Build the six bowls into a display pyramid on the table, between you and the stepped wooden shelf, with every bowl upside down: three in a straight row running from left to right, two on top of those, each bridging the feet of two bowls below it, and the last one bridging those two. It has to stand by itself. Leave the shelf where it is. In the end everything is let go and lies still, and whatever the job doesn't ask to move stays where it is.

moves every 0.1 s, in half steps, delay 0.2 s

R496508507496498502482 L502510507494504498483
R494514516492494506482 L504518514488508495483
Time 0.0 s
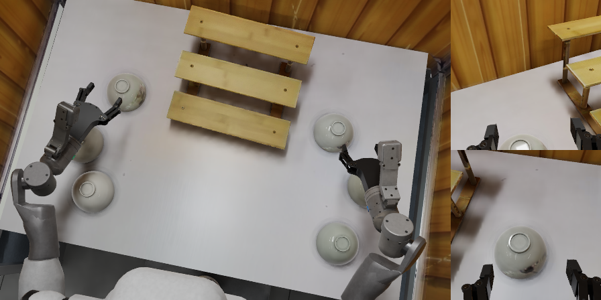C579 R584781307495558581600500506073e558772186 L428778340546523586588501453073e401773204

R493514518487490510489 L503518515481514494489
R496512515485488511500 L502514513477518493500
R496512517484482507500 L500512516476522498500
R496514517481478504500 L501516517475526502500
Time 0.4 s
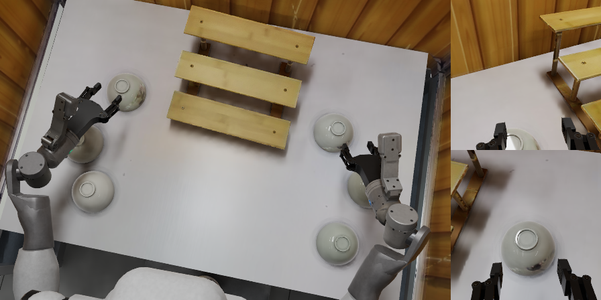C579 R583784309488564576599506511055e564771190 L429782342553530579584492446056e397772210

R497512519480476499500 L499516517478528507500
R499514517480474496500 L500516516478530510500
R497514516481474494500 L500516516481528516500
R499514517484474491500 L499516517483528520500
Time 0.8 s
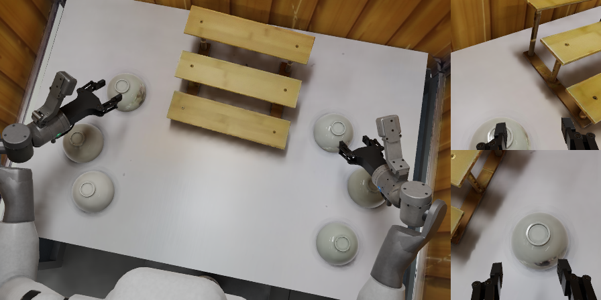C579 R581787312474573563596511526055e578763197 L430786344567545560572483433056e387766225

R497514519483474489500 L501518514485526524500
R500514518485476484500e551438545 L499516517488524527500
R500512518486476486500e545436546 L501514514490524528500
R504514514485474484500 L500514516488524529500
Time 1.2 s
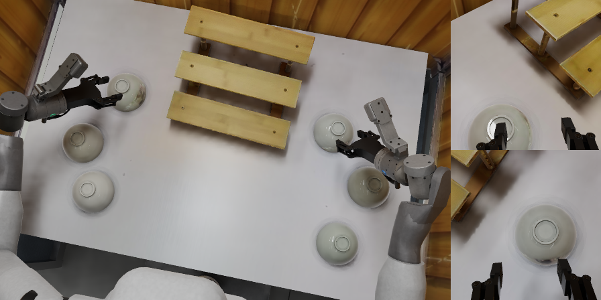C579 R579791315468582548590510543055e588753207 L430790346568561540560484422056e380755241

R500514516486476483500 L501514514490522531500e496440570
R500512518486478480500 L501514517491520532500e501440564
R494512519486478483500e508448559 L494516516492518535500
R496512520486476483500e505446559 L500514516493518533500
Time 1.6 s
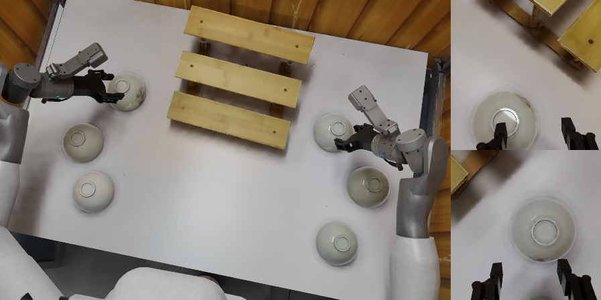C579 R579795317471590532582505557055e594743217 L431794348559578523549489413056e379745255

R507514516487478478500 L504514514493516533500
R499512517487478478500 L505514512492516535500e532454556
R494514516486478480500 L505514512492514535500e534450555
R496512517486480480500e479458558 L498514514493512536500
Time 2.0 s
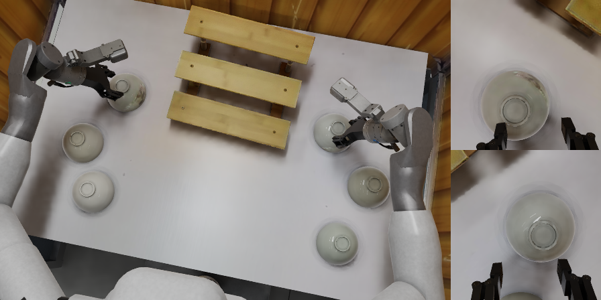C579 R579799320480596518571502570055e593734229 L430798351539591511540495408056e385738266

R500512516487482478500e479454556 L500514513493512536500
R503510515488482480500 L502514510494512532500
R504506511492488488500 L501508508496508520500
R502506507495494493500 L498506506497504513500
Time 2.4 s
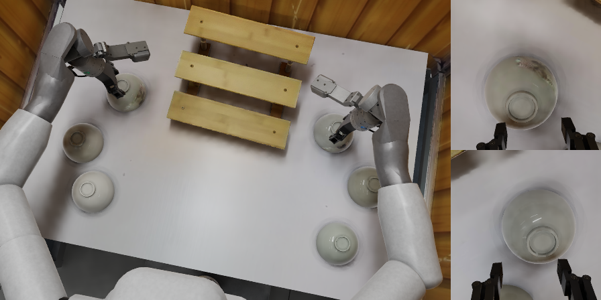C579 R577802323492600506560500580055e589728240 L430802353515599504532499405056e393730276

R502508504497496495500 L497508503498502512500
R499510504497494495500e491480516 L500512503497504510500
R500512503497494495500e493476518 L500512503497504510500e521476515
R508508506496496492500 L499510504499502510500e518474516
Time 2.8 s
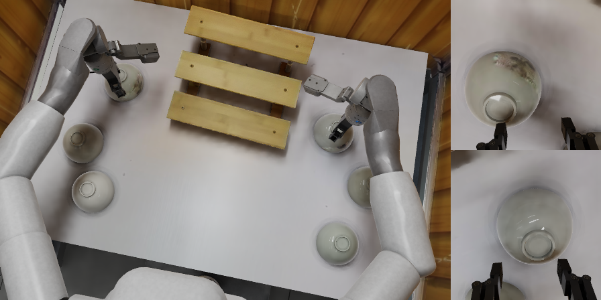C579 R577804324496600502556501583055e585725245 L430804354505600501529500404056e398726280

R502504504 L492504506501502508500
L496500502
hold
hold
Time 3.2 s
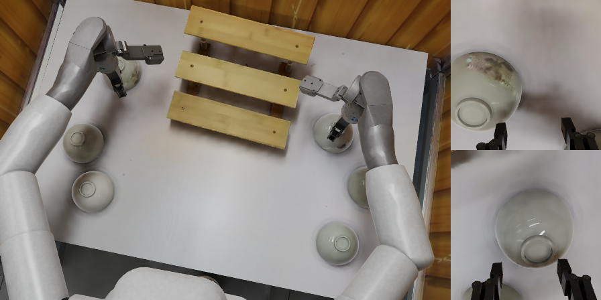C579 R577806325500600500554500584055e583723248 L430806355500600500527500404056e401723283

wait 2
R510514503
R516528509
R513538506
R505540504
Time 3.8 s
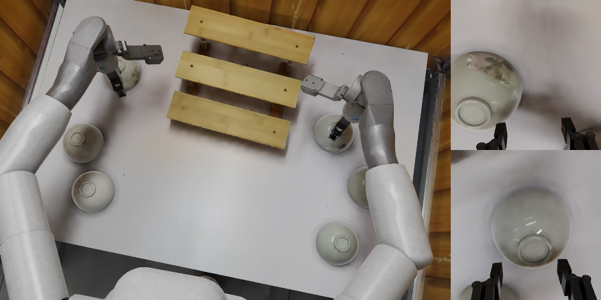C579 R579807326500600500554500584055e582723248 L430805355500600500527500404056e401723283

R500532500 Le499480504
R497524497e496496505 Le500476506
R497512500502500501460e500490503 L489498507
R507502501500498497460 L495500503
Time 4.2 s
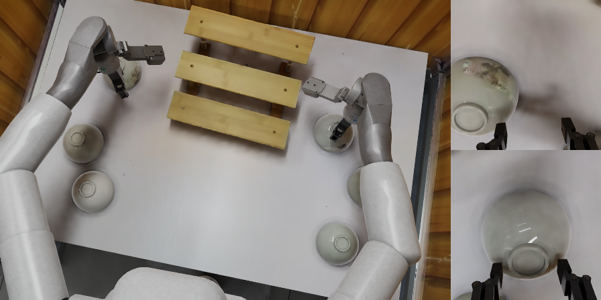C579 R579814326499600500554501584055e579725250 L431806354501600499527499404056e402721283

R499500502500500500460
R497500503500500500460
R499500502500500500460
R497500500
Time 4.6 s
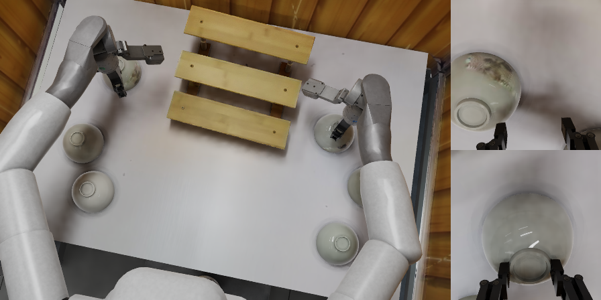C579 R580815326500600500554500584041e579724250 L430806354500600499527499404056e402720283

hold
hold
hold
hold
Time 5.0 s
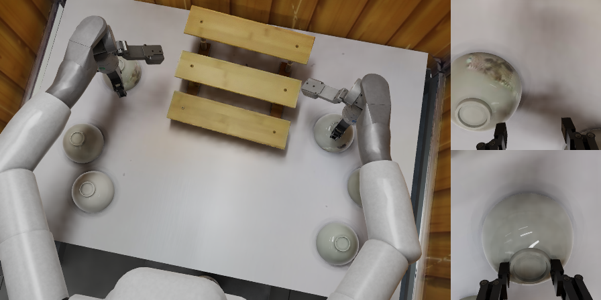C579 R580815326500600500554500584041e579724250 L430806355500600500527500404056e402720283

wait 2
R498488499
R500474497
R498452493
R496436492
R492428491503496500490 Le500482503
R489428488503494500490e534444482 Le502478504
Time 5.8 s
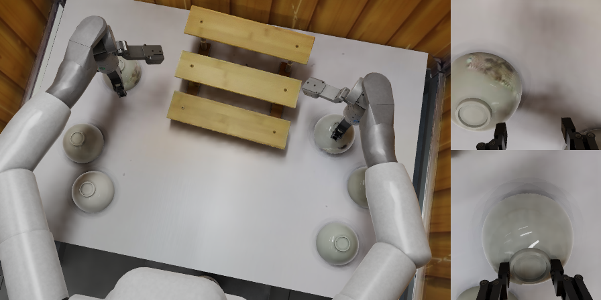C579 R579808324500600499554501584041e583721248 L430806355500600500527500404056e402720284

R486430486501494498490e527440486 L492496504
R485432484501492496490
R470436480502492501490
R464440477502494501490
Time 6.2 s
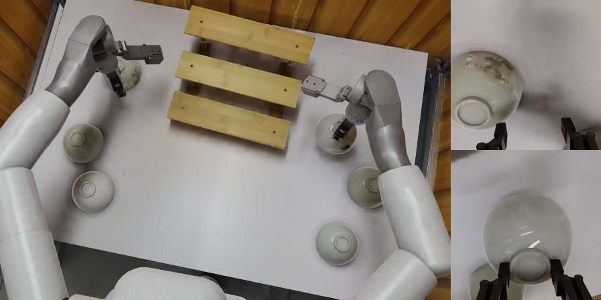C579 R576793321500600499551500586041e589711244 L430806355500600500527500404056e402717284

R479460488e509458492
R468470486501494498490e504458495 Le503484503
R460470476501494496490 Le505482504
R441466471500492500490 L495498503
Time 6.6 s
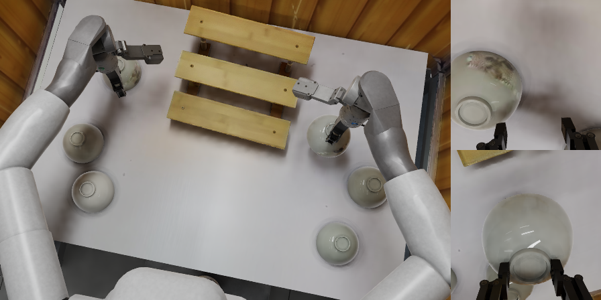C579 R570785317499600500549501587041e592705242 L430806354501600500527499404056e402717284

R463478482
R457490482502494501490 L499498507500496497500
R444496476e496472502 L497496513501492493500
R431494470500492500490e491468508 L497496513501490493500
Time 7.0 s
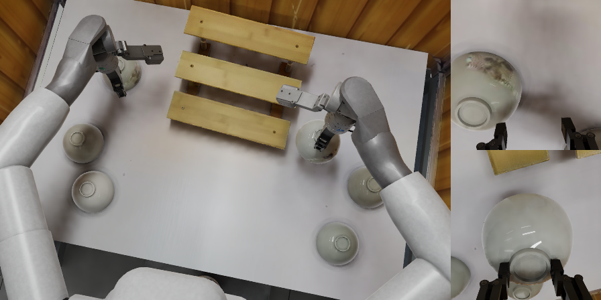C579 R561781312500600500545500589041e593700241 L430805355500600500527500404056e402715285

R465492483501494496490 L496500507501494496500e506492502
R456500481500494500490 L498500509501490493500e506492502
R443506478502494501490 L491496513499484492500
R428510470500492503490e486492514 L491496516499482489500
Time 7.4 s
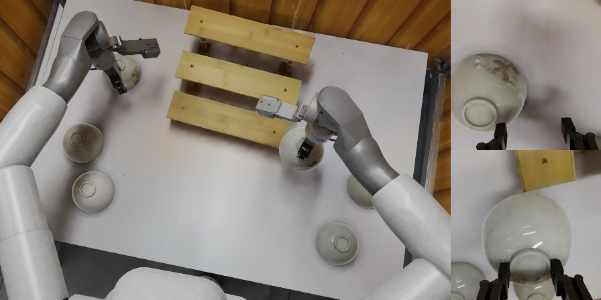C579 R551780307500600500542500591041e592697242 L430805357506600500533498406056e403715285

R453506478e487482512 L496498507499488492500
R463508482500494497490 L498500509501486493500
R449514480501494498490 L495498512499480492500
R429520469500492500490 L493498515498476490500
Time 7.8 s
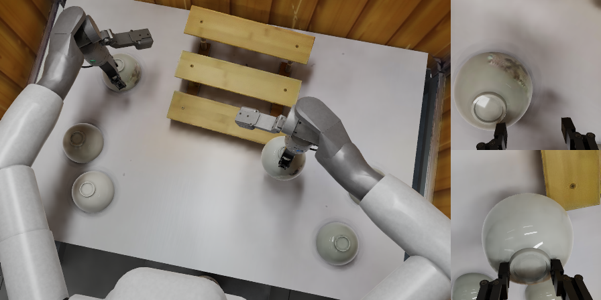C579 R540782302500600500539500592041e590696244 L429804359512599501542496409056e403715285

R453512478 L497500510498484493500
R459516481500494500490 L496500507500484494500
R450522479500494500490 L497498510500478494500
R441526471500492500490 L491498516500474494500
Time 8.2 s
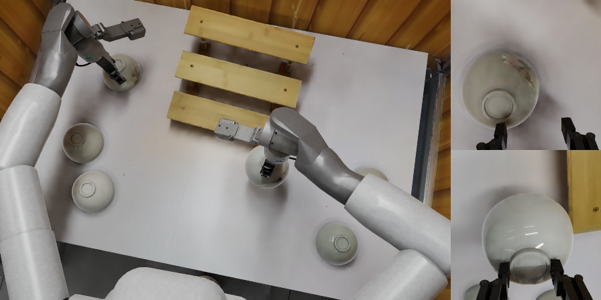C579 R529785297500600500536500593041e586697247 L428803362518598503554493416056e404716285

R463516485 L495500512501484496500
R463518485501494498490e472488521 L497502510501484498500
R449526480e461494527 L495502512500476500500
R441532474498492499490 L496500515500474500500
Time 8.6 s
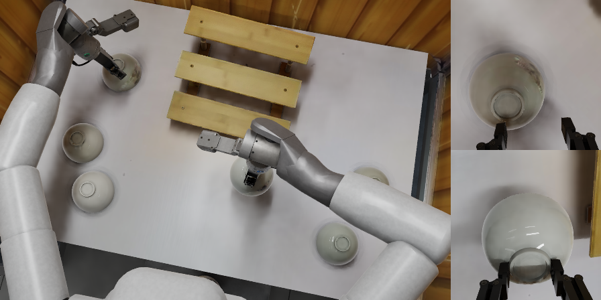C579 R519790292499600500533500594041e581695252 L427803365520598507565492424056e405717285

R463522482498494499490 L498500509501484498500
R460526482500496500490 L498502509502484501500
R453530484502496501490e466512521 L494504510502480504500
R451532477499494502490e463512521 L499504510502482504500
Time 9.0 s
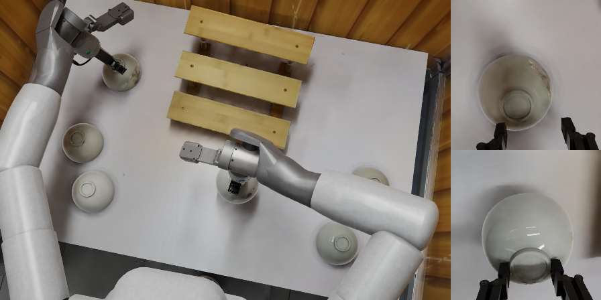C579 R510795288500600500530500595041e575696256 L426803368518598511576493435056e406718285

R465526486 L499504507503484503500
R478514492 L502504504502492501500
R481514494e475486511 L500506500500494500500e506494502
R483516499e468478513 L500508503500492503500e506496502
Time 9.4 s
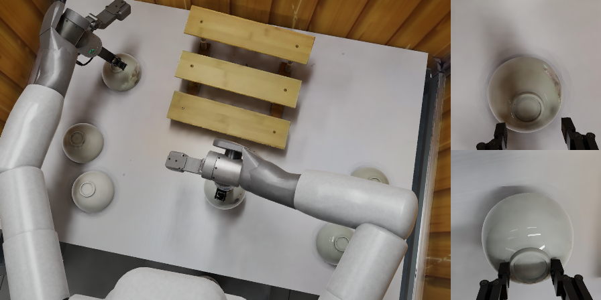C579 R502800285500600500527500596041e569698260 L426803370514598515583497444056e406719285

R487514502 L490506505502494507500
R489512504 L499506504502494501500
R488512498e475482508 L499506502500494500500
R488512498500498500490e469472508 L497506500
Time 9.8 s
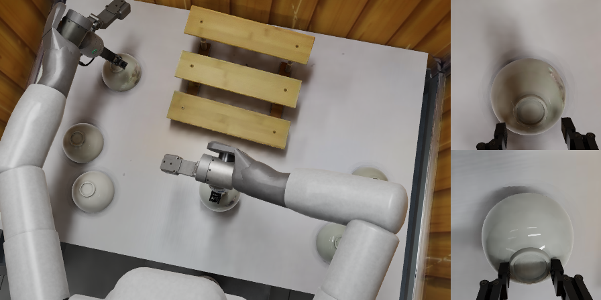C579 R499803284500600500527500596041e564697262 L425804371512598517585498448056e407719285

R495508506 L500506500499496502500
R492508504 L500506500500494503500
R490508499e475480505 L500506500
R493506499e479478503 L501504498
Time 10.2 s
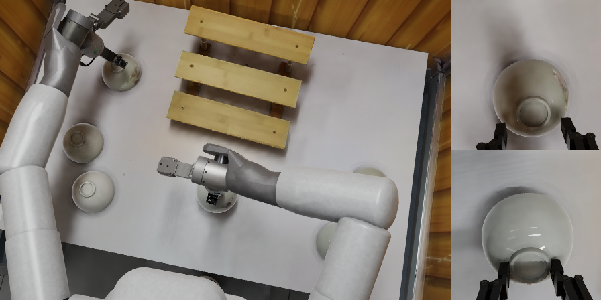C579 R497805283501600500526500597041e560694263 L425805372510598517587500451056e408720285

R504498508
R500498506
R499498504
R499500504
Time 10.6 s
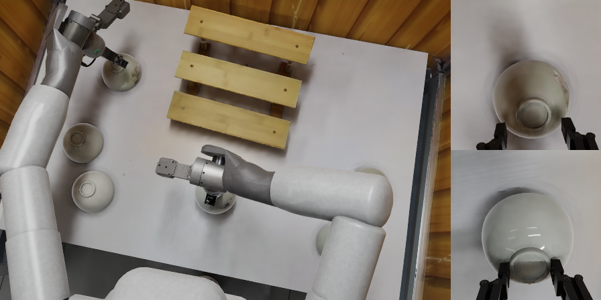C579 R497806283500600500526500596041e557692264 L425805372510598518588500452056e408721285

R499500504
R497500503
R497498503
R497498503
R497498503
R497498503
R497498503
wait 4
R502516501 L501516498
R503534500 L501530498
R505538497 L500536497
R502532494 L500532497
R503524497 L498524499
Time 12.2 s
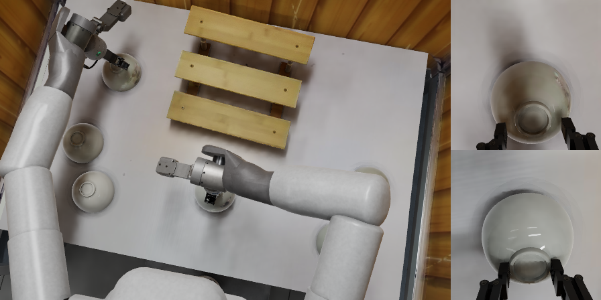C579 R496810284500600501526499596041e556694264 L425809372510598518588500452056e410722286

R503520497 L500518500
R503510497500500500514 L500510500500498500460
R503506497500500500514 L498504499500498500460
R504504495498500499512 L498500499500500500460
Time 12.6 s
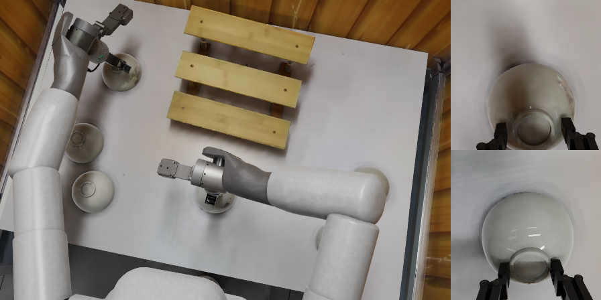C579 R496814284500600501526499596042e556697265 L425813372510598518588500452049e413724286

R502504494e494494500 L498502499499500502460
R502504494 L498502499499500502460
R504502498 L498502499500500500460
R504502498
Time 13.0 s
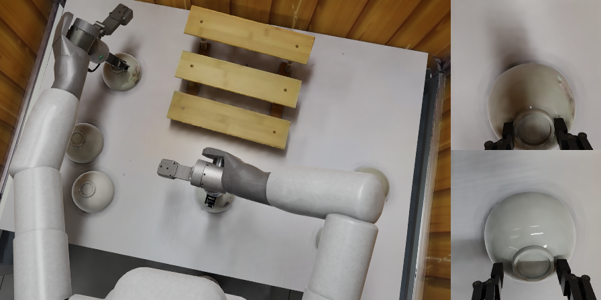C579 R496814283500600500526500596054e555696265 L426813372510598517588500452041e413724286

L497502497
L498502499
R507490498 L498502499
R511476496 L498502499
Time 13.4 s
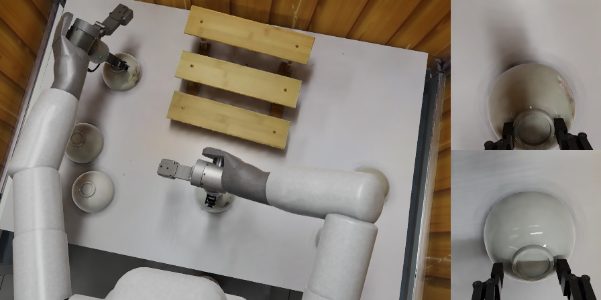C579 R496814283500600500526500596054e555696265 L426813372510598518588500452041e413724286

R525472489 L498502499
R535476483 L498504499
R553482477500502500500 L498492493
R564486473500506500500 L496480489
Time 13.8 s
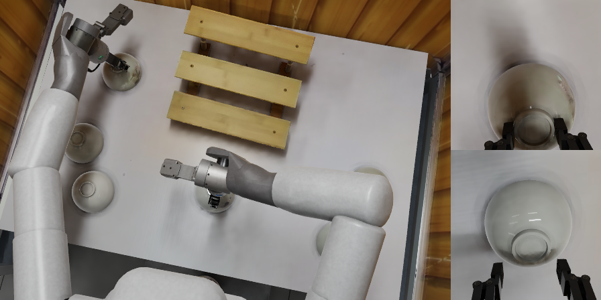C579 R500810282500600500527500596054e559692263 L426813372510598518588500452041e412724285

R569492472500508500500 L503470471500502500490
R567494470500508500500 L516464456500506500490
R545498481 L516476466501506498490
R540498481498504499500 L518484460501514498490e450482481
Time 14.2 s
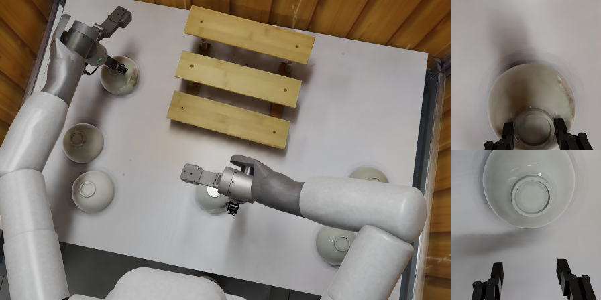C579 R514807277500600501531499595054e570688257 L426809366509598517587500451041e402723282

R548498478497504500500 L519486443500522500490e441474476
R548500478500504500500 L512486445500524503490
R548500478500506500500e551508465 L519488443500526500490
R553500474500506500500e556512458 L525488437501528498490
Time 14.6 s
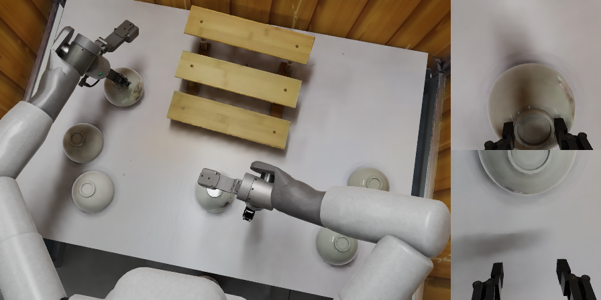C579 R521806274500600500534500594054e577687253 L429807357511598516582500442041e391721278

R545502472497506500500 L521490444501524498490
R545502472497506500500 L522492443501526498490e470472483
R552500476500506500500 L525492437502530501490e472468484
R548500478498506499500e547516451 L518492445502526501490
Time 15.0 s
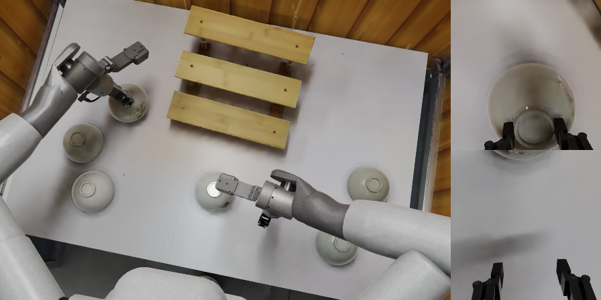C579 R531806270500600501538500593054e587688245 L434806345515598513569499428041e383718274

R546500476497506500500e548522446 L524492444501524498490
R545502472497508503500 L525492440500528500490
R545502472499506502500 L527492444500526500490
R546500476500506500500 L528490445501524498490
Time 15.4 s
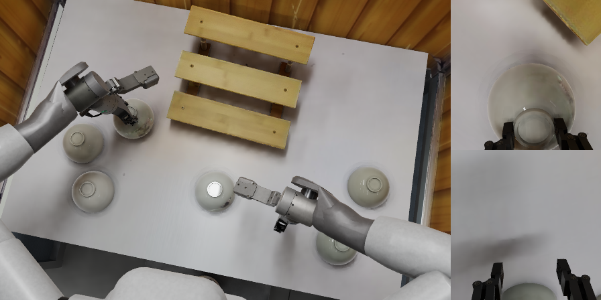C579 R541806266500600500541500591054e595689236 L438805332516598511554500416041e378714270

R550500475498506499500e540522431 L532490441501528498490e490476494
R543500477500506500500e540530431 L530492446500526500490e494476498
R539502473497508503500 L528492448500524500490
R547502472499506502500 L535492443500528500490
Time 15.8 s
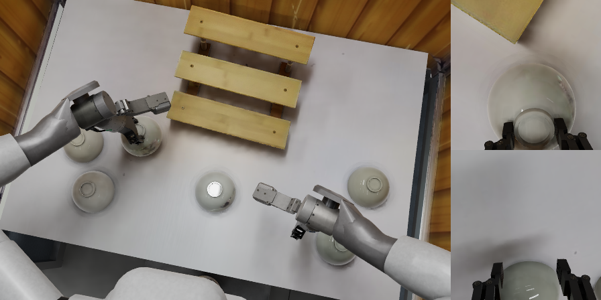C579 R552806262501600501545499589054e602691224 L444804320519598507537500407041e376711268

R547500479500506500500e524522431 L535492446500526500490
R543498477499506502500e522530427 L537492450501526498490
R546500473499508502500 L542492447501528498490
R542502475499508502500 L540492450500524500490
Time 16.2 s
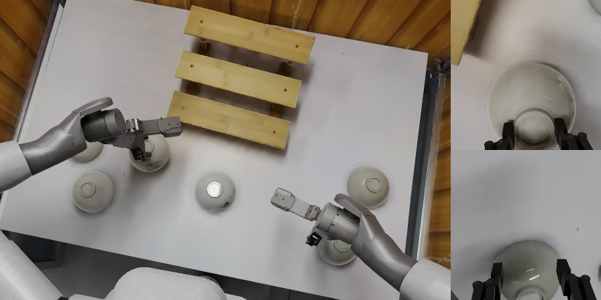C579 R561806258501600501548499588054e607694211 L450803309519598504519500402041e376709269

R538500480 L542494454500524500490
R537500484500504500500e506530440 L540496456500524500490
R533500486e505534444 L535496459500522500490
R521502484499506502500 L527496471501516498490e517484514
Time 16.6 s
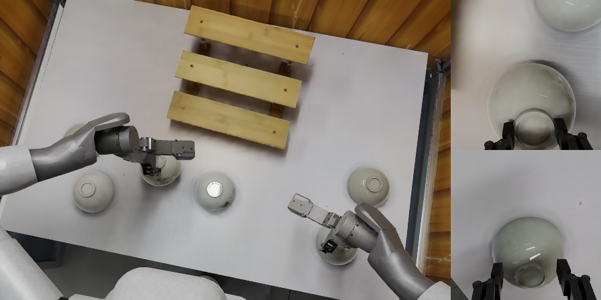C579 R570806254500600500551500586054e609696199 L458803299519598500501500400041e378708271

R516502487 L521504478501510498490e515488513
R516502493 L514508486
R515502492 L514508486500504500490
R512502492 L512506486
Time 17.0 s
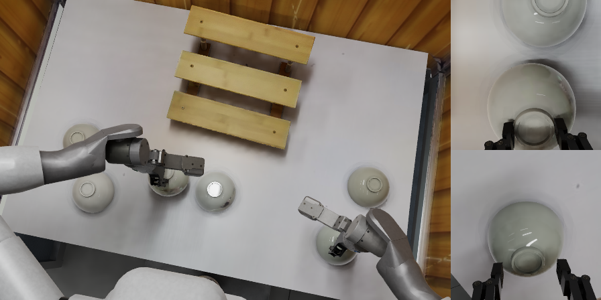C579 R575806252500600500553500585054e609701191 L464804293520598498491500400041e382707274

R510500495 L509504492
R510500495 L509504492500502500490
R508502494e499514483 L509504492e511490509
R508502494 L509504492501502498490e511488509
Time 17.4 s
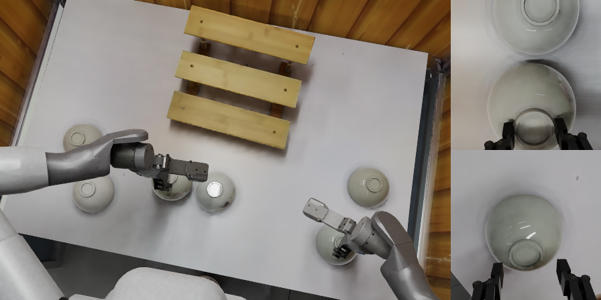C579 R577806251500600500553500585054e609702188 L466805291520598497489500401041e383708275

R505504491 L505502497
R502504494
R501502496
R501502496
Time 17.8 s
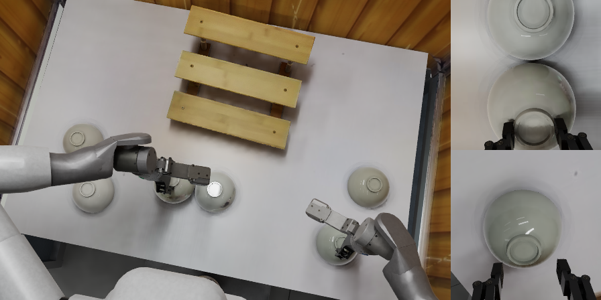C579 R578805251500600500553500585054e609703186 L467806289520598497488500401041e384707276

R500502497
hold
R500502497
R500502497
R500502497
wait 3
R500516494 L490512502500502497490
R502530491 L479524506499502492490
R500536487 L477530502497498495490
R501536490 L486528498
R501528493 L494522498
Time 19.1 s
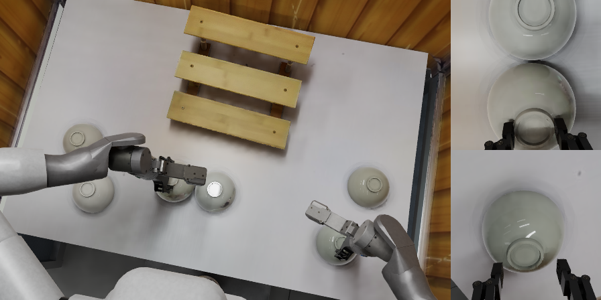C579 R579809250500600501553500585054e609703187 L466809290524597498487501401041e383707274

R501520493 L496518499
R500510497498502499460 L497510500500500500515
R500504497498502499460 L497504500500500500515
R500502497500500500460e501508493 L497504500500500500513
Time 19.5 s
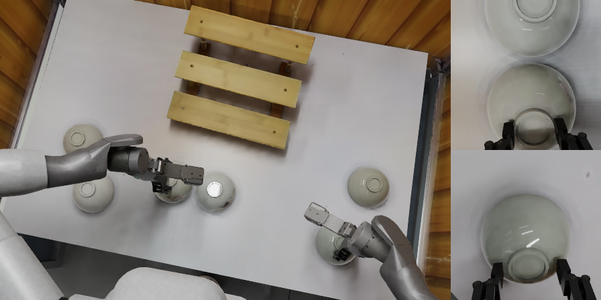C579 R579814249500600500554500584048e609703190 L465812290524597497487500401041e382708274

R501502498500500500460e499508492 L496504499
R501502496500500500460 L496504499
R501502496 L496504499
R501502496 L497504497
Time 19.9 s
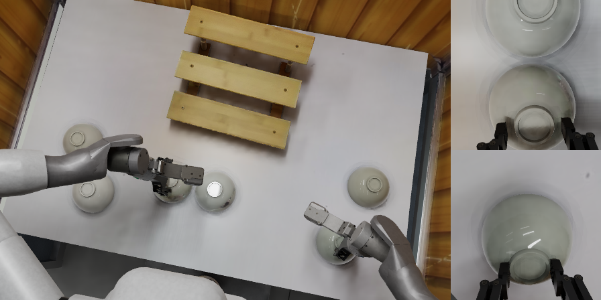C579 R579814250500600500554500584041e609704190 L465812290525597497487501401055e382708274

R501502496 L497504497
R501502496 L497502497
R501502496 L490488499
R501502496 L484474500
R501502496 L466474513499498502500
R501502496 L449478520500496503500
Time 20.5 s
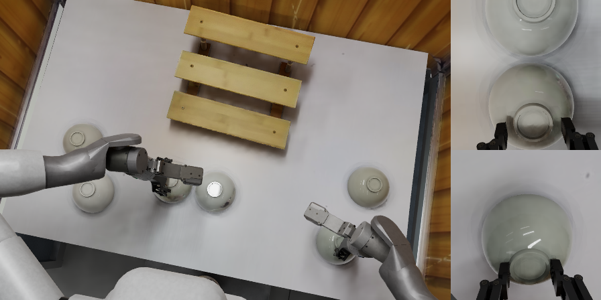C579 R579814250500600501554500584041e609704190 L464810290525597497487500401055e381708273

R498492496 L439486529500490506500
R498482496 L434490528498488509500
R497480503 L448496524499492507500
R481478516 L447498526501492508500e483504480
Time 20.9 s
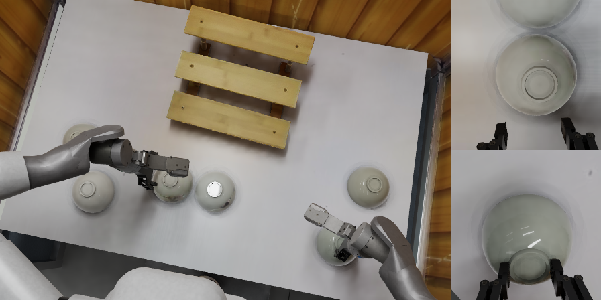C579 R579814248500600500554500584041e609704190 L454806294522597498491500400055e376704268

R464476524500498500490 L438500526498490509500e480504478
R464478524 L449502523498490506500
R458484528503492500490 L451502524499490507500
R443488533503488500490 L445502524499490507500
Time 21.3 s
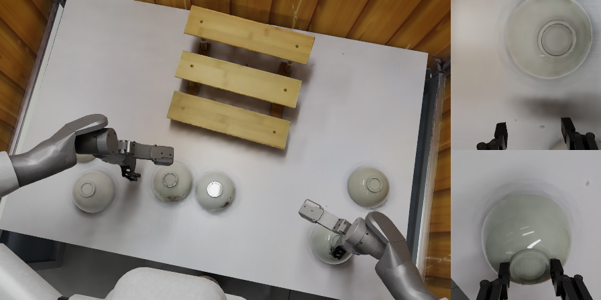C579 R574810251500600499554501584041e609703193 L444805300517598499496499400055e372703264

R437488534500486500490 L441502526501490508500
R437492531500486500490 L444502523499490507500
R436496535500488500490 L447502523499490507500
R436496535500488500490 L445502524499490507500
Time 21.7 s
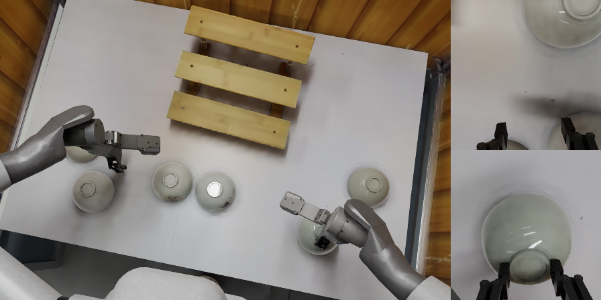C579 R563807257500600500547500588041e609703204 L433805305512599500502500400055e370702262

R461498525501492498490e489514543 L464502514498494506500
R459498523500492500490e488514542 L461502515498494506500
R445500527500490500490 L452504520499492507500e492508491
R435498534500488500490 L445504524499490507500e491510489
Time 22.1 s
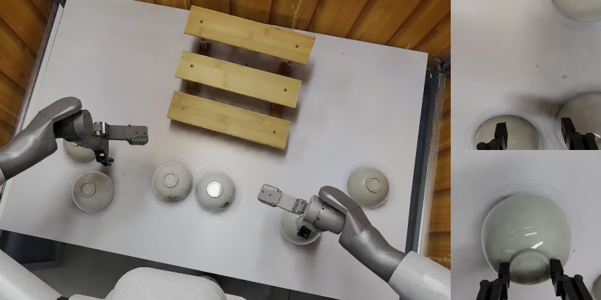C579 R553807263500600500541500591041e606705217 L425805309508600500508499400055e369702260

R458500522500492500490 L464504511499494504500
R459498523502492501490 L466502513499494504500
R451500527500490500490e469494555 L459502515499494504500
R449498530500490500490e465490560 L456502518500494506500
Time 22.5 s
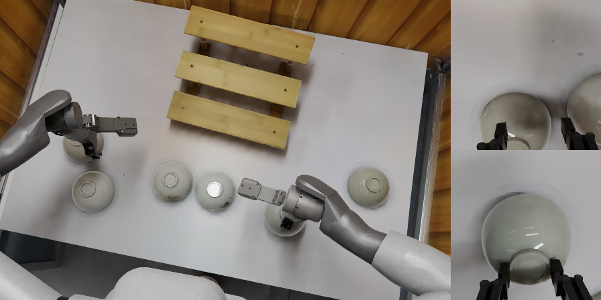C579 R542807269500600500534500594041e601707228 L417805313504600500512500401055e368703259

R464496527501492498490 L464504511499494504500
R483498517 L481504504
R484498513 L483502504
R481498513501498498490e481484526 L481502504499498502500
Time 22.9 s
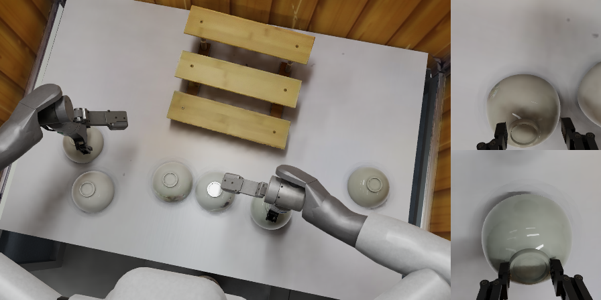C579 R533807273500600499529501596041e596707237 L410805317501600501515501401055e368703259

R480498512e478478529 L479502506
R488496514 L482504503
R490496512 L483502501
R489498509500498500490 L486502501
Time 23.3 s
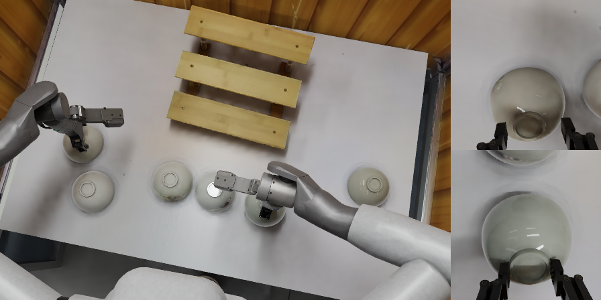C579 R529807275500600500528500596041e592705242 L408805318501600501516501401055e368703259

R489500507e484476518 L486502501499498502500
R489498507e480470520 L486504501
R497496513 L487504502
R498498509 L490502499
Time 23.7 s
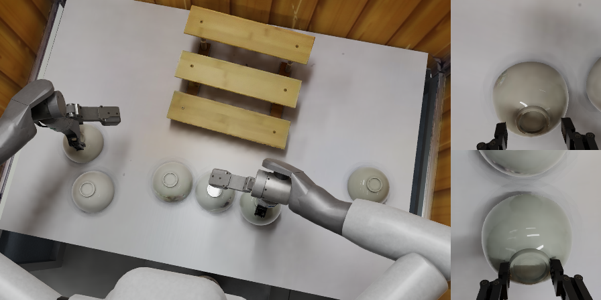C579 R526807276499600499527501596041e590703245 L405805319501600501517501401055e368703259

R500498503 L495502496
L495502496
L495502496
L495502496
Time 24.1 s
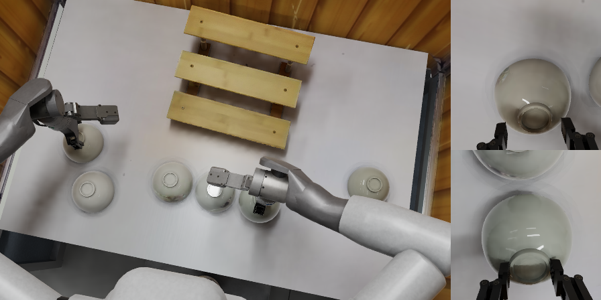C579 R526806277500600500527500596041e588702246 L404805319500600501517501401055e368703259

L497504495
L497504495
L497502497
L497502497
L497502497
L497502497
L497502497
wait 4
R499516504 L488514495
R499532507 L477526493
R500536503 L477534493
R500530500e484494515 L484538497
R498522499e481484516 L494530498
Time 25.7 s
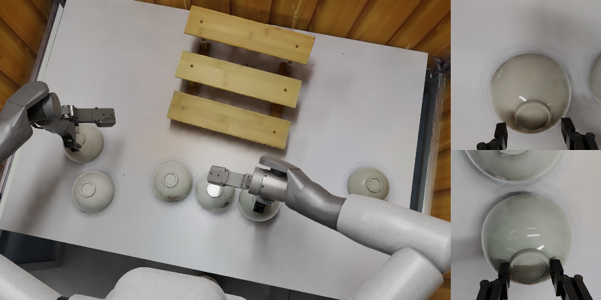C579 R526810278500600500527500596041e587703247 L401809318500600500517500401055e367703258

R505512504 L498522499
R502506504501498498514 L502510501500500500460
R500502503500498500514 L502504501500498500460
R500500503502500501512 L503500503500500500460
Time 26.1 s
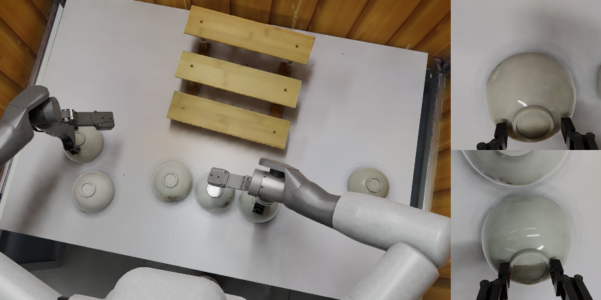C579 R526814278500600499527500596041e585702249 L400814318500600500517500401049e368705259

L503500503500500500460
L502500501500500500460
R496502499 L502500501502500501460
R496502499
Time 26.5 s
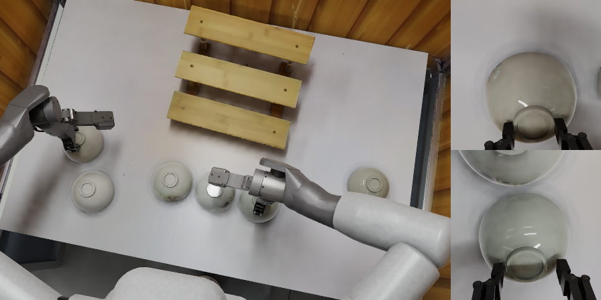C579 R526814278500600500527500596054e585702249 L400814318500600500518500402041e368705259

hold
hold
R504490498
R507480498
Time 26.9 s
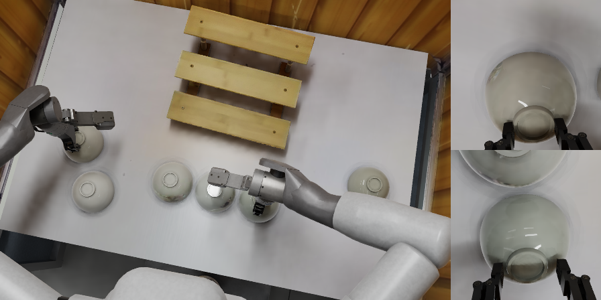C579 R526814278500600500527500596054e585701249 L400814318500600500518500402041e368705259

R520474501e502458494
R531474503e505452491
R549478507500502497500 L502490501
R556484508501504498500 L502478501
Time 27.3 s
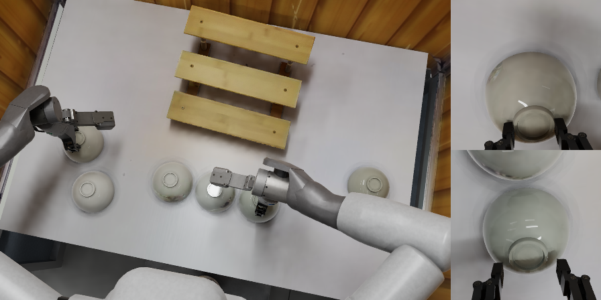C579 R528810278499600500527500596054e586697248 L400814318500600500518500402041e368705259

R563488509501506498500 L504454501
R566490509500508500500 L507440501
R562494511500508500500 L516432500501504498490
R559496511501508498500e530508465 L524428497501506498490
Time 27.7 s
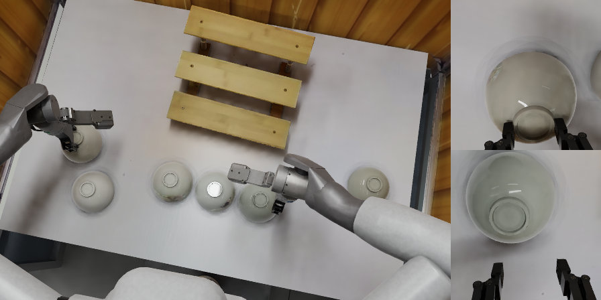C579 R539807279500600500530500596054e590692242 L400809317499600500518500402041e367703257

R549496510501506498500e528516466 L524436497
R542498506499508502500 L535442493501506498490
R543500505500508500500 L546444489501508498490
R549498507501506498500 L553442487501508498490
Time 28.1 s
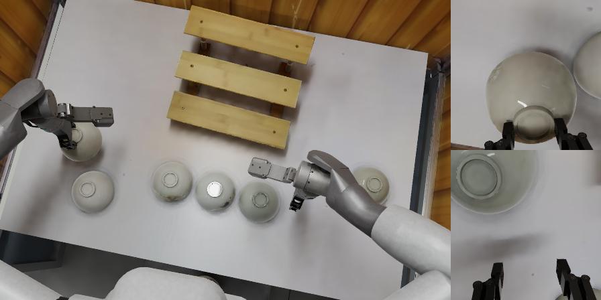C579 R550806281500600500534500594054e596692236 L404796316500600499514499401041e365700254

R549498507500506500500e520514470 L558452484503508500490
R550498509500506500500e522520468 L562464482503508500490
R545502506500508500500 L566468478500508500490
R526502504 L542478488
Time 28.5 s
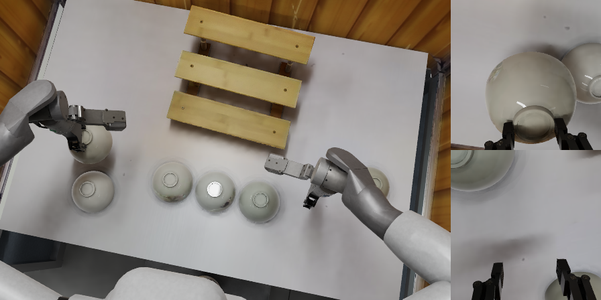C579 R559806282500600500538500593054e599693231 L414786312500600500510500400041e366698255

R529500503500504500500 L544486488501506498490
R540500505500504500500e515514476 L557488480501506498490
R552498507500506500500e516518472 L569486474500508500490
R527502502 L541490485e520478520
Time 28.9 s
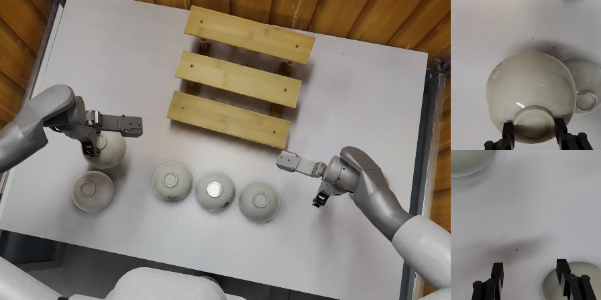C579 R566806283500600500541500591054e601694228 L424783308500600500506500400041e368696258

R527502505500504500500 L543496487502506501490e522478521
R537500505500506500500 L555496484503508500490
R550500506498508499500 L569496474501510498490
R533498504e507514485 L541498485
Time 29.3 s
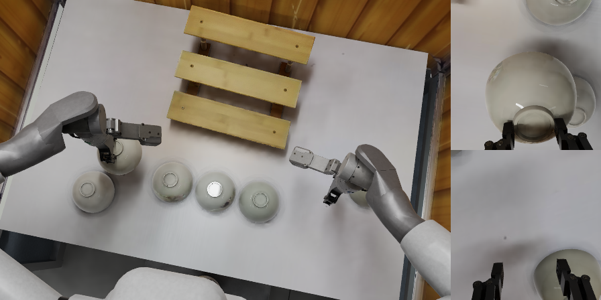C579 R573806284499600500544500590054e603696224 L435782304500600500502500400041e373693263

R530498505501502498500e510516482 L543502484500506500490
R536502504502506501500 L558506478500506500490
R547502503500506500500 L570508473500508500490
R530500502 L543504484e532492524
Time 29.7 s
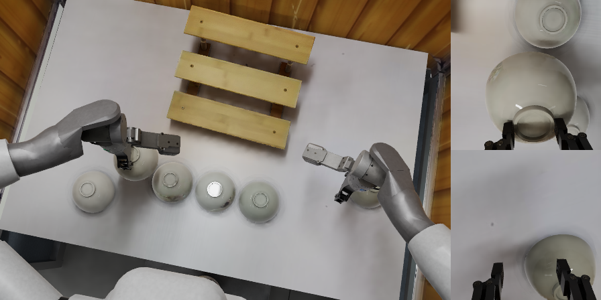C579 R580806285500600500547500588054e604698221 L445782300500600500498500400041e378693268

R531500503498504499500 L543508484500506500490e535486524
R540498505500506500500 L554510483502506501490
R549500507501506498500 L566514475500508500490
R531500503 L536508489
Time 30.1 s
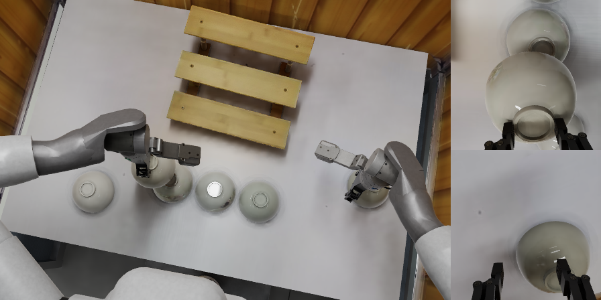C579 R587806286500600500550500587054e605698220 L456784296500600499494499400041e385693275

R528500500498504499500e504510493 L534510487502504501490e541486519
R531500503e504512493 L548514483502504501490e555486525
R531500503 L550514485502508501490
R526500501500502500500 L539512488
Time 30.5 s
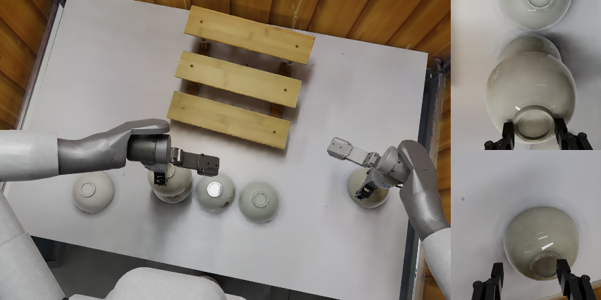C579 R593806287500600500552500586054e605699219 L466786292500600499491499400041e395691280

R523500501 L533510489
R518502500 L528506492e532486509
R515502497 L521504494e530480505
R513502498 L516502500
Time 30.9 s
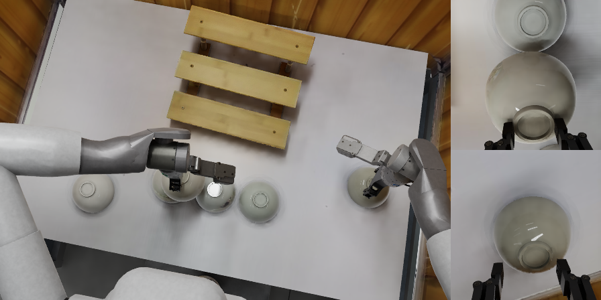C579 R598805288500600500553500585054e605700219 L474789289500600499489499401041e403691284

R513502498 L514502499
R511502499 L514502496e524476499
R510502498 L514502496500502500490e530466499
R510502498 L510500506
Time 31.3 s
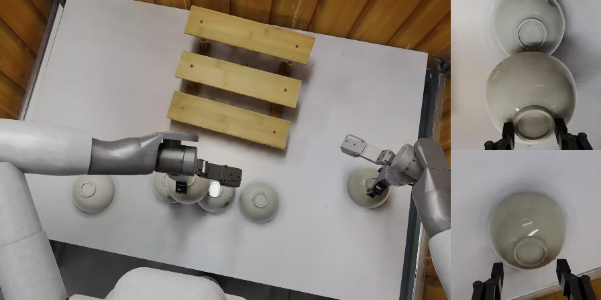C579 R600805288500600501553500585054e605700219 L477790287500600499489499401041e407689285

R508502496 L509500502
R505502497 L506500500e515482497
R504502495 L504500498e513482498
R503502497 L500498506
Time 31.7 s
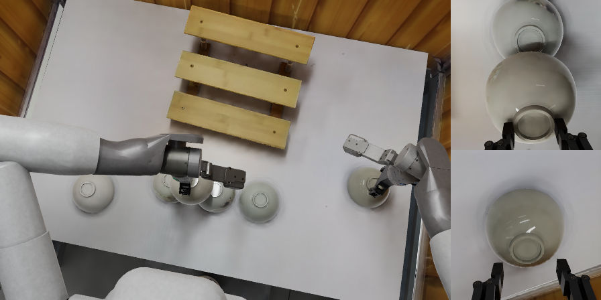C579 R601805289500600501553500585054e605700219 L479791287500600499488499401041e411686285

R503502497
R503502497 L503498503
R501502496 L503498503
R501502496
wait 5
R501516498 L497514500
R503532497500502500500 L494530500
R501536498 L494532498e520492501
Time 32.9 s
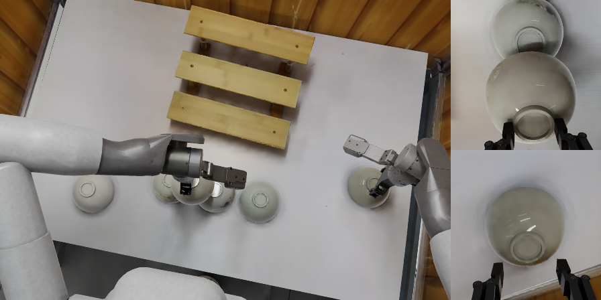C579 R602806288500600500553500585054e605700219 L479791287500600500488500401041e413684284

R500534500 L497526497e525484498
R500526503 L495516506
R500518503 L497514503
R499508504502500501460 L500508500500500500515
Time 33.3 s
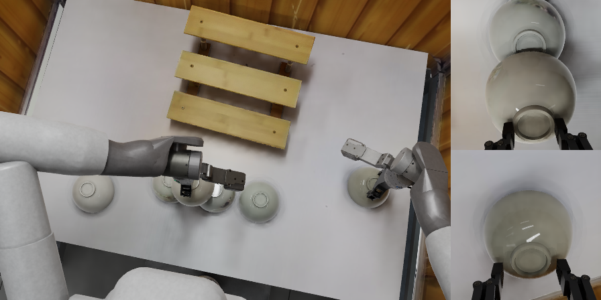C579 R602813287500600500553500585054e605703220 L479796287500600499488499401041e416683285

R499502504502500501460 L498504499500500500515e507492498
R499498504500502500460 L498502499500500500513e507490498
R499498504500502500460
R499498504500500500460
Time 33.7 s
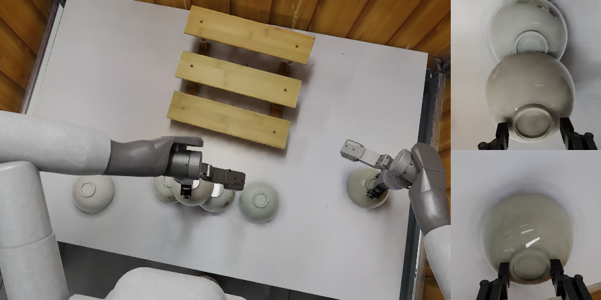C579 R602815287500600500553500585041e605703221 L479798287500600500488500401054e417683285

hold
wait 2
R502500504
L496490502
L493478502
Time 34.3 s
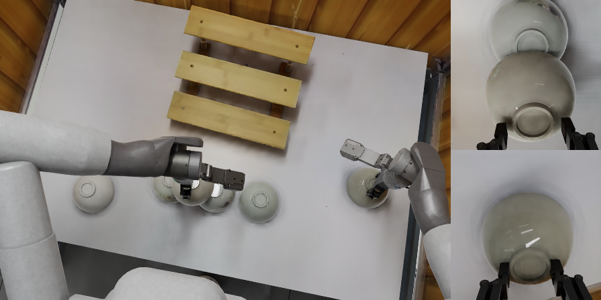C579 R602815287500600499553501585041e604703222 L479798287500600500488500401055e417682285

L481474507
L468474510
R498488496 L453486515500496500500
R498476493 L446496517500494500500
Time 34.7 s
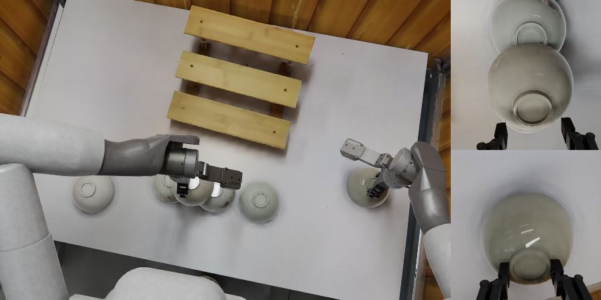C579 R602815288500600499553500585041e604703221 L476794288500600500487500401055e414680283

R484456491 L438504518500490500500
R469444490 L435510521500490500500
R450450491503496500490 L442512516499490502500
R441458495503492500490e505496478 L450510510499492502500e447524489
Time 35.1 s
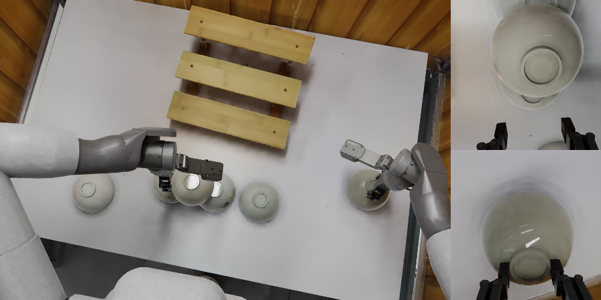C579 R600809285500600499554501584041e605701219 L465793292500600500492500400055e405678280

R436464495502492501490e504500485 L455510507500494500500e444532486
R432470497502492501490 L457512498497492497500
R430476496502492501490 L457512498498492499500
R429476500503492500490 L456510499500492500500
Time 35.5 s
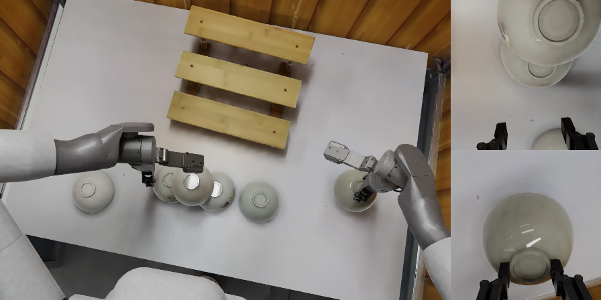C579 R588801284500600499551500586041e606700215 L454796294500600501497501400055e395682277

R452482501503494500490 L472506500e462526486
R449484501502492501490 L471506497499496502500e459532484
R438484502500492500490 L467510490497494500500
R425482502500492500490 L458510491498492499500
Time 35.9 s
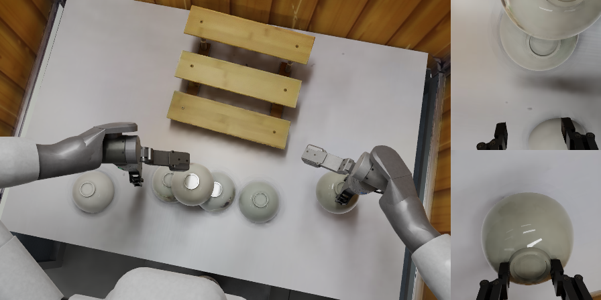C579 R576798282500600500547500588041e606699217 L447797295499600501500501400055e387684273

R452486501 L470506493
R450488500502494501490 L471506494498496499500e464526477
R438488499503492500490 L464508490500496500500e455534470
R424486496500490500490 L459512484497492500500
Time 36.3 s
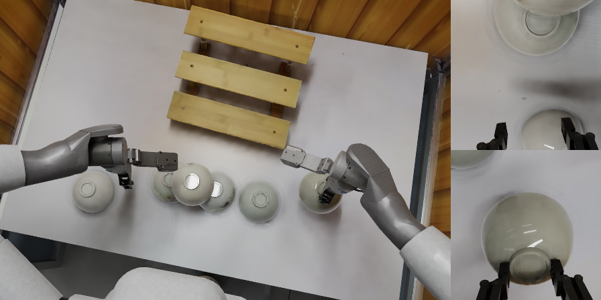C579 R565795282500600499543500590041e604698221 L440799294500600501504501400055e380688269

R450490497500494500490 L473508488497494500500
R450490500502494501490 L472506492498494499500
R439488498500492500490 L464506490500494500500e460530461
R424484496500490500490 L458508485500492500500e456538453
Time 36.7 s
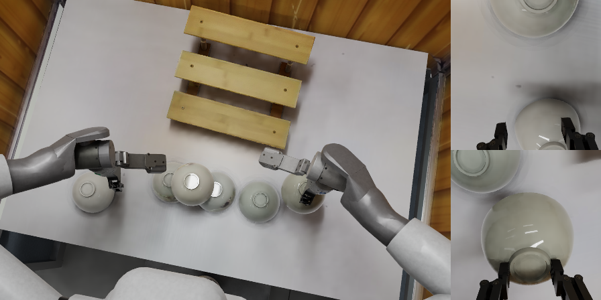C579 R553793282500600500539500592041e602699227 L433801292500600500507500400055e373692264

R450490500502494501490 L476508485498494499500
R450492500502494501490 L473508485498496499500
R439490498500494500490 L465508483497494500500
R424486496500490500490 L460508482497492500500e467534449
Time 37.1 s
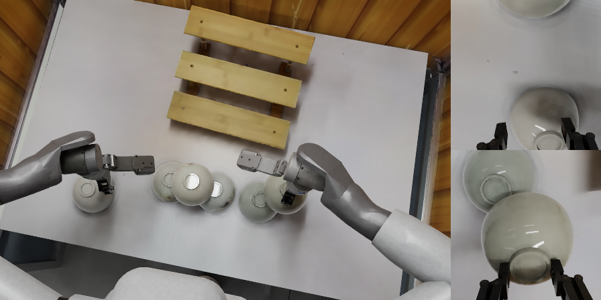C579 R541791282500600500535500594041e598699234 L426802290500600501511501401055e367697257

R458488503503492497490 L474506491e474536460
R459490505503494497490 L477508483498494499500
R448494500501494498490e456466539 L472506484
R448492503503492497490 L472506484498494499500
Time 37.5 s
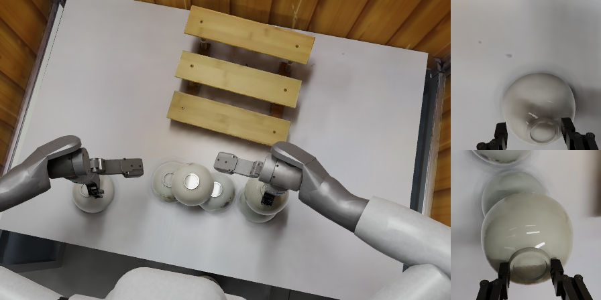C579 R529789281499600499531501595041e591694242 L420803288500600500514500401055e362702249

R459492505 L479504490
R476494503 L490502494
R482500506 L490502494e493516481
R481504504502498501490e477482515 L487502494e493516478
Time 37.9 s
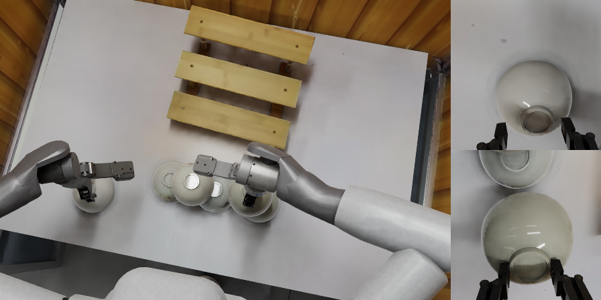C579 R519789280500600499528501596041e584690249 L415805286500600500517500401055e359704242

R480506502e474478515 L488506490
R489502507 L491504492
R490502505 L492502494
R489502504 L492502494
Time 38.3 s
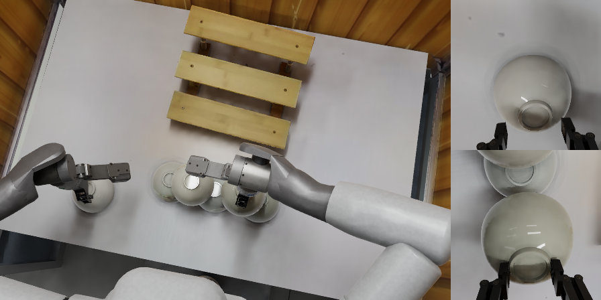C579 R515790280499600499527501596041e580688251 L413805285500600500516500401055e358706239

R487504500e470470511 L492502494
R486504501e464460511 L494502495
R499500510504498495490 L493502496
R500498506 L495500496
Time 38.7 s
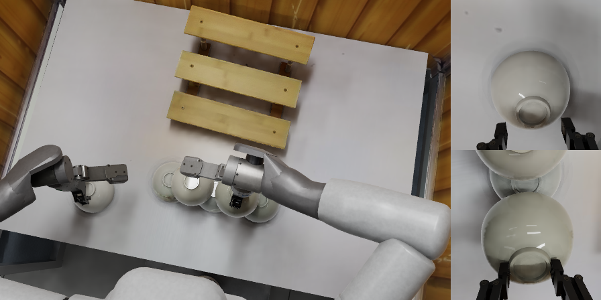C579 R511791280498600499527502596041e576686253 L411805284500600500517500401055e357706237

hold
hold
hold
hold
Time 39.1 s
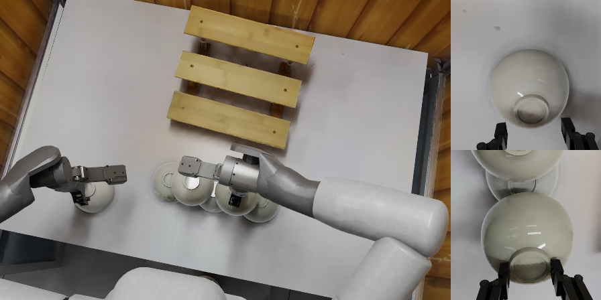C579 R511791281500600500526500596041e574683254 L411805283500600500517500401055e357707237

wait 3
R502516501 L496522502
R503532503 L490542502
R503536500e480498512 L491544498
R501532498e473486511 L495534496
R505520504 L498518499499498502460
R505514504 L498508499499498502460
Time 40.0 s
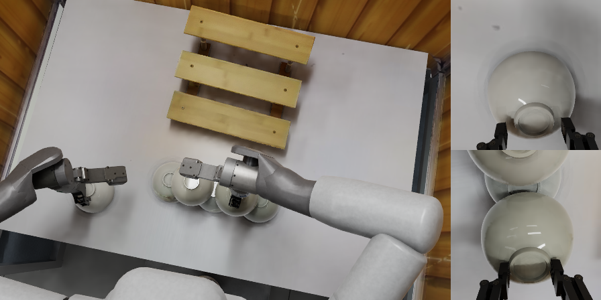C579 R511796281499600500526500596041e572684255 L410812284500600500517500401055e358706239

R500508503500500500514 L499502502500500500460
R500504500500500500514e490494502 L497502500500500500460
R500502500500500500512e492492501 L497502500500500500460
L499502502500500500460
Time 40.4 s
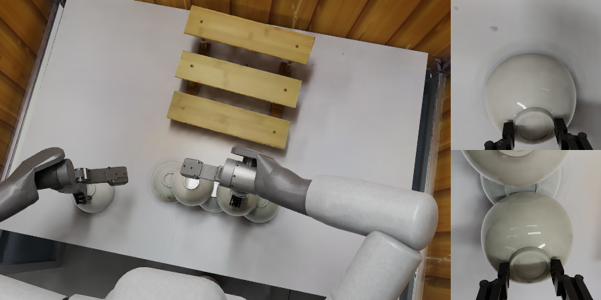C579 R511798281500600500526500596052e570683256 L410813283500600500518500402041e358706240

hold
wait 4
R503490500
R506478500
R517470501500502500500 L497490497
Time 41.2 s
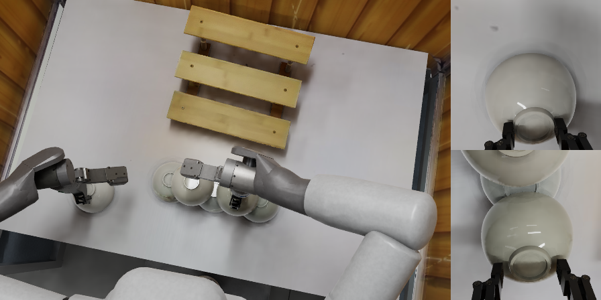C579 R512798281500600500526500596054e569682256 L410813284500600500518500402041e358706240

R525466505502502501500 L498478493
R535468508505508507500 L506454492
R539470510507514511500e547478456 L512434495
R538476508506514508500e545484459 L528432508504504498490
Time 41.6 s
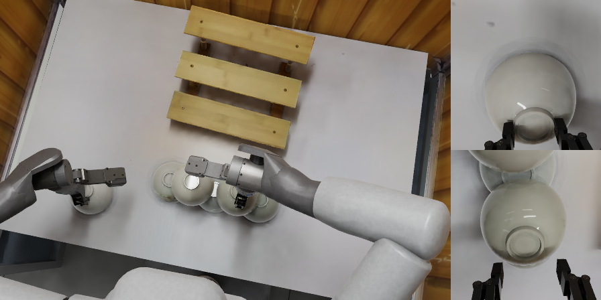C579 R515792281499600501528500596054e573678252 L409810282499600499518499402041e357707238

R532478509506512508500 L541438516504506498490
R529482506506512508500 L546440520503506500490
R530482507506512508500 L550450527503508500490
R529484506504510508500 L555460534503508500490
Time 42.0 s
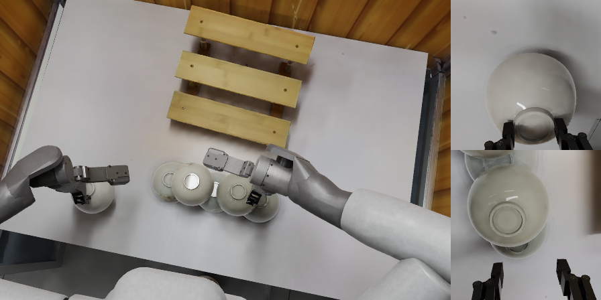C579 R522787283492600506537498593054e582675244 L414798283500600499516499401041e357706237

R529484506505510507500 L556464539503508500490e527494564
R517490504503508505500e533518470 L538474530e519502542
R517490504503508505500e534524469 L542484522500504500490
R521488502504510508500 L551482530499504502490
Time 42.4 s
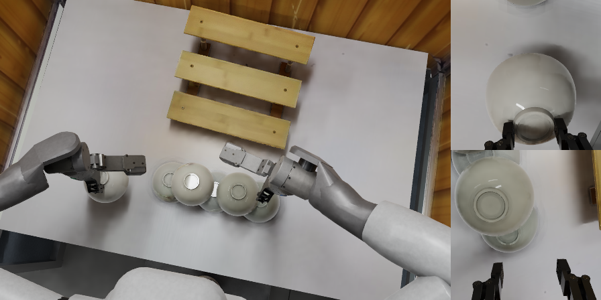C579 R528784285488599510544497590054e589676236 L425790289500600500511500401041e362703249

R527486505505510510500 L560476540503508500490
R519490506505506507500 L541484529
R520490504503508505500 L543484523500504500490
R523486504505510507500 L556478524500504500490
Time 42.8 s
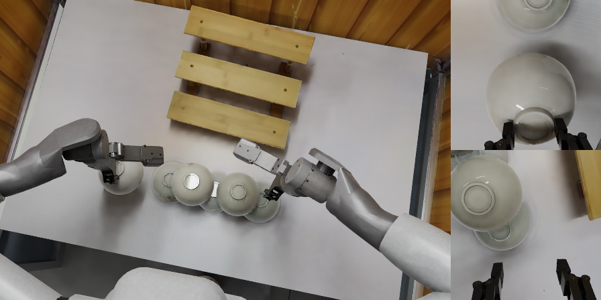C579 R532782286483598514550496587054e596679229 L435786294500600500507500400041e369701260

R528486508506512508500e532528456 L561472533504508501490
R519490506503508505500e524528468 L539480525503506503490
R517492501502508507500 L544482516502504501490
R525488505505508507500 L558476512503504500490
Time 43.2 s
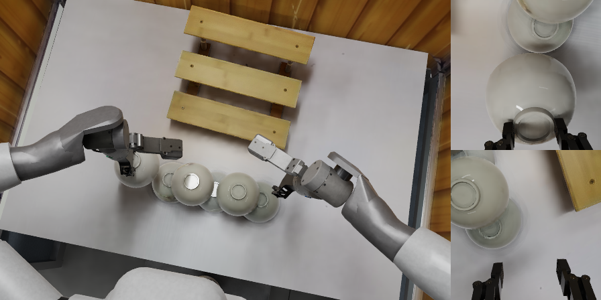C579 R537779287480596518556496583054e600682222 L446782298500600499503499400041e378694269

R529486506505510507500 L565470513504508501490
R519490506503508505500 L543480511502506501490
R519490506503508505500e515522470 L544480501502504501490
R526488506505510507500e517528462 L557474488501504498490e552456516
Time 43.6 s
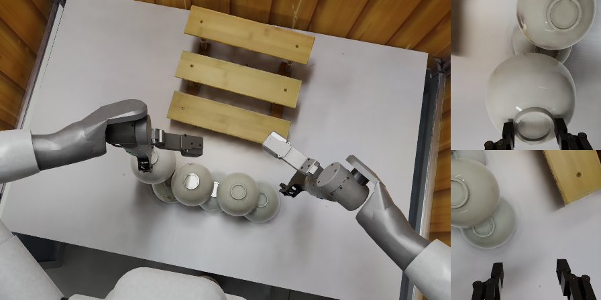C579 R542777288477595522561497579054e604685216 L457778299500600499499499400041e388687275

R528488508505512510500 L565470492504508501490
R517492504503508505500 L541480498504506501490
R520490507503508505500 L542482488503506500490
R528486508505510507500 L553478474500506500490e551460504
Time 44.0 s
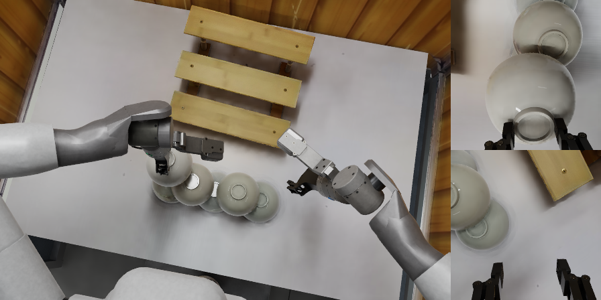C579 R546775289474593526566497575054e607689209 L467774297500600499496499400041e398680278

R532486509506512508500 L563474472503508500490
R520490507503508505500 L540480487504504501490
R520492507503506505500 L541490482503504500490e544476501
R523488507505508504500e505520473 L552498479501506498490e554478501
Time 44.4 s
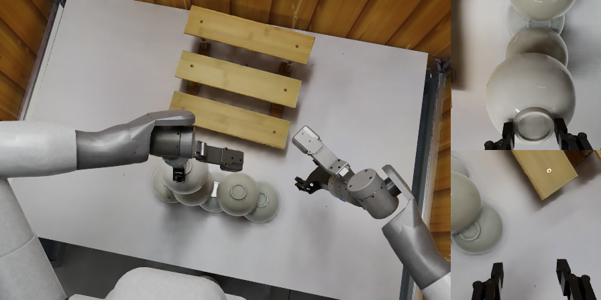C579 R551773291471591531571499570054e608692203 L478770291500600499492499400041e407675279

R526490506505510504500 L553500477500506500490
R519492506503506505500 L543498484502504501490
R512498502 L523498491
R513496503 L515508494e530470486
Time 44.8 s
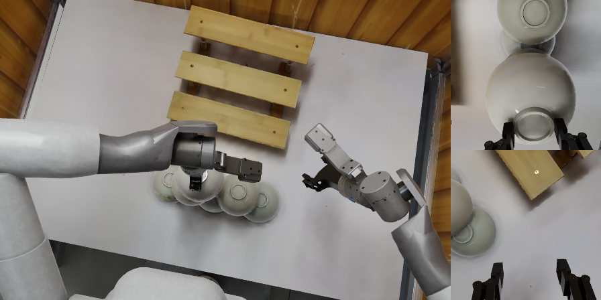C579 R555771292470589535574499567054e609694199 L487769287500600499489499401041e416671279

R513494503502502501500 L517516496e538466483
R515494504 L513514503
R512496505 L512512502
R510496503 L513510498e527476486
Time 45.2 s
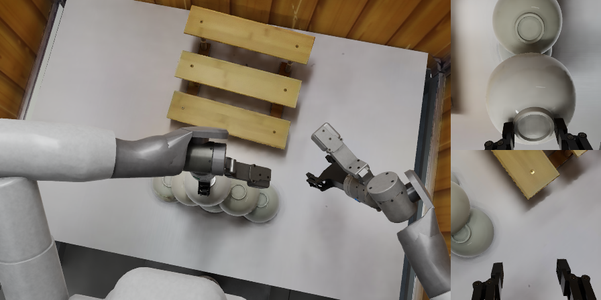C579 R557770292469588536575500566054e609695197 L491771285499600499488499401041e423668278

R509496502 L511510496e534468479
R509496502500502500500 L506506502
R510496503 L506508502
R509498502 L510508501501502498490e522486490
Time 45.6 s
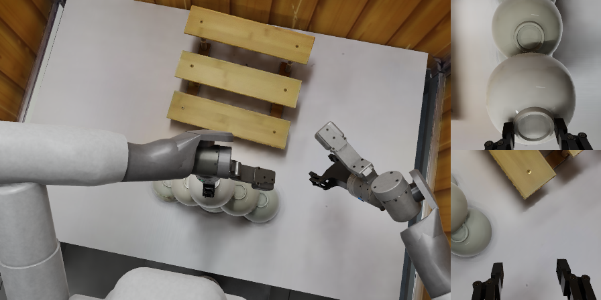C579 R558769293469588536575500566054e609695196 L493774284499600499488499401041e428664276

R507498501 L507506498e518486489
R504500501
R504500501
hold
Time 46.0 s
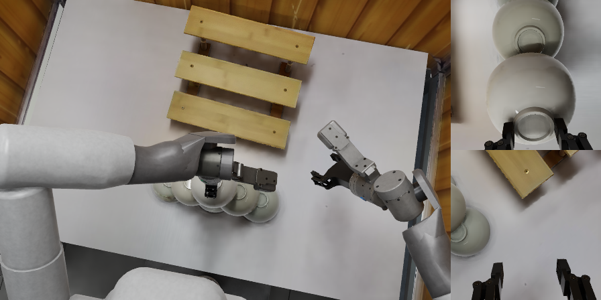C579 R559769293469588536576500565054e609695196 L494775284500600500488500401041e431663275

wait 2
L502514501
L503526503
L500528500
L500522500
L500516500
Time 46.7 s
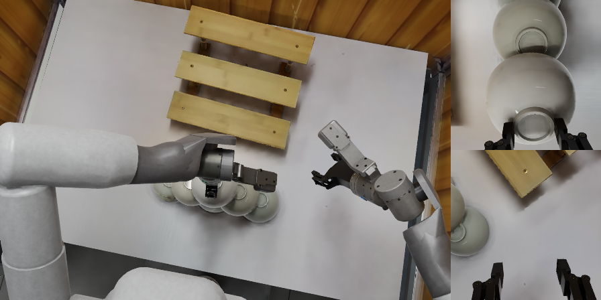C579 R559769293469588536576500565054e609695196 L494778284500600500487500401041e432664276

L503514500
L502508501500500500515
L500502500500500500515
L500500500500500500513
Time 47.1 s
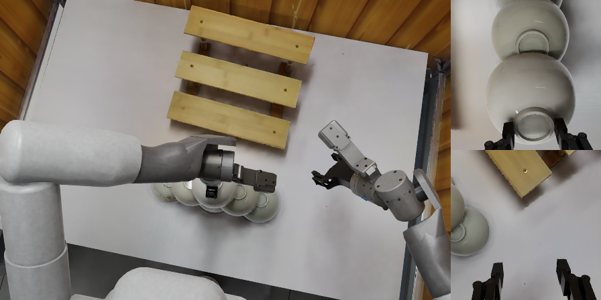C579 R559769293469588536576500565054e609695196 L494781284500600500487500401041e433666277

hold
hold
hold
hold
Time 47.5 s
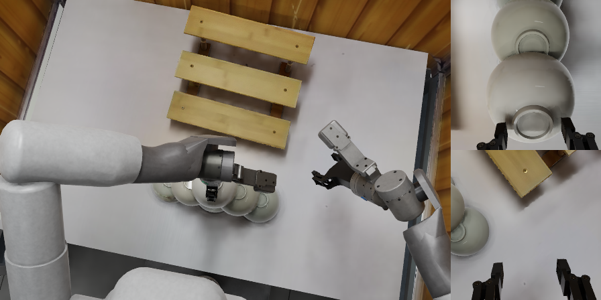C579 R559769293469588536576500565054e609695196 L494781284500600500487500401055e433665276

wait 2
L493478502
L486458504
L474434506
L462420507
L461422509
L461430509
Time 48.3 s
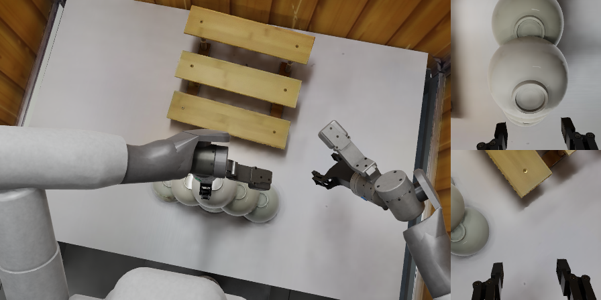C579 R559769293469588536576500565054e609695196 L489769285500600500487500401055e426660272

L478460505e479468466
L493486502e501480480
L496500499
hold
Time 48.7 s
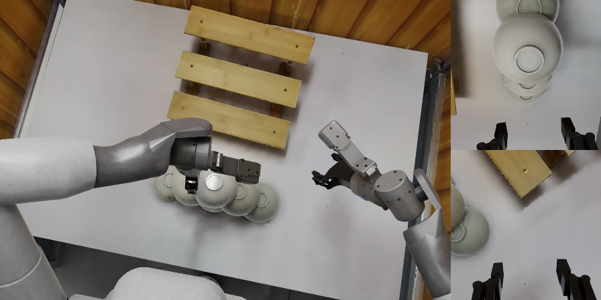C579 R559769293469588536576500565054e609695196 L485760286500600500488500401055e420654267

hold
hold
hold
hold
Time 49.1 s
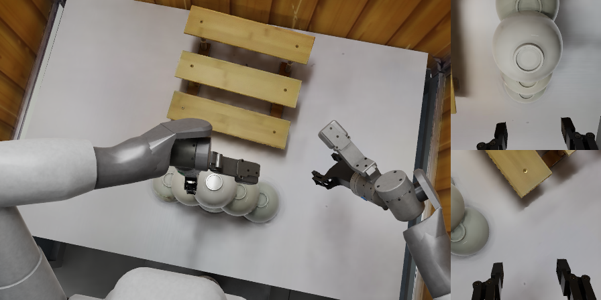C579 R559769293469588536576500565054e609695196 L484760286500600500487500401055e420654266

hold
hold
hold
hold
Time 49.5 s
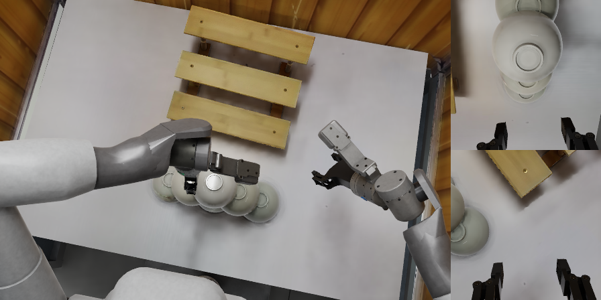C579 R559769293469588536576500565054e609695196 L484760286500600500487500401055e420654266

hold
hold
hold
hold
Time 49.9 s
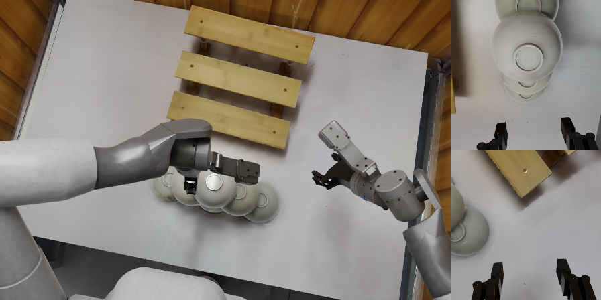C579 R559769293469588536576500565054e609695196 L484760286500600500487500401055e420654266

hold
hold
hold
hold
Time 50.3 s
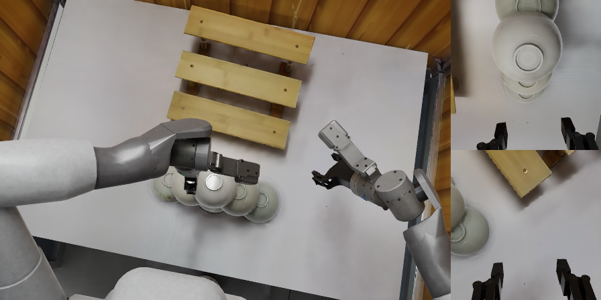C579 R559769293469588536576500565054e609695196 L484760286500600500487500401055e420654266

done
